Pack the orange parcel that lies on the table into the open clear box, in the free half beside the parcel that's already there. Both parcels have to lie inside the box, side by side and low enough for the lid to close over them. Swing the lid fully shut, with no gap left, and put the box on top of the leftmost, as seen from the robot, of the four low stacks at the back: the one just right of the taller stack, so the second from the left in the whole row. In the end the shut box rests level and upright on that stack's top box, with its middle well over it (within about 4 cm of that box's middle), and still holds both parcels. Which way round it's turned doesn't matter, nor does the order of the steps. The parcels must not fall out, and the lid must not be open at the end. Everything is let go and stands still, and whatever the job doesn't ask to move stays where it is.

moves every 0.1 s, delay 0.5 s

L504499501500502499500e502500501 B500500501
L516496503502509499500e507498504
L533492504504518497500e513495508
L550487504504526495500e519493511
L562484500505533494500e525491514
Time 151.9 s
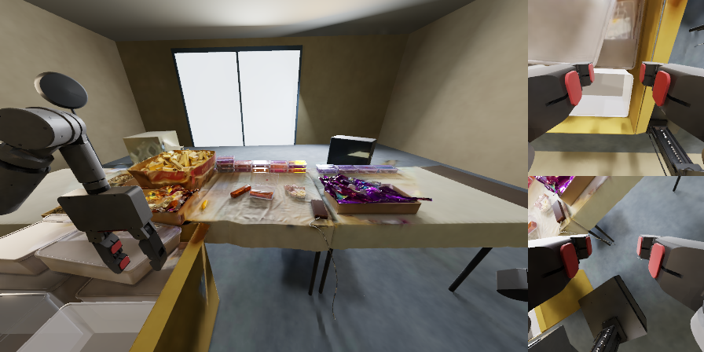C525 R625582278501583556577535447106e667542201 L392618328502600499600498500106e350549296 E500524

L573481494507538493500e528492514
L580479486507541492500e531491514
L583478476508544491500e534492513
L582477466508546491500e535493512
L578477458508545491500e537493511
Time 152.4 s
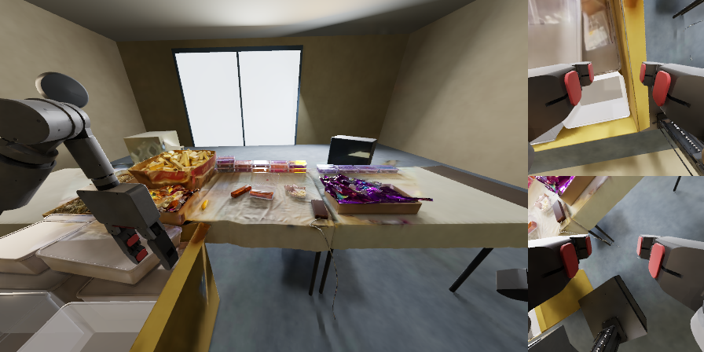C525 R625582278501583556577535447106e667542201 L412612330510599504592492462106e357546300 E500524

L572478452507543490500e535495509
L562480449507540491500e533496507
L550482450506535492500e530497505
L539485456504528493500e525498503
L527489466503520494500e518499502
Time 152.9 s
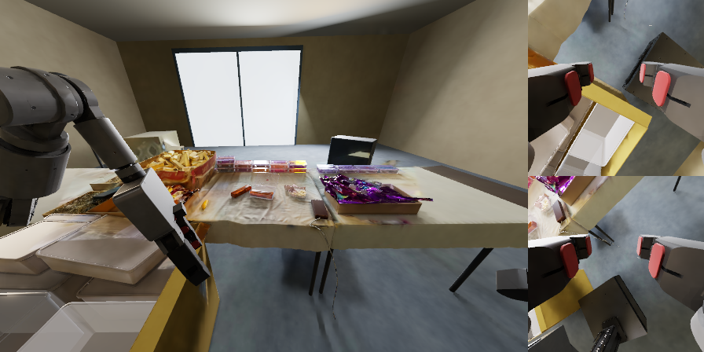C525 R625582278501583556577535447106e667542201 L456599316530595502531492405106e374542306 E500524

L515494479502512497500e510500501
L505499493501504499500e505500500
L501502499
hold
hold
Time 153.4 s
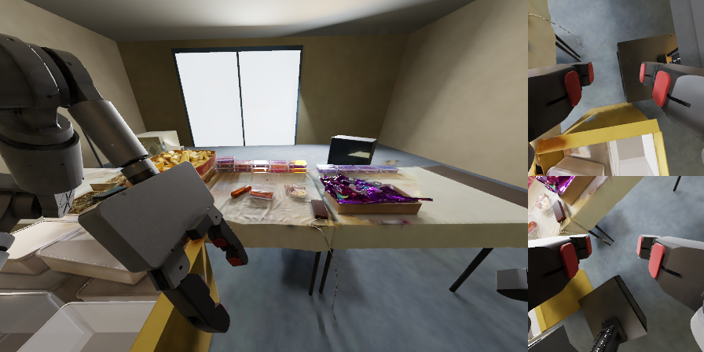C525 R625582278501583556577535447106e667542201 L481589292542590489472502404106e388540309 E500524

hold
B505500500
B510499501
B515499501
B518499500
B520499500
B520499500
B520498500
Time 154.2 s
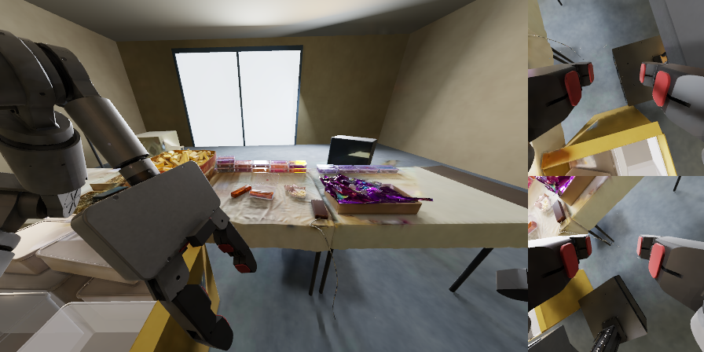C525 R625582279501583556577535447106e667542201 L483589290543590488468503405106e390540310 E500524

B520498500
B520498500
B520498500
B520498500
B520498501
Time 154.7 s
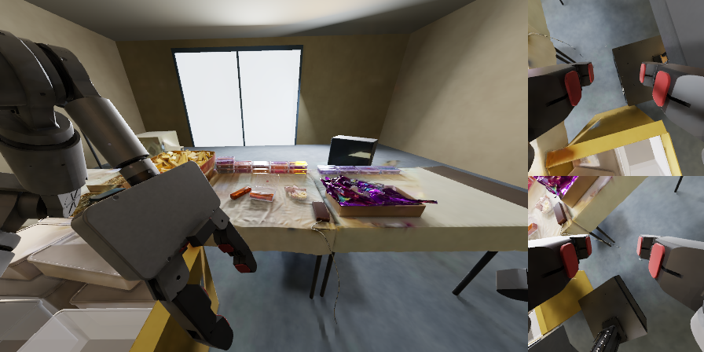C525 R626582283500583556578535448106e668542206 L483589294543590488468503405106e390540313 E500524

B520498501
B520498500
B520498500
B519498500
B519498500
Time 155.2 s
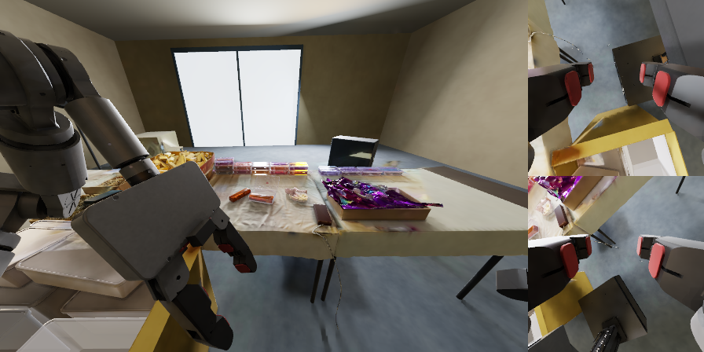C525 R629584287500583556578535448106e672544209 L487591297543590488469503405106e394542316 E500524

B519498500
B520498500
B520499501
B520499500
B520499500
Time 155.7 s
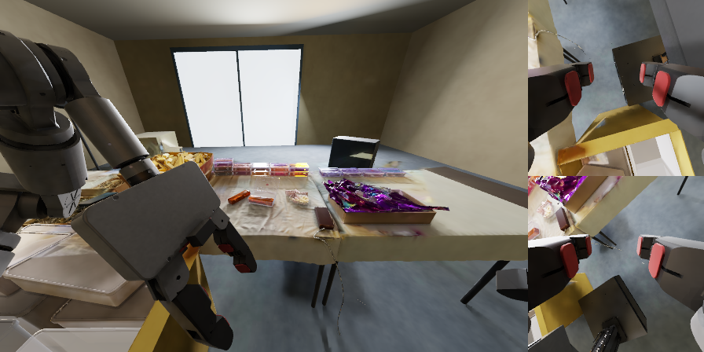C525 R631583284500583556578535448106e674543207 L489590294543590488469503405106e396541313 E500524

B520498500
B520498500
B520498500
B520498501
B520498500
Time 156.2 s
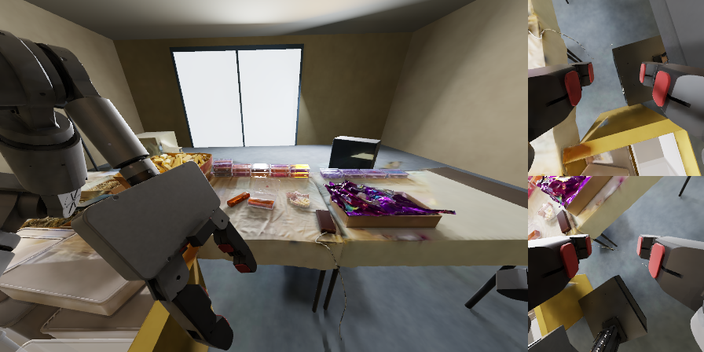C525 R622580284501583556577535447106e664540206 L480587295543590488468503405106e387538315 E500524

B520498500
B520498501
B520498501
B520498500
B519498500
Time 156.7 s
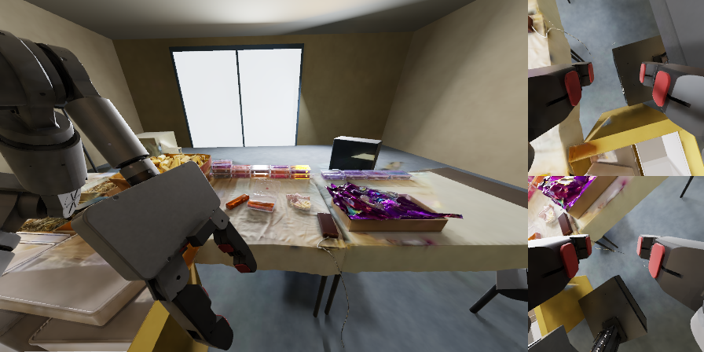C524 R624583288501583556577535447106e665543210 L481590301542590488467503406106e389541321 E500524

B519498500
B519498500
B520498501
B520498500
B520498500
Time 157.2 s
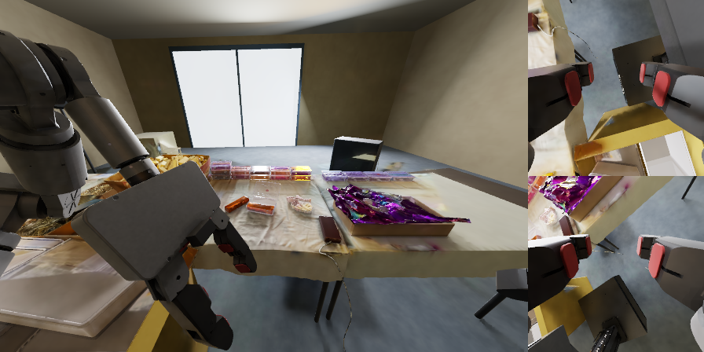C524 R626582284500583556578535448106e668541207 L484589295543590488468503405106e391540314 E500524

B520498500
B520499501
B520499501
B520498500
B520498500
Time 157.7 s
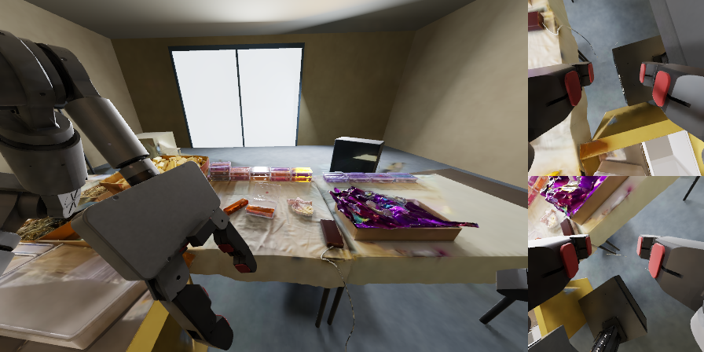C525 R627582283501583556577535447106e669542205 L484589295543590488468503405106e392540314 E500524

B520498500
B520498500
B520498501
B519498500
B519498500
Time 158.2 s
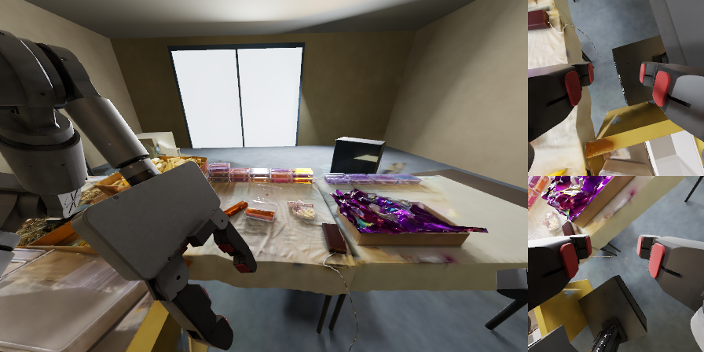C525 R626582283500583556578535448106e669542206 L483589293543590488469503405106e391540312 E500524

B519498501
B520498500
B520498500
B520499500
B520499500
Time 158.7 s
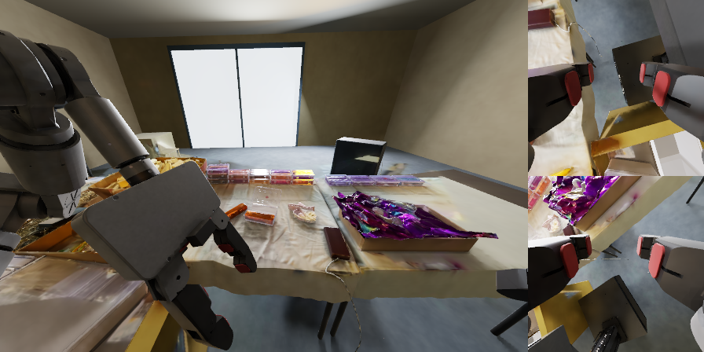C525 R626583283501583556577535447106e668542205 L483589294543590488468503405106e391540314 E500524

B520499501
B520498501
B520498500
B520498500
B520498500
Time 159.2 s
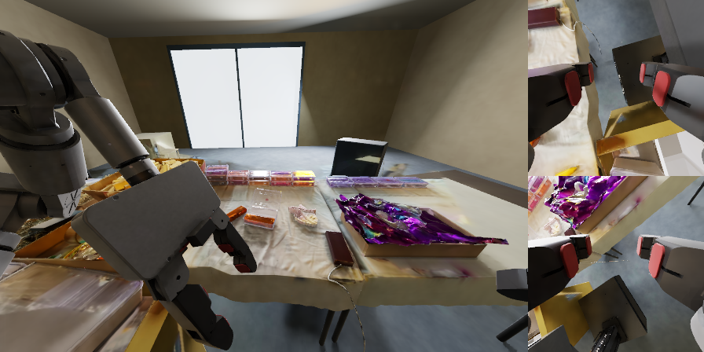C525 R626583281501583556577535447106e667543204 L483590295542590488467503406106e391541315 E500524

B520498500
B520498501
B520498501
B520498500
B520498500
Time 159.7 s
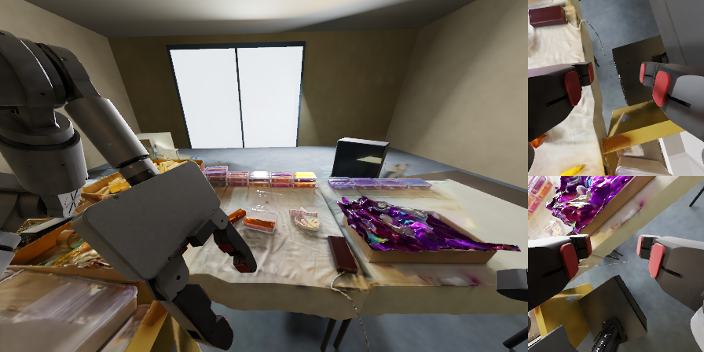C526 R623582286501583556577535447106e664542208 L480589298542590488467503406106e388540319 E500524

B519498500
B519498500
B519498500
B520498501
B520498501
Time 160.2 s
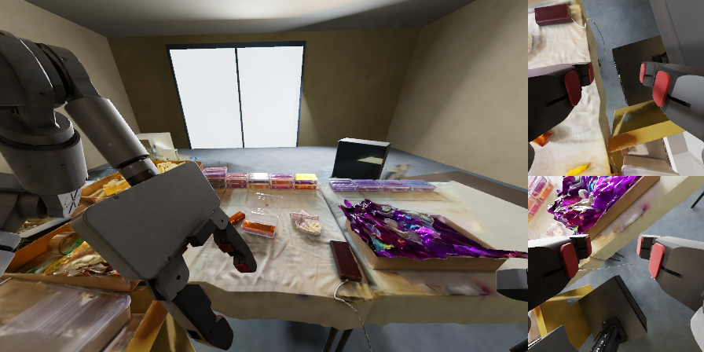C525 R623583286501583556577535447106e665542208 L481589298542590488467503405106e388540318 E500524

B520498500
B520498500
B520499500
B520499500
B520499501
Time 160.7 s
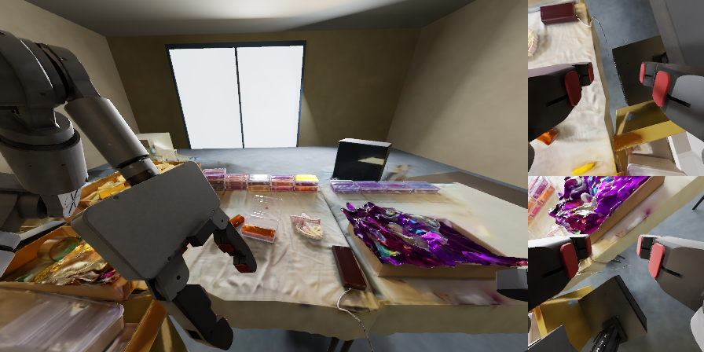C525 R626582283501583556577535447106e668542206 L484589295543590488468503405106e391540315 E500524

B520498500
B520498500
B520498500
B520498500
B520498501
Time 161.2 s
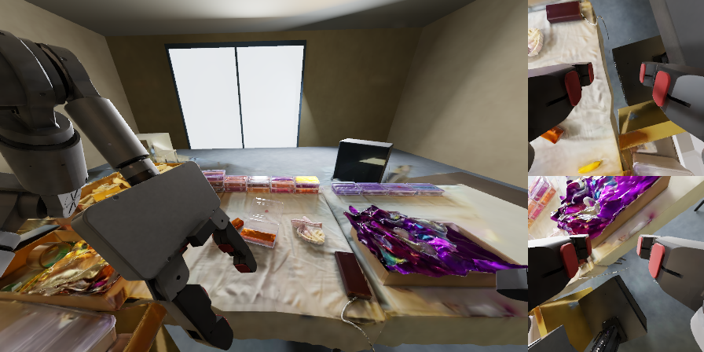C524 R630580282501583556578535447106e672540205 L488587294543590488468503405106e395538313 E500524

B520498501
B519498500
B519498500
B519498500
B520498500
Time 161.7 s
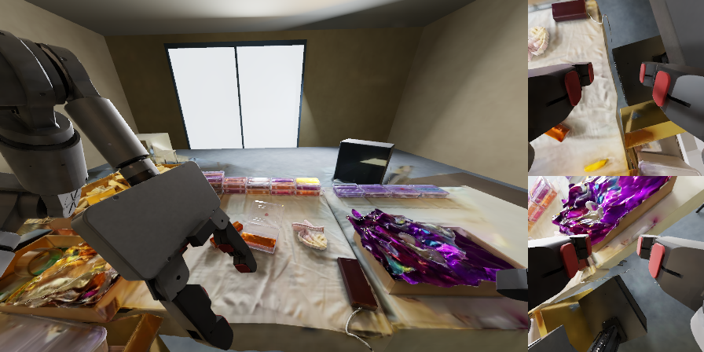C524 R625584283501583556577535447106e667543205 L483591295543590488468503405106e390542314 E500524

B520498500
B520498500
B520498501
B520498501
B520498500
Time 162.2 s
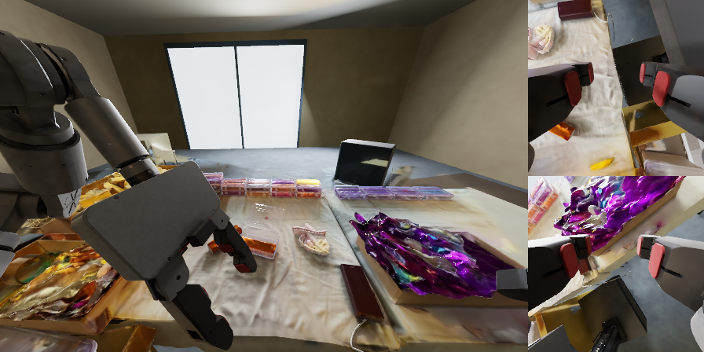C525 R624582284500583556578535448106e667541207 L482589295543590488469503405106e389540313 E500524

B520498500
B520499500
B520499500
B520499501
B520498500
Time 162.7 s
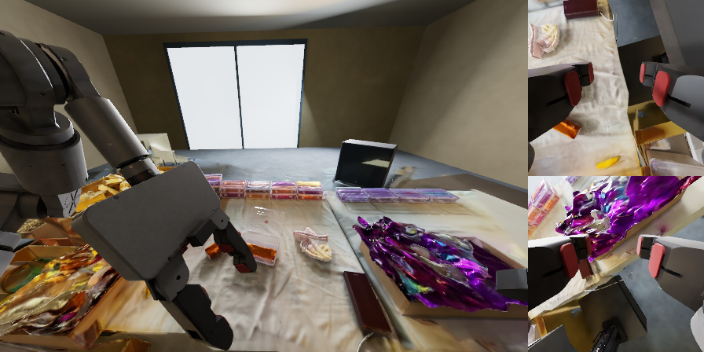C525 R624582285501583556577535446106e665542207 L482589299542590488467503406106e389540319 E500524

B520498500
B519498500
B519498500
B519498501
B520498501
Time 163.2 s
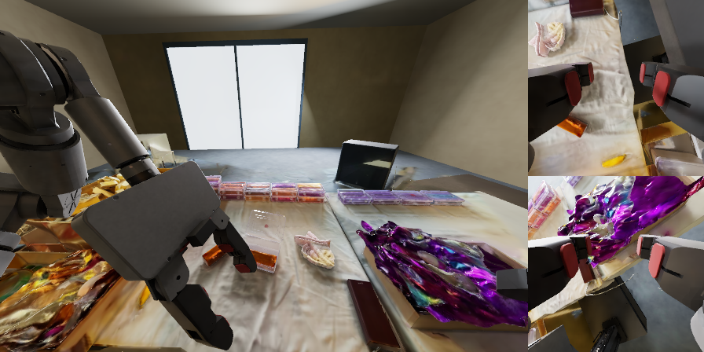C524 R626581283501583556577535447106e667541205 L483588296542590488467503406106e391539316 E500524

B520498500
B520498500
B520498500
B520498500
B520498500
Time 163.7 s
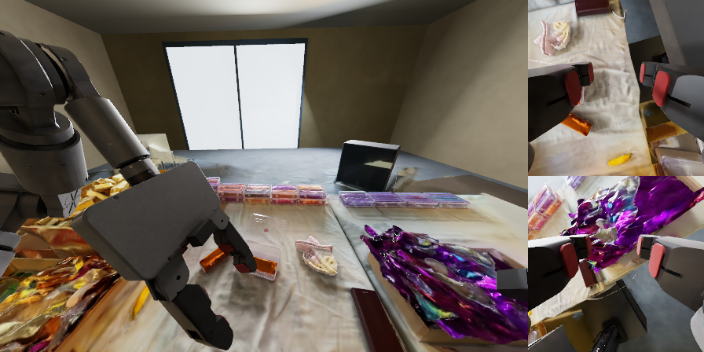C525 R626583281501583556577535447106e668543203 L484590292543590488468503405106e391541312 E500524

B520498500
B520498500
B520498501
B520498501
B520499500
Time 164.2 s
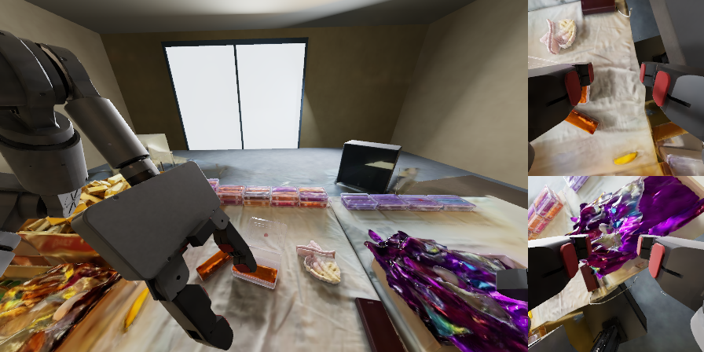C525 R625582282501583556577535447106e667541205 L483588295542590488468503405106e390540314 E500524

B520499500
B519498500
B519498500
B519498500
B520498501
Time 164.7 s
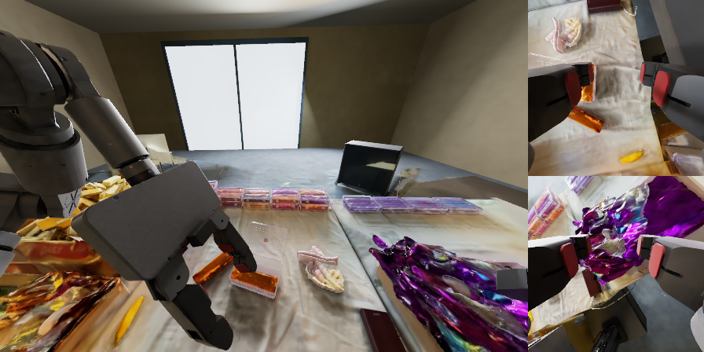C524 R625583283501583556577535447106e667543205 L483590295542590488467503406106e390541315 E500524

B520498501
B520498500
B520498500
B520498501
B520498500
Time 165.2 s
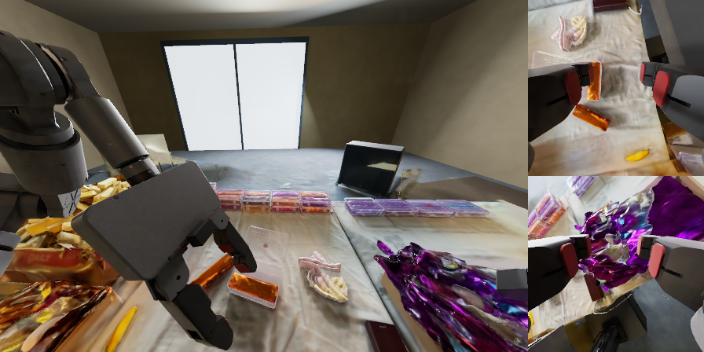C525 R625582285501583556577535447106e666542207 L482589297542590488467503406106e390540318 E500524

B520498500
B520499500
B520499500
B520499501
B520498500
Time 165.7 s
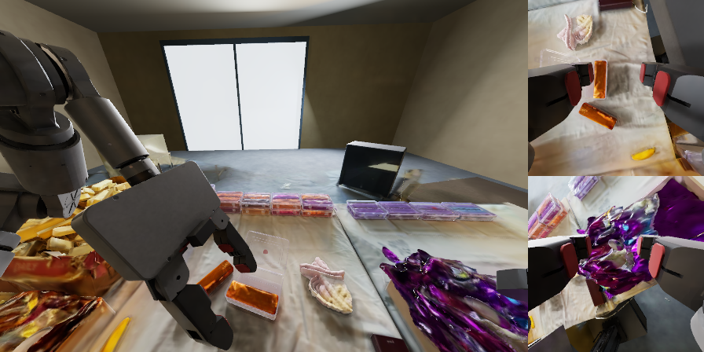C523 R628582283501583556577535447106e670542206 L485589294543590488468503405106e392540314 E500524

B520498500
B520498501
B520498500
B519498500
B519498501
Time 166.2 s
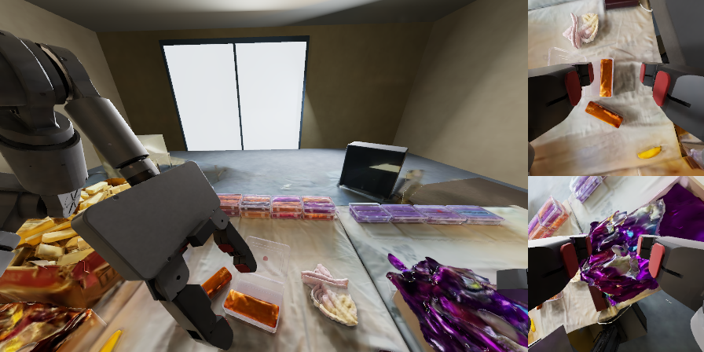C524 R627587283501583556577535447106e669547206 L485594295542590488468503405106e392545315 E500524

B519498501
B520498500
B520498500
B520498500
B515499500
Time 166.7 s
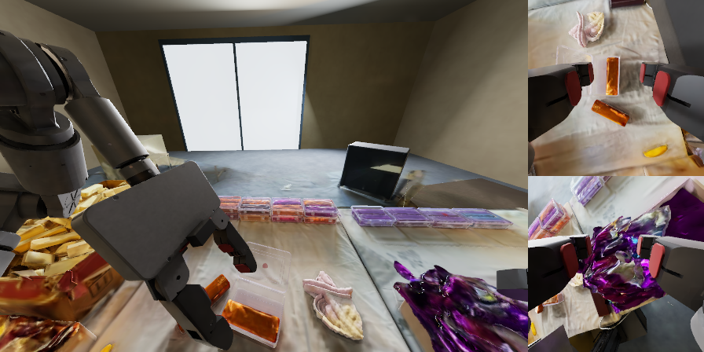C525 R627577285500583556578535448106e669536208 L484583296543590488468503405106e391535315 E500524

B510499500
B505499500
hold
hold
hold
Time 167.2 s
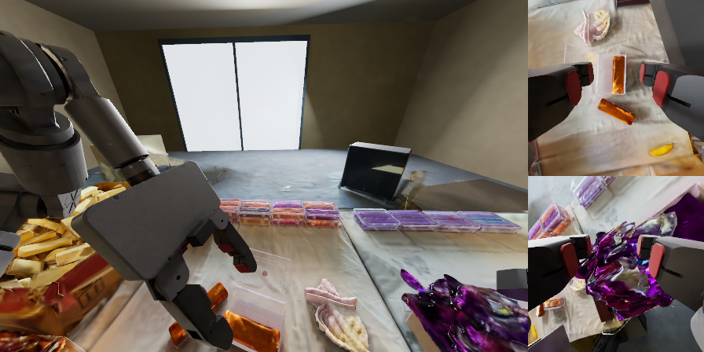C524 R627582284501583556577535447106e668542206 L484589296542590488467503405106e392540316 E500524

L501503499e496500500
L505512499501501498500e486502499
L508523497501501497500e473505498
L507532493500501496500e466506496
L504536489498502496500e464508494
L502532488497502497500e470506494
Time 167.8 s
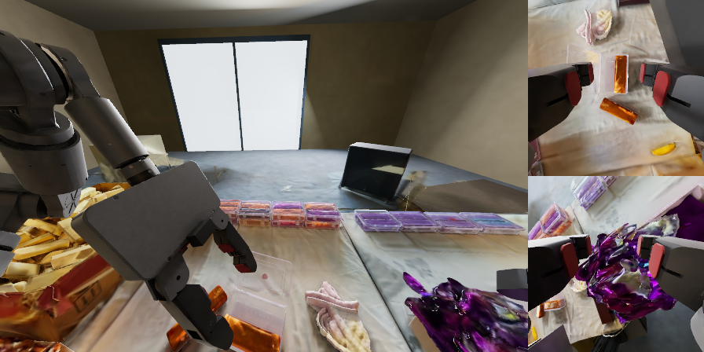C525 R625583280501583556577535446106e666543202 L482591294542590488467503406106e389542314 E500524

L501521490497501498500e481503495
L500508496e493501498
hold
hold
hold
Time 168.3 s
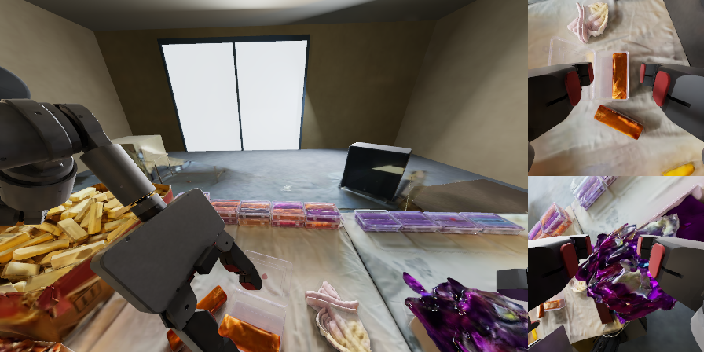C525 R625583280501583556577535446106e666543202 L485607290547587485464504407106e375544313 E500524

hold
L501505499500500500477
L501511499500500500477
L501513499500500500505
L502513499500500500513
L501513500
L500514501
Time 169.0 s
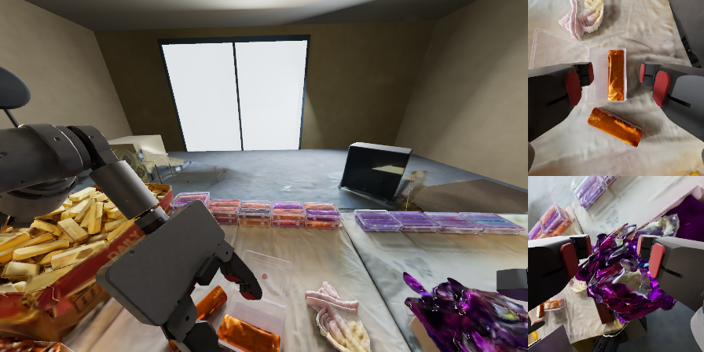C525 R625583280501583556577535446106e666543202 L485610288547587484464502407080e371546312 E500524

L500514500500500500505e503516504
L500514500500500500513e504517504
L500509500
L500506500
L500507501500500500506
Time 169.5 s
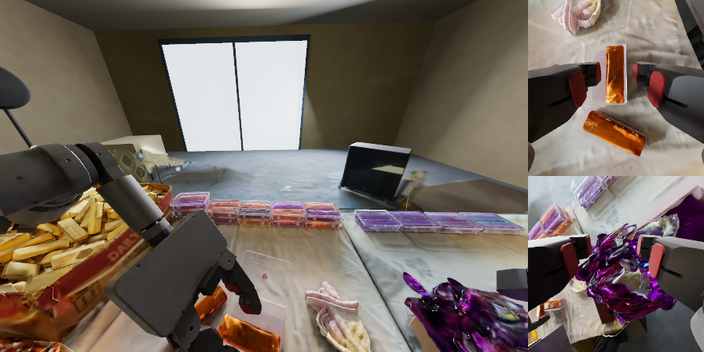C525 R625583280501583556577535446106e666543202 L486617288547587484464503407072e371550312 E500524

L500505500500500500460
L500501500500500500460
L500500500500500500471
L500500500500500500467
L500500500500500500481
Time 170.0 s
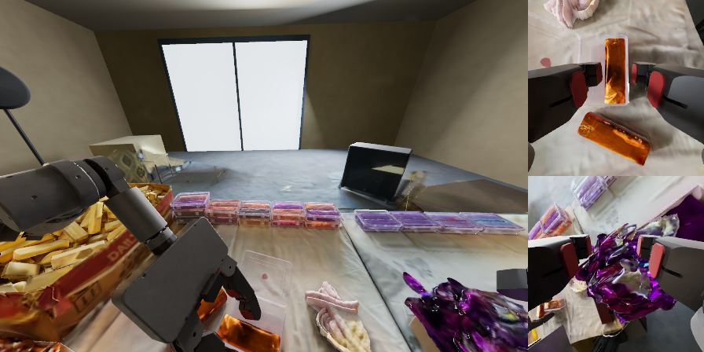C525 R625583280501583556577535446106e666543202 L486622288548587484464503407089e371555313 E500524

L500500500500500500485
L500500500500500500487
L500500500500500500488
L500500500500500500488
L500495500
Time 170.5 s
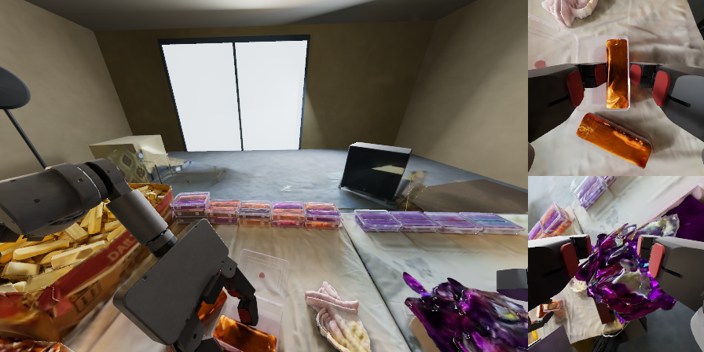C525 R625583280501583556577535446106e666543202 L485623288547587484463503407027e371555313 E500524

L500490500
L500488500e507498502
L500486500e508497502
L500486500
L500486500
L500487500
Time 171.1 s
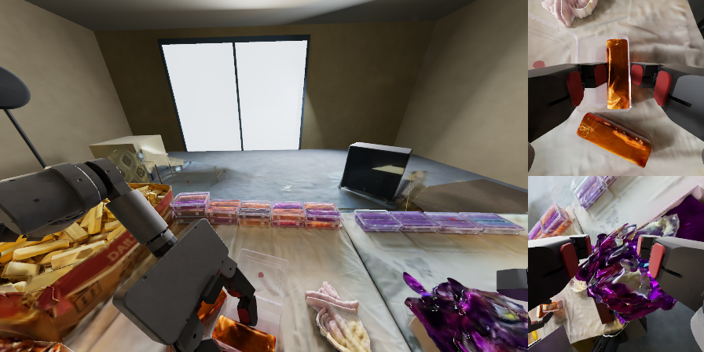C525 R625583280501583556577535446106e666543202 L485622288547587484463503407026e371555313 E500524

L500492500
L500492499
L500488499
L500486500
L500486500
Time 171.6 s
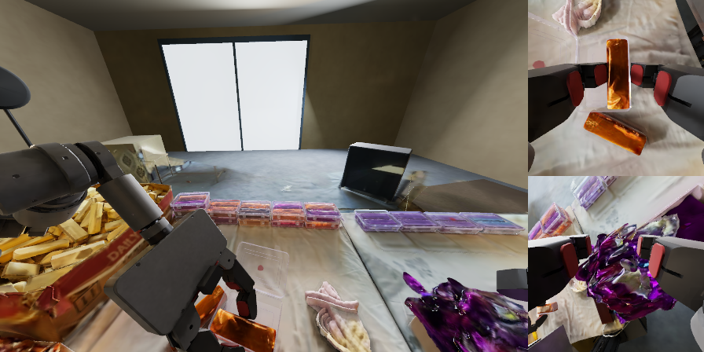C525 R625583280501583556577535446106e666543202 L485614288547587484464503407026e373552313 E500524

L500486500
L500492500
Le504502502
Le504503502
hold
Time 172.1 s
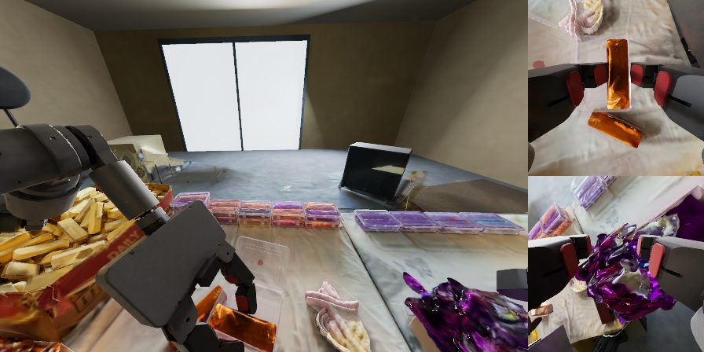C525 R625583280501583556577535446106e666543202 L486608288548587484464503407026e374548313 E500524

hold
hold
B506499500
B511499500
B515499500
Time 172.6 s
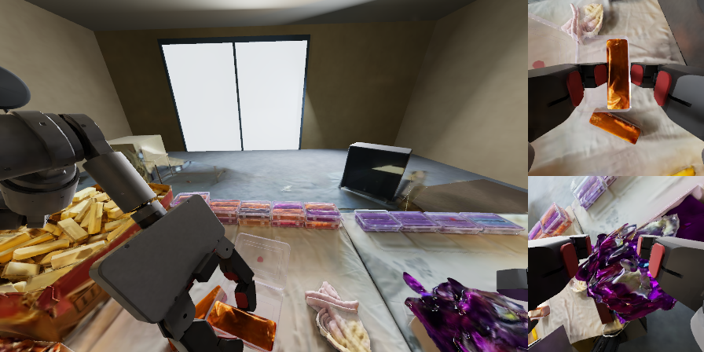C525 R625583280501583556577535446106e666543203 L485606288547587484463503407026e376547314 E500524

B518499500
B518499500
B518499500
B518499501
B518499500
B519499500
B519499500
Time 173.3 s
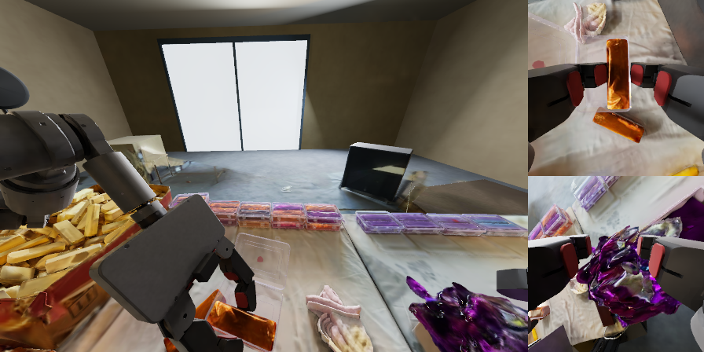C525 R625576284500583556578535448106e668536206 L486599289548587485465503406025e376540312 E500524

B519499500
B519500500
B518500500
B518500500
B518500500
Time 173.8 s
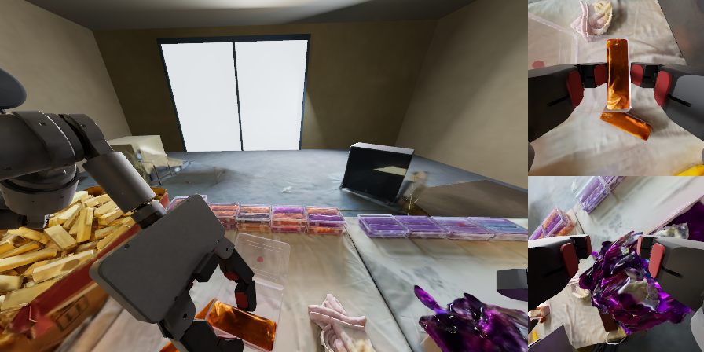C524 R624584284501583556578535447106e667543207 L485606290548587485465503407025e375547314 E500524

B514500500
B509500500
B505500500
hold
hold
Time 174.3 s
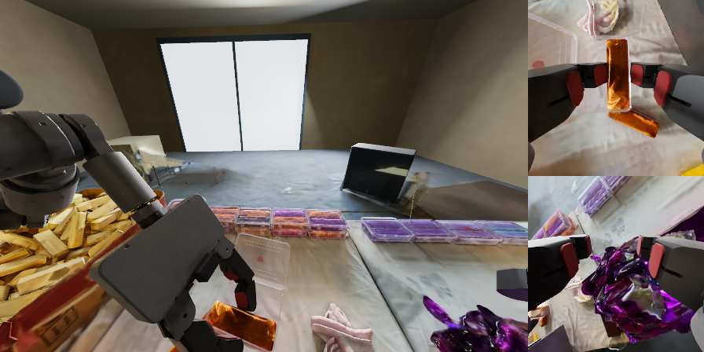C524 R626583287500583556578535449106e669542210 L487605291548587485466503406025e376546313 E500524

hold
hold
L501499504500498500490e501499500
L504497517501494501490e504498501
L508494534501488501490e508498502
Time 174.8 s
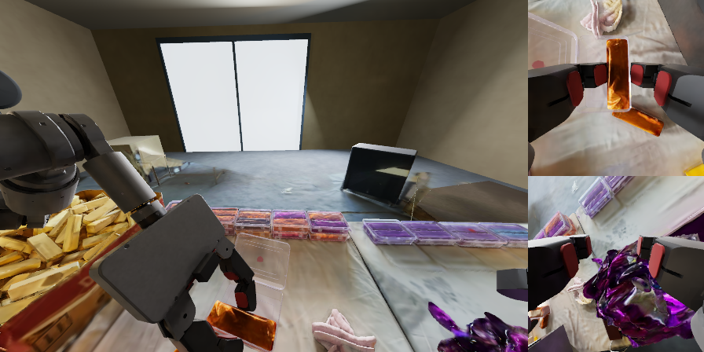C525 R627583287500583556578535448106e669543209 L488605292548587485465503406025e378546316 E500524

L510492550501482500490e510499502
L509490564502476500490e512498503
L506487574501471501490e516497503
L500487581500468501490e519497503
L493487585500465500490e519498503
L484488585500463500490e519498502
L474489582500461500490e520498502
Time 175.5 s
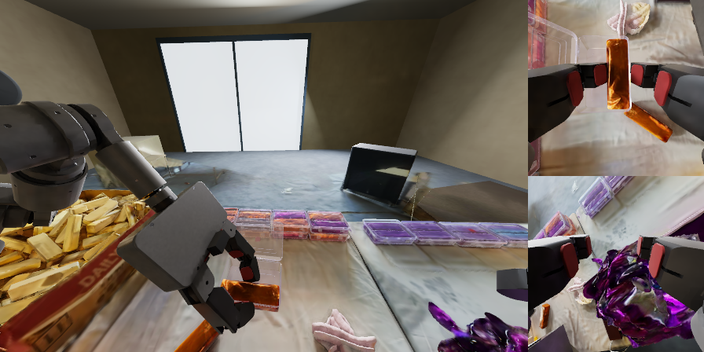C525 R627583287500583556578535448106e669543209 L492601313549587500491504400025e382546317 E500524

L466490576500460499490e520499501
L460492567500461499490e519499501
L457494556500464499490e519499500
L456495545500467499490e517499500
L458496534500470499490e516499500
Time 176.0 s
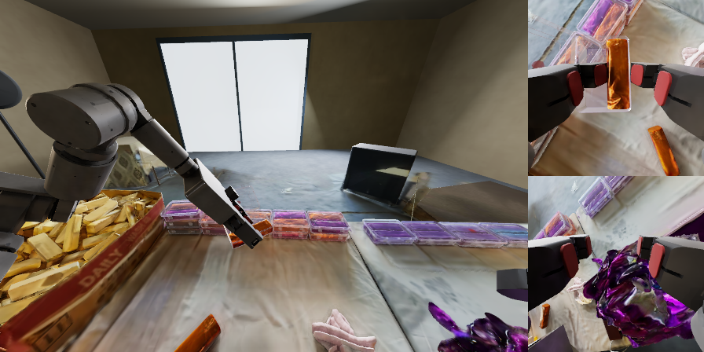C525 R627583287500583556578535448106e669543209 L486595358539587529556503417024e392544318 E500524

L464497524500475499490e513499499
L473498516501482500490e510499499
L484499509501490500490e506499500
L494499503500497500490e502499500
hold
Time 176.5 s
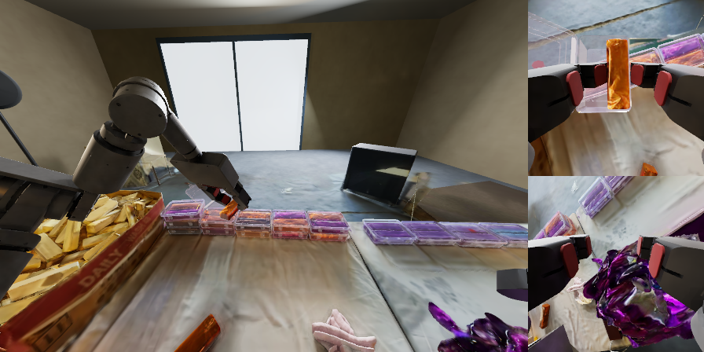C525 R627583287500583556578535448106e669543209 L465592384518587547593501464024e401544319 E500524

hold
hold
hold
L501506499
L502512498
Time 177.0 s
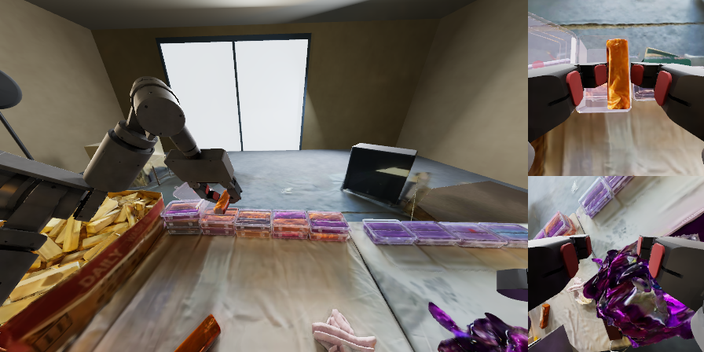C525 R627583287500583556578535448106e669543209 L455591390507586550599500486024e404544319 E500524

L502514498
L502510499
L502510499
L501513498
L501514498
L502510498
L501507499e494500500
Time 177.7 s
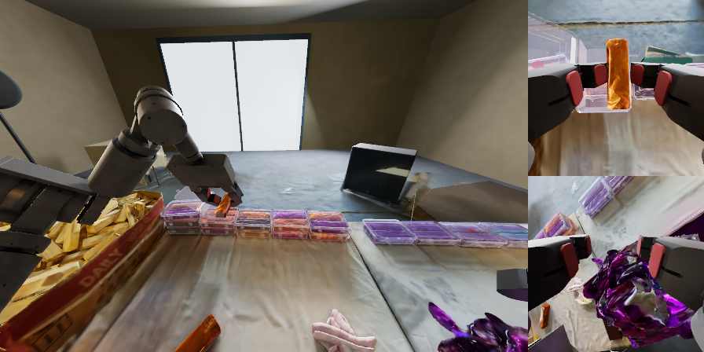C525 R627583287500583556578535448106e669543209 L456596389507587549599500486024e404548319 E500524

L500506500e493499500
L500505500
L500506500
L500503500500500500534
L500499500500500500534
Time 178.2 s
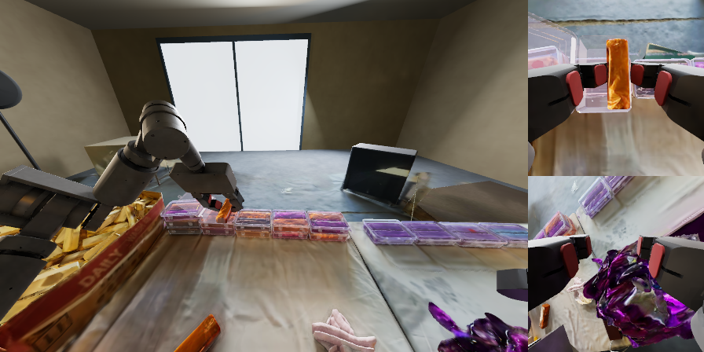C525 R627583287500583556578535448106e669543209 L457601389507587549599500486024e403552320 E500524

L500498500500500500540
L500497500500500500528
L500497500500500500530
L500498500
L500493500500500500513
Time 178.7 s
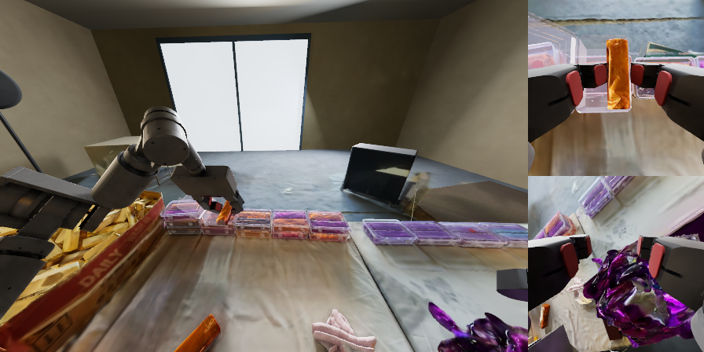C525 R627583287500583556578535448106e669543209 L457603388507587549599500486051e401552320 E500524

L500488500500500500512
L500486500
L500486500500500500506
L501485500500500500513
L501486500
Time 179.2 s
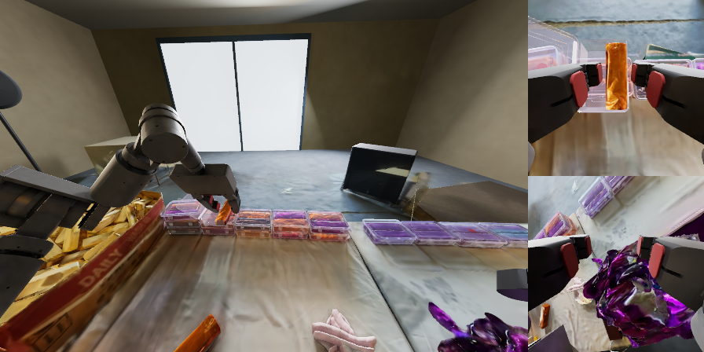C525 R627583287500583556578535448106e669543209 L457601389507586550599500486078e402551320 E500524

L500492500
L500492500501499500537e498491498
L500488499502499500540e499488497
L500485499502499501506
L500486500
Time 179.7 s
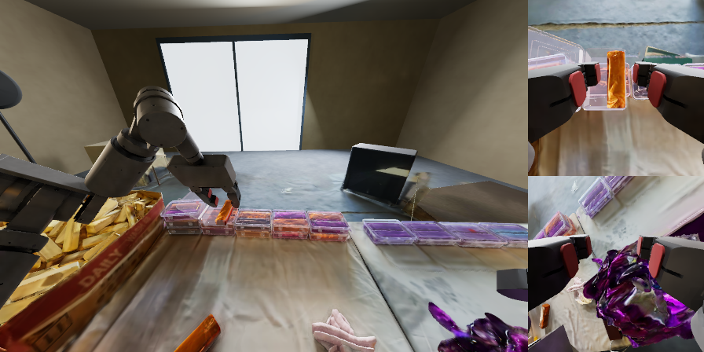C525 R627583287500583556578535448106e669543209 L457593389507586550599500486070e403545319 E500524

L501486500502499501500
L500486500503499501500
L500488500502499500505
L499494500
hold
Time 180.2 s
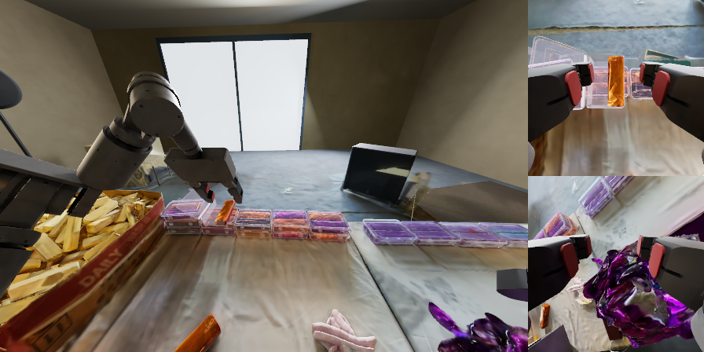C525 R627583287500583556578535448106e669543209 L457587389506585552599501488106e404540317 E500524

hold
hold
hold
L501501499500501501500e501499500
L503502496499505503500e502498499
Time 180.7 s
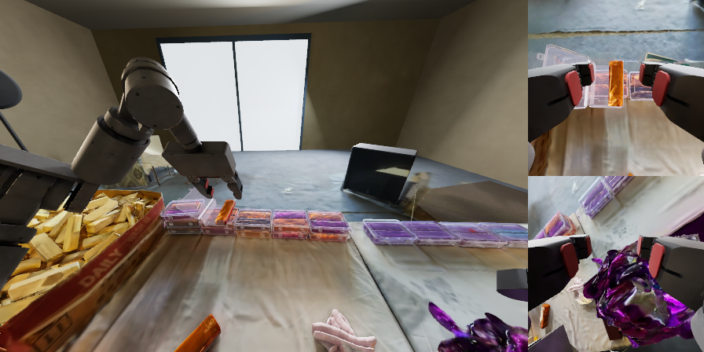C525 R627583287500583556578535448106e669543209 L457583389504584554599503488106e406536316 E500524

L505502491498510506500e503497499
L506504486497514508500e505496498
L508506482496518510500e505495498
L508507480495521512500e506493497
L509506478495524512500e507492496
L509506476495525512500e507493496
L509506474494526512500e508492496
L509505474494526512500e508492495
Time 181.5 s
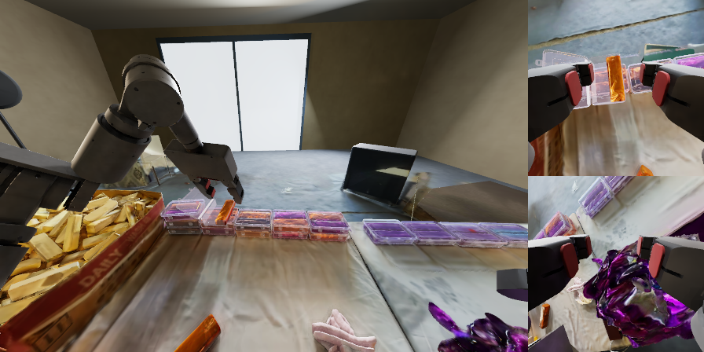C525 R627583287500583556578535448106e669543209 L459585383504587550594513468106e407535316 E500524

L508504476495525511500e507493496
L507503477496523509500e506494497
L505503480496521508500e504496497
L504503483497517506500e504496497
L504501487498512504500e503497498
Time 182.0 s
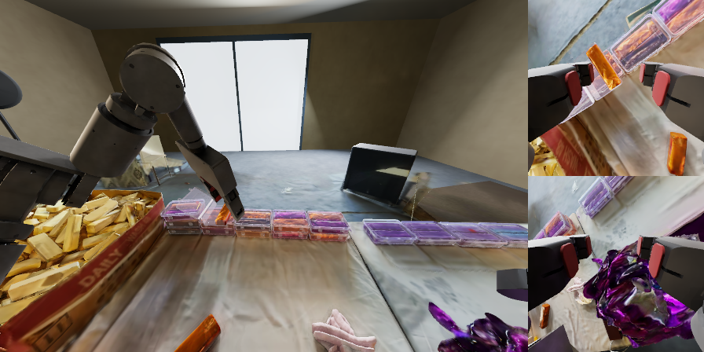C525 R627583287500583556578535448106e669543209 L465588370505592538564527428106e411531314 E500524

L502501493498507502500e503498498
L501500497499503501500e501499499
hold
hold
hold
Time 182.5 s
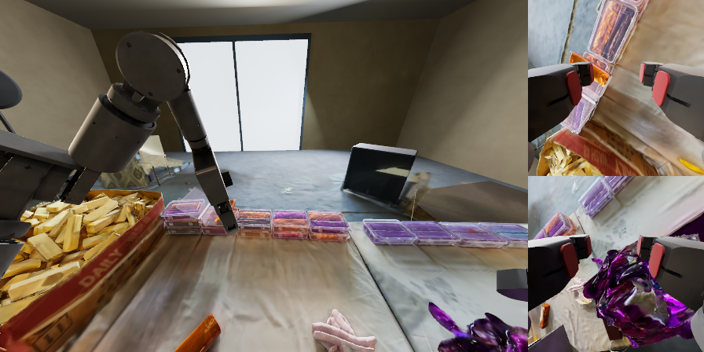C525 R627583287500583556578535448106e669543209 L467589361504595531532528409106e413529312 E500524

hold
L500501500500501500500e500500500
L501502497499504501500e500500500
L502503493499507503500e501499499
L502506490498511504500e501501500
L503508487497515504500e501502501
L503509483497517505500e501501501
L503511480496520506500e502501500
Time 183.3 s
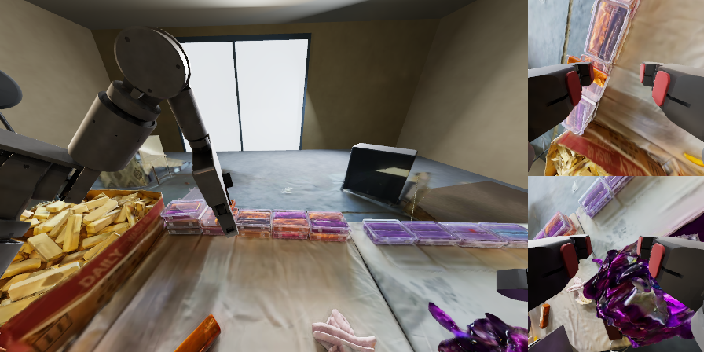C525 R627583287500583556578535448106e669543209 L468589359504595530527527408106e414528312 E500524

L503512479495523507500e502501500
L502512476495525507500e502500500
L502513473494527507500e501502500
L501513472493529507500e502502500
L500513470493531506500e502502501
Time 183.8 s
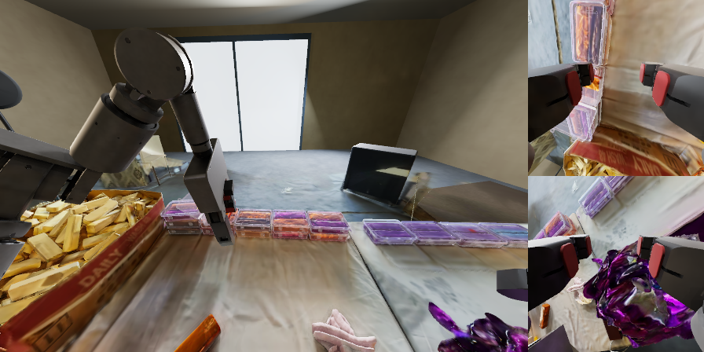C525 R627583287500583556578535448106e669543209 L469593352504597523497523403106e415529312 E500524

L499513468492532506500e501502501
L497512467492532506500e503501500
L496511467491533505500e502502500
L495510467490533504500e502502500
L494510467490533504500e502502500
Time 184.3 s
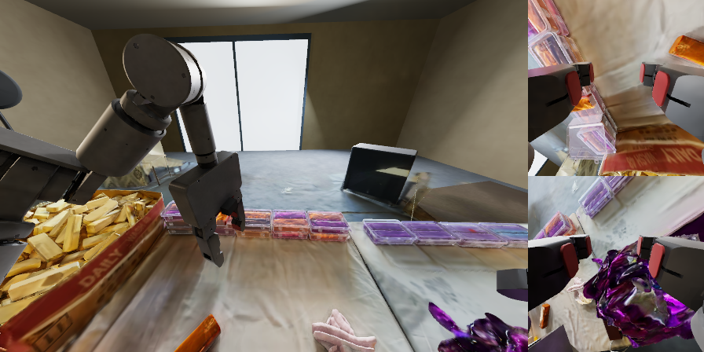C525 R627583287500583556578535448106e669543209 L470600337500599512446510417106e416529312 E500524

L492509467490533503500e502502500
L491507467490532502500e501502501
L490506468490531502500e502502500
L490505470489530501500e502502500
L490504471489529500500e502502500
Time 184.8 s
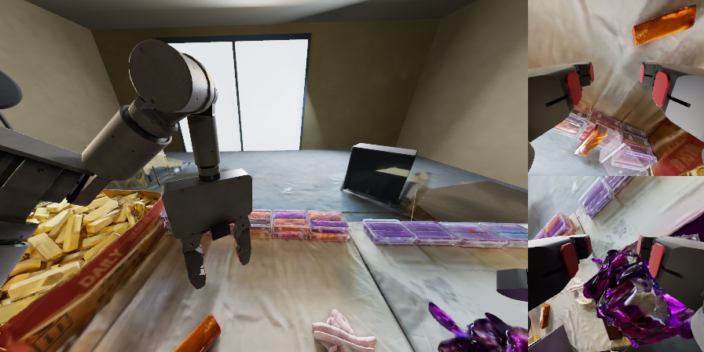C525 R627583287500583556578535448106e669543209 L468605321494600498409494458106e417529312 E500524

L489503473490527500500e502501500
L489502475490525500500e503501500
L490501477490523500500e502501500
L491500479491520499500e502501500
L491499482492517499500e500501500
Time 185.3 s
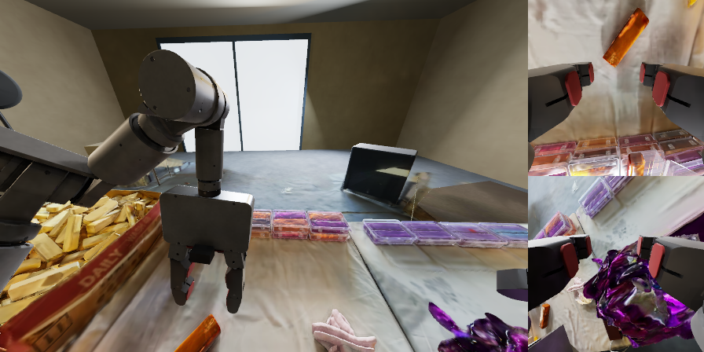C525 R627583287500583556578535448106e669543209 L463609303485598484403489524106e419530312 E500524

L492499486493515499500e501501500
L494500489494512499500e501501500
L496500492496508499500e500500500
L497500495498504500500e500500500
L499500498e501501500
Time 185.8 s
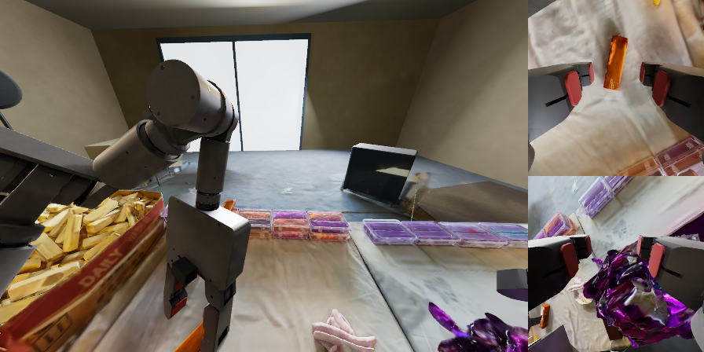C525 R627583287500583556578535448106e669543209 L459609292478595476419496559106e420531312 E500524

hold
hold
hold
hold
L500506500500500500492
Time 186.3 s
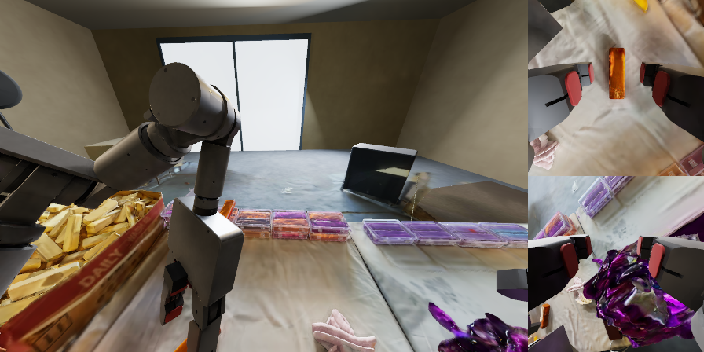C525 R627583287500583556578535448106e669543209 L456609288475593473429502571106e420531312 E500524

L500512500500500500492
L500514501500499500507
L501514501500499500509
L501510500
L500510500500500500492e499514505
L500513500e499517506
L500514500500499500520
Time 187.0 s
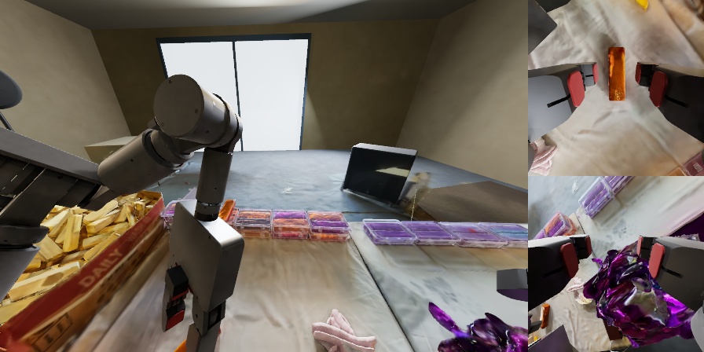C525 R627583287500583556578535448106e669543209 L456612288474593473430502571097e420533313 E500524

L500509500
L500506500
L500506500500500499513
L500504500500500499460
L501501500500500500460e502505501
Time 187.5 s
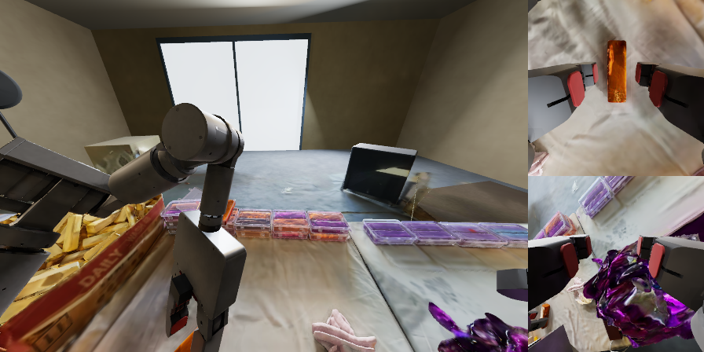C525 R627583287500583556578535448106e669543209 L456619288475593473429502571085e420539315 E500524

L501500500500500500467e504504500
L500500500500500500460
L500500500500500500478
L500500500500500500490
hold
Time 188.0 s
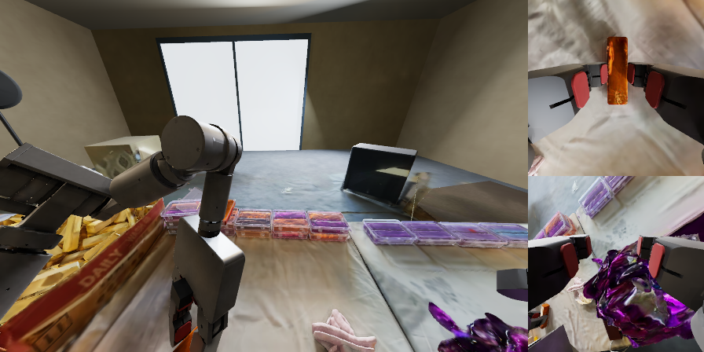C525 R627583287500583556578535448106e669543209 L456622288475593473429502570050e418541316 E500524

hold
hold
L500495500
L500490500
L500488500
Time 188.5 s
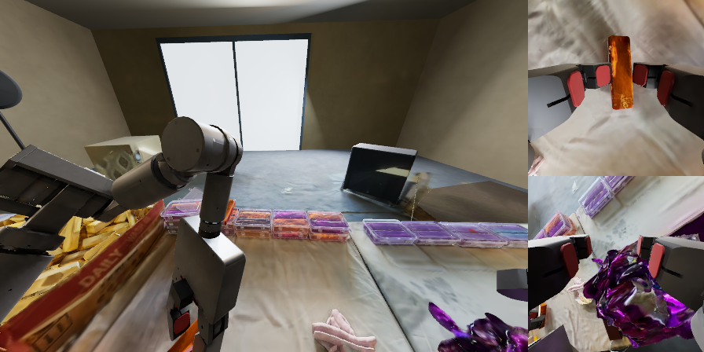C525 R627583287500583556578535448106e669543209 L456622288475593473429502571015e419541316 E500524

L500487500
L500486500
L499486500
L499486500
L500486500
L500488500
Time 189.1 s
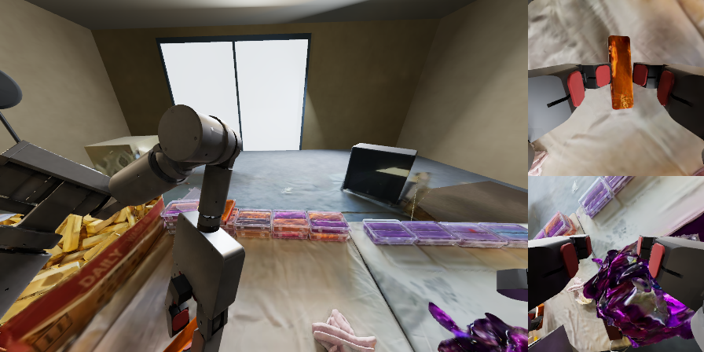C525 R627583287500583556578535448106e669543209 L456618288476593473429502570015e419539315 E500524

L500494500
hold
hold
hold
L500500500e501500500
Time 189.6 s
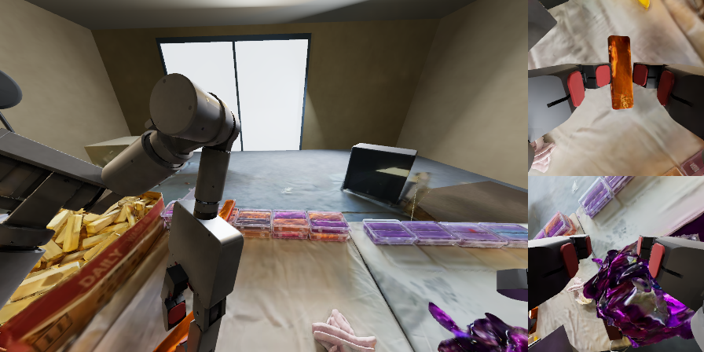C525 R627583287500583556578535448106e669543209 L456611288476593473429502570015e420535313 E500524

L501499502501497501497e501499499
L503498505503492501497e500498499
L505498508505488501497e498497500
L506498511506485501497e498497499
L508496514507482501497e497496499
L509495516508479501497e497495499
L509494517509477501497e497495499
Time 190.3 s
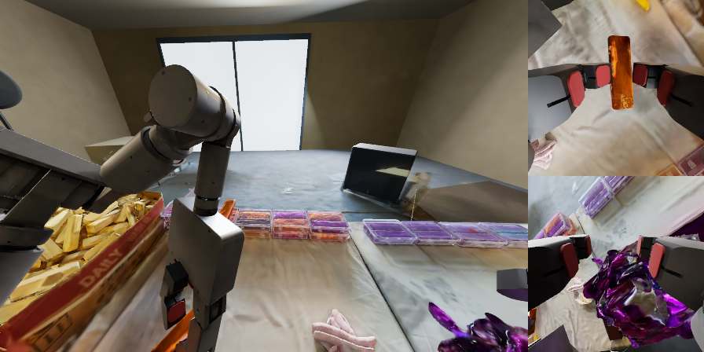C525 R627583287500583556578535448106e669543209 L456609289476593473425500567015e421534313 E500524

L509493519509475501497e496494498
L510492520509472501497e496494498
L510491521509471500497e495494498
L509490523509470499497e494494499
L509489524508469499497e494494498
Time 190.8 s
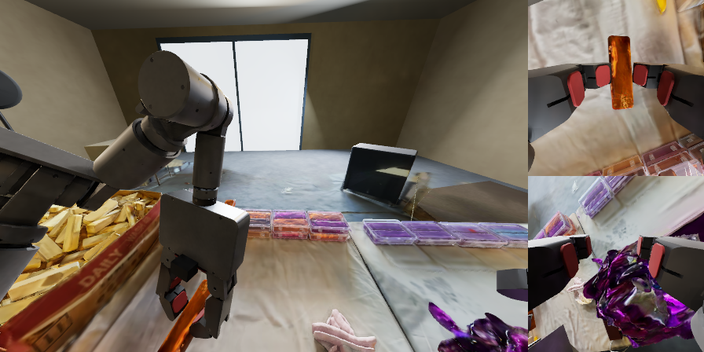C525 R627583287500583556578535448106e669543209 L460607296482596479407490535015e419532312 E500524

L508488524507468499497e495493498
L507487523507468498497e495493498
L507486523507468498497e495494498
L507486523507468497497e496494498
L505486522506470497497e494494498
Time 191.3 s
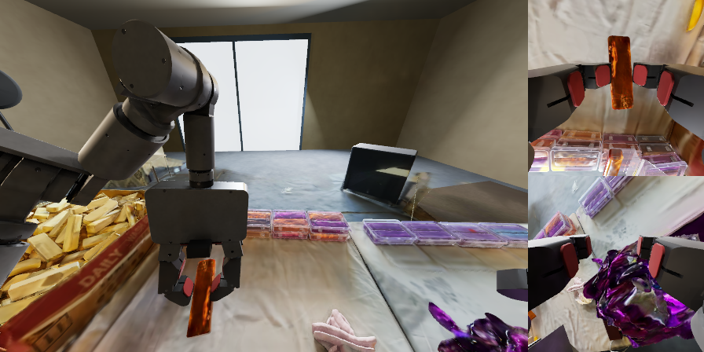C525 R627583287500583556578535448106e669543209 L465602307491599488403489479015e417528311 E500524

L504486521505471496497e495494498
L504486520504473496497e495495498
L503487519503475496497e496495498
L502488517503477496497e496495498
L501489515503480497497e497496498
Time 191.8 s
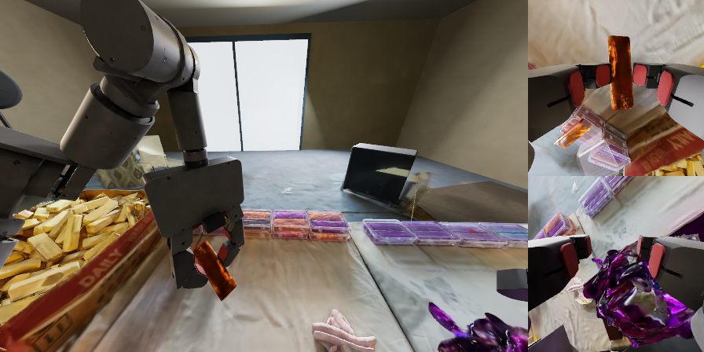C525 R627583287500583556578535448106e669543209 L468596318500600497428498431015e415525310 E500524

L501491512502483497497e498497498
L501493509502487497497e497498499
L501494507501491498497e498498499
L500496505500494499497e500498499
L500499502e500500500
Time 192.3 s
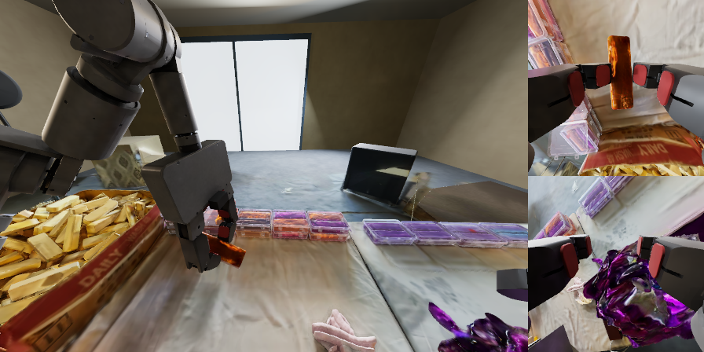C525 R627583287500583556578535448106e669543209 L470588329507600506471508405015e412522309 E500524

hold
hold
hold
hold
L500500504501497499497e499501501
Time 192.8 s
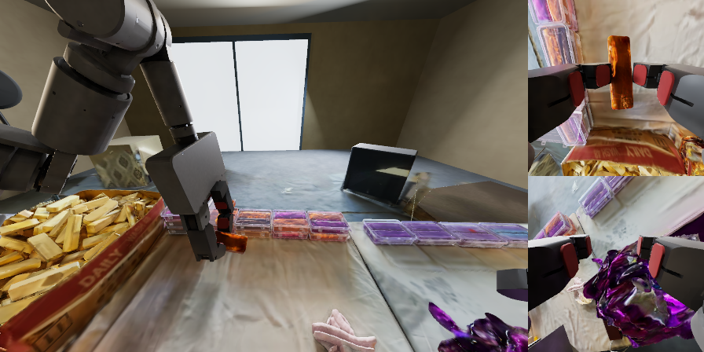C525 R627583287500583556578535448106e669543209 L470585332509599509486510401015e412521309 E500524

L500500515501489498497e497503502
L499500529501479496497e497505503
L496500542502471493497e494508506
L491501552503464492497e492511507
L485501560503459491497e492511507
L478502563503456490497e492512507
L470503562503456491497e492513507
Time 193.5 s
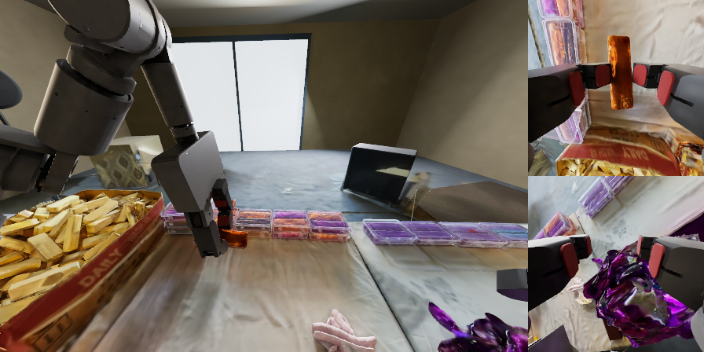C525 R627583287500583556578535448106e669543209 L470585338510599512504511401015e411523309 E500524

L465503558503458492497e493512506
L463503552504462492497e492512506
L465504542504468493497e492512506
L471503530503476495497e495508504
L482502518501486498497e498503501
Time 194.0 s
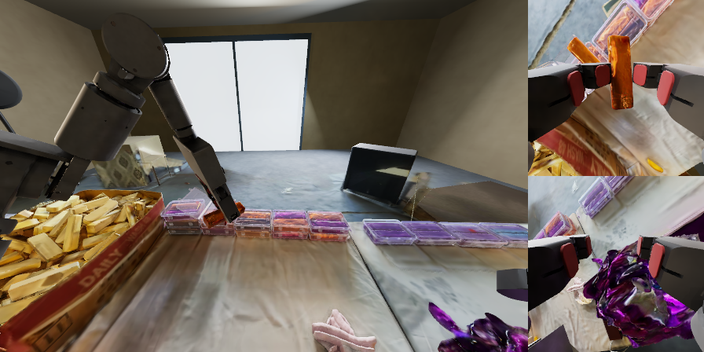C525 R627583287500583556578535448106e669543209 L462586366513596525567510427015e407527313 E500524

L494501507500495499497e500500500
hold
hold
hold
hold
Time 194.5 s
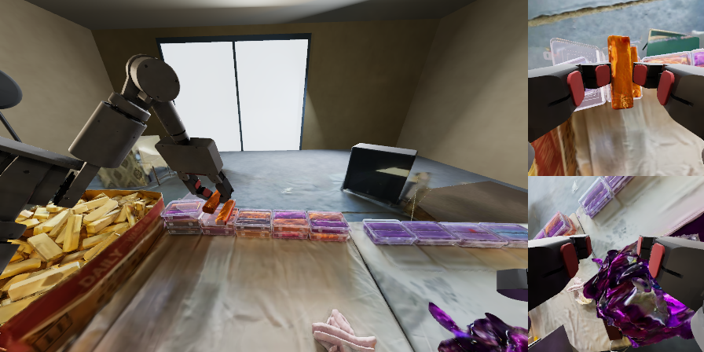C525 R627583287500583556578535448106e669543209 L444588389506593537598502479015e404533315 E500524

L498505500
L497509501
L496512501
L496512501
L498510501
L499507500e502510503
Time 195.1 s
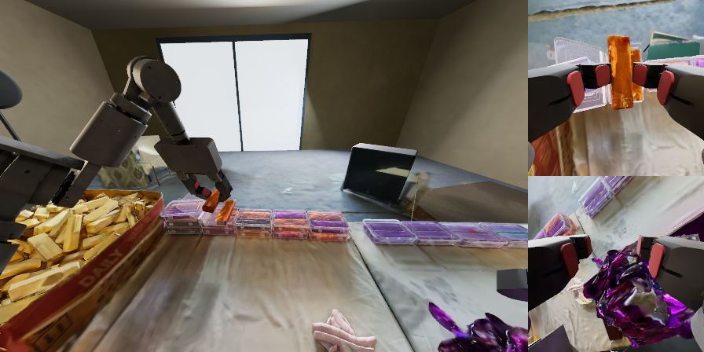C525 R627583287500583556578535448106e669543209 L444588390506593537598502480015e403534315 E500524

L500506500e503510503
L499506500
L500505500
L501504500
L500504500
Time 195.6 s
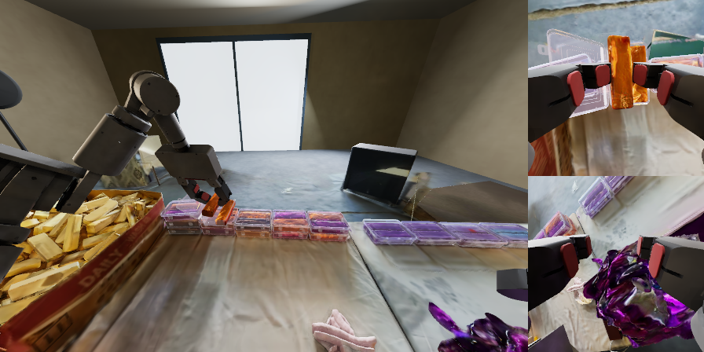C525 R627583287500583556578535448106e669543209 L443593390507593537598501480015e401538317 E500524

L499504500
L499504500
L500504500
L503500499500500500540
L504495498500500500540
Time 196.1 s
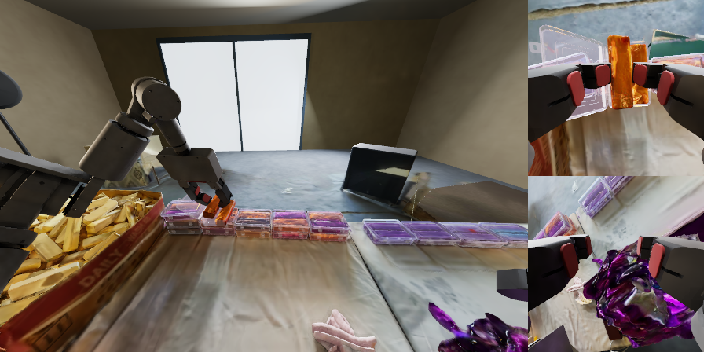C525 R627583287500583556578535448106e669543209 L443596390506593537598501480015e401541318 E500524

L502494498500500500534
L501494499500500500508
L500491500500500500507
L500487500500500500514
L500491500500500500507
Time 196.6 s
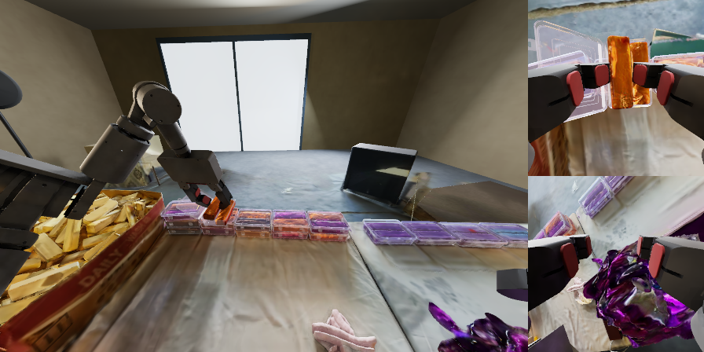C525 R627583287500583556578535448106e669543209 L444596390507593537598501479050e401542318 E500524

L500491500500500500508
L500487500500500500512
L500485500
L500486500500500500506
L500492500500500500508
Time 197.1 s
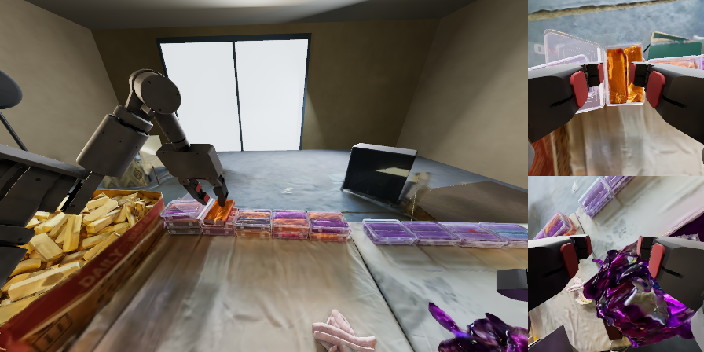C525 R627583287500583556578535448106e669543209 L444591390506592538598501480062e403537317 E500524

L500492499503499500540
L498488499506497500536
L497487498506496499511
L497486499506496499500
L497489499505496500500
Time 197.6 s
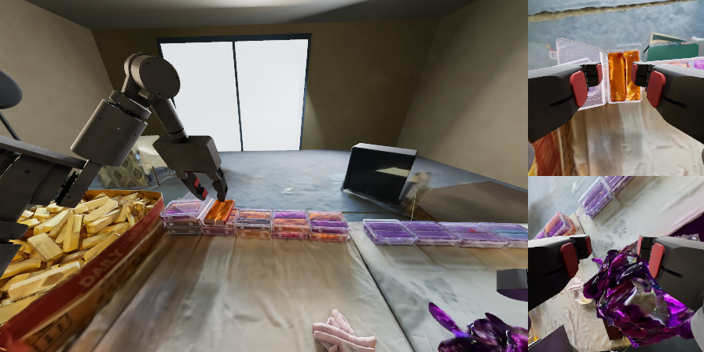C525 R627583287500583556578535448106e669543209 L444585390506593537598501480075e405533315 E500524

L499494500
hold
hold
hold
L494499499500500498500
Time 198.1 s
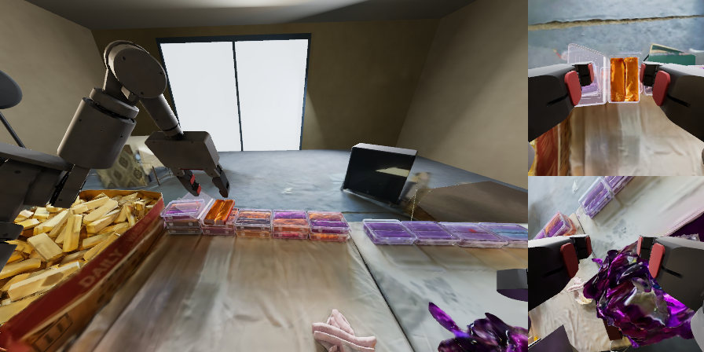C525 R627583287500583556578535448106e669543209 L443579389504588547599502487106e402533315 E500524

L488497499500500496500
L486497499500500495500
L487497499500500495500
L486497499500500495500
L486497499500500495500e475501497
L486497498500500496500e475500496
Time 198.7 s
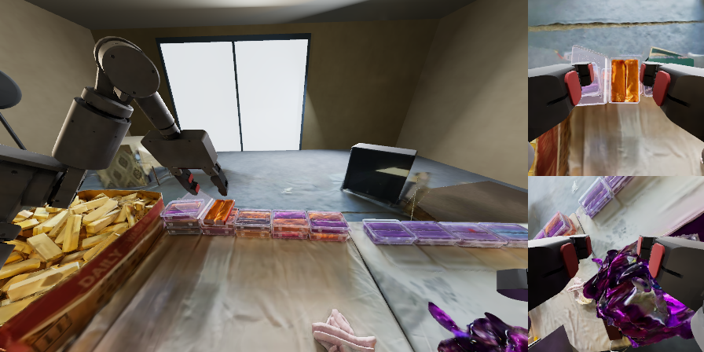C525 R627583287500583556578535448106e669543209 L440578389506588547599500488106e398534315 E500524

L489497498500500496500
L489496499500500496500
L487496499500500496500
L486497499500499495500
L487497499500499495500
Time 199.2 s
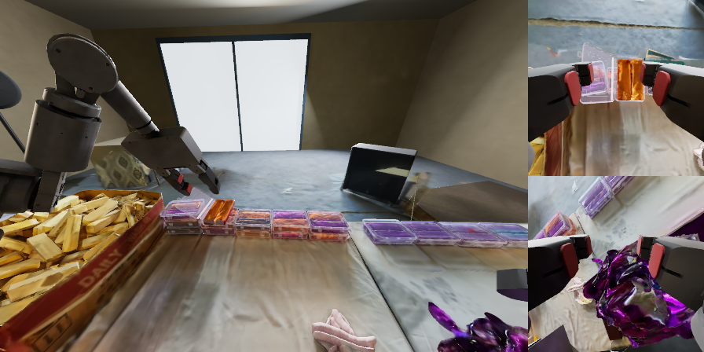C525 R627583287500583556578535448106e669543209 L433577388513587547599492488106e388536315 E500524

L487497499500500496500e477502493
L487497499500500496500e476501492
L486496499500500495500
L488497499501500496500
L495505499
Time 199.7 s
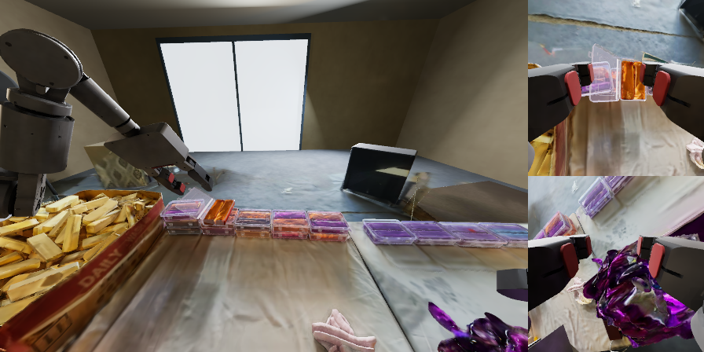C525 R627583287500583556578535448106e669543209 L426574388521585548598483489106e377538313 E500524

L500512500
L501514500
L501514500
L501514500e490508498
L501508500e491503497
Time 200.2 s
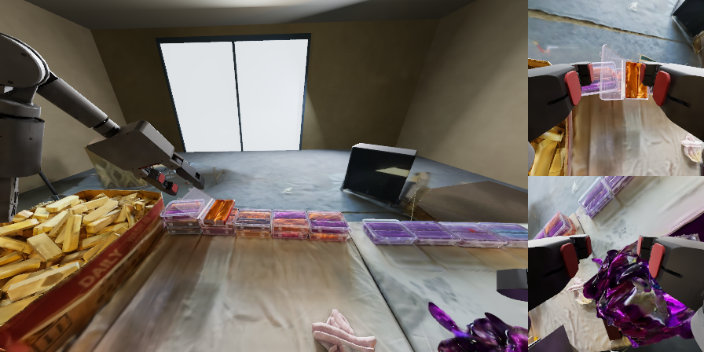C525 R627583287500583556578535448106e669543209 L420574387526583549597477488106e369541311 E500524

L502508499
L503512500
L503512500
L507504499
L512497499
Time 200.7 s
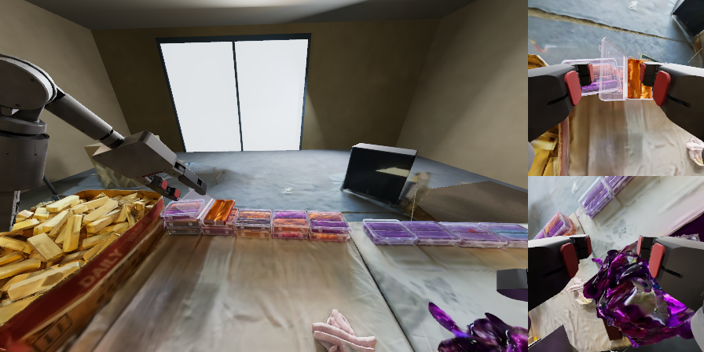C525 R627583287500583556578535448106e669543209 L421581387525584548597477488106e365546311 E500524

L512495499
L512494499
L513493499
L513493499
L512494499
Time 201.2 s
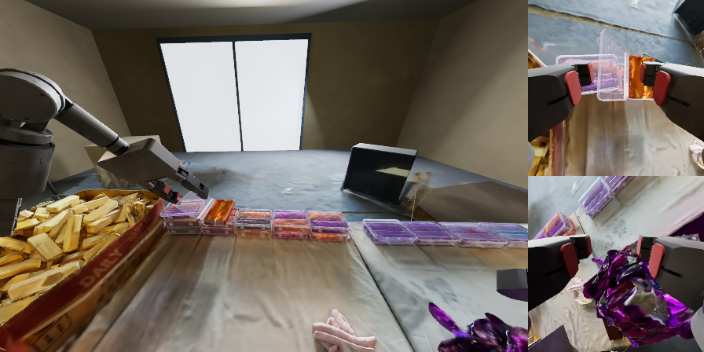C525 R627583287500583556578535448106e669543209 L424584387526584548597477488106e365547311 E500524

L508496499
L510497499
L513497499
L514498499e505493500
L514498499e505493500
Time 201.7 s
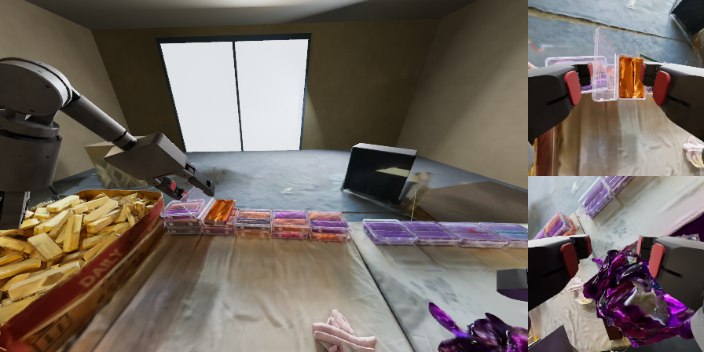C525 R627583287500583556578535448106e669543209 L430581386526583549597477487106e369544312 E500524

L514497498
L511498499
L511499499
L513500499
L514500499
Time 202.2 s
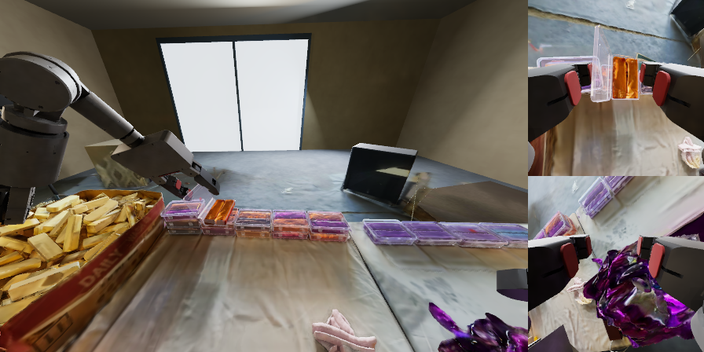C525 R627583287500583556578535448106e669543209 L437579386526583549597477488106e373541313 E500524

L514500499
L514500499
L508500499
L507500499
L510501499
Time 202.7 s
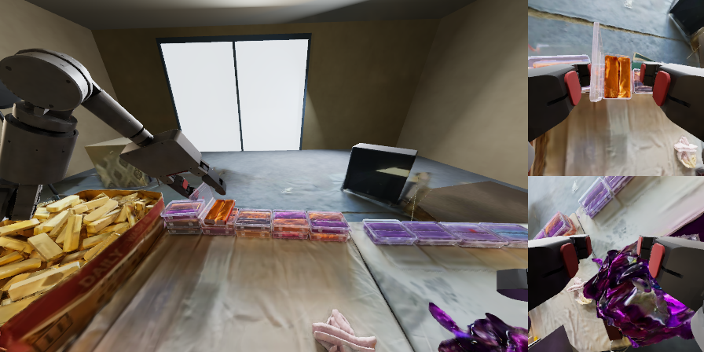C525 R627583287500583556578535448106e669543209 L444579385526584548597477488106e377540314 E500524

L510501499
L509500500
L508500500
L506500500
L506500500
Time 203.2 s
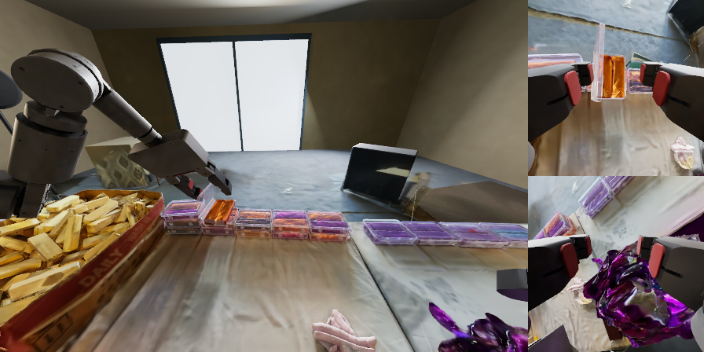C525 R627583287500583556578535448106e669543209 L449579384526584548597477488106e381539315 E500524

L506499499
L506499499
L505499500
L504499500
L503499500
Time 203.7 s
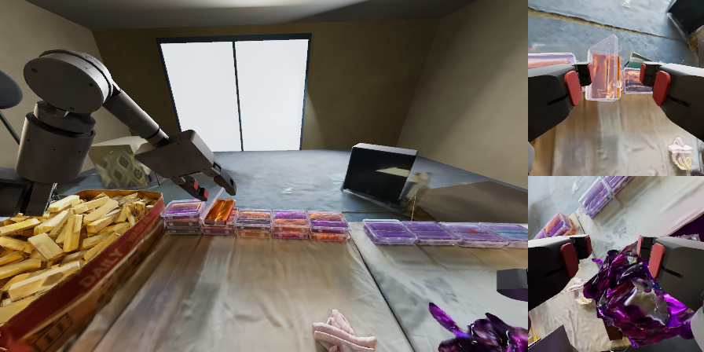C525 R627583287500583556578535448106e669543209 L453579384526584548597477488106e384538315 E500524

L503494500
L502488500
L501489500
L501495500
hold
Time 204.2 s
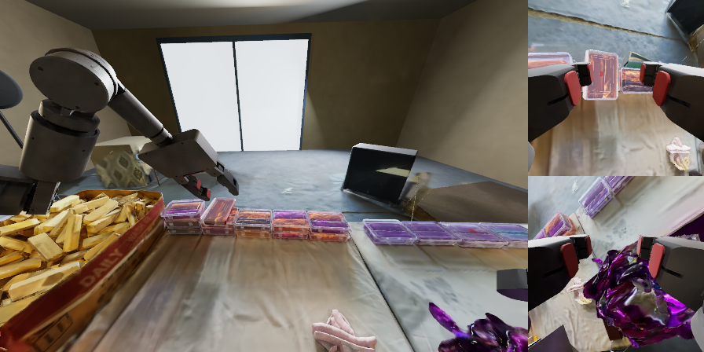C525 R627583287500583556578535448106e669543209 L456579384526584548597477487106e386537315 E500524

hold
hold
L502499491499500501500e501496499
L504497471499501504500e504488496
L501497453500501508500e506481493
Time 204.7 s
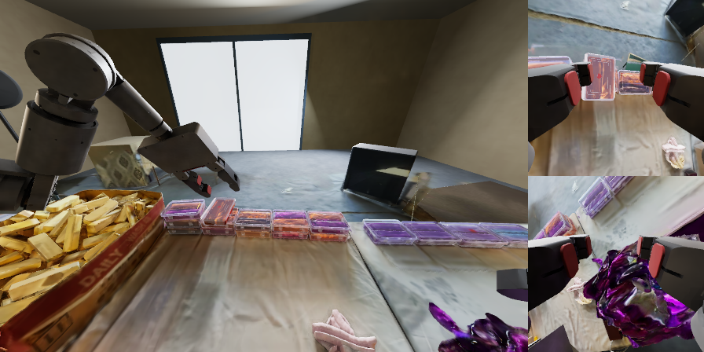C525 R627583287500583556578535448106e669543209 L457574385526583549596476488106e388533314 E500524

L494498447501500510500e508477490
L487499455501499511500e508479490
L488499473501499508500e506485493
L495499490501499503500e502494497
L499500498
hold
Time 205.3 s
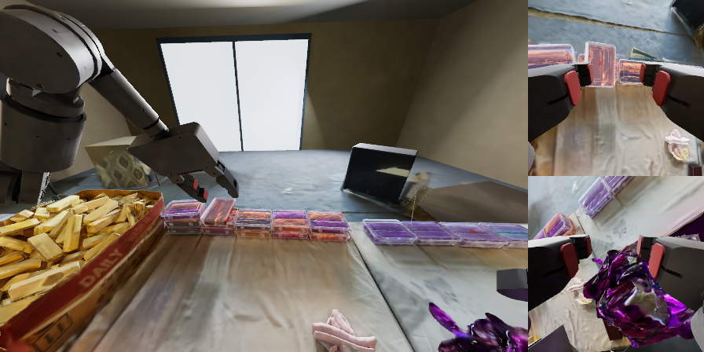C525 R627583287500583556578535448106e669543209 L456574368518586548598486488106e389528312 E500524

hold
hold
hold
hold
hold
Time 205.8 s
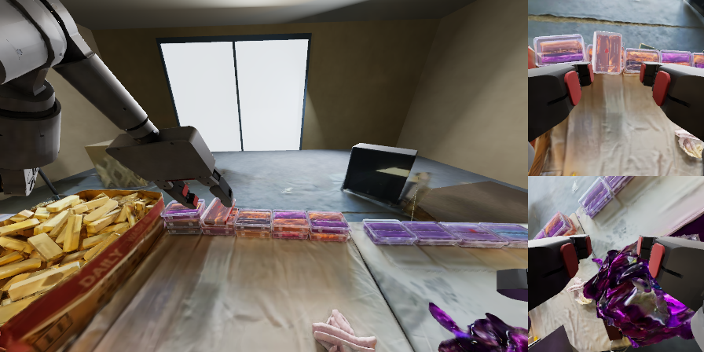C525 R627583287500583556578535448106e669543209 L454573361512586549599493489106e391523310 E500524

hold
hold
hold
hold
hold
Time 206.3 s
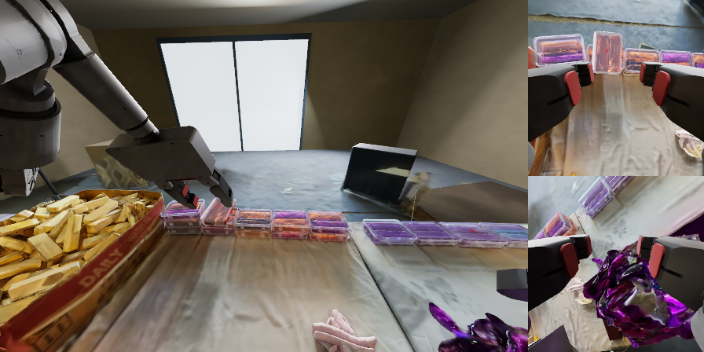C525 R627583287500583556578535448106e669543209 L454573361512586549599493489106e391523310 E500524

hold
hold
hold
hold
hold
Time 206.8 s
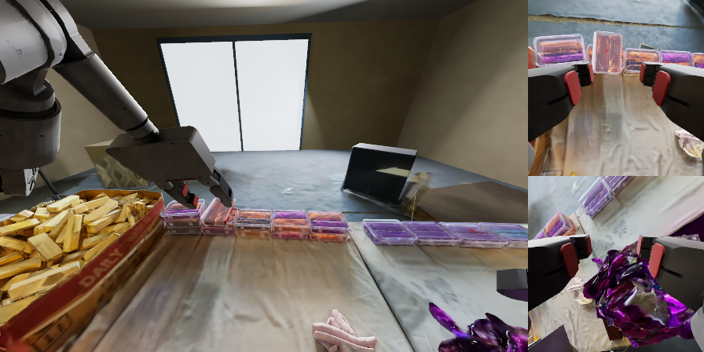C525 R627583287500583556578535448106e669543209 L454573361512586549599493489106e391523310 E500524

done
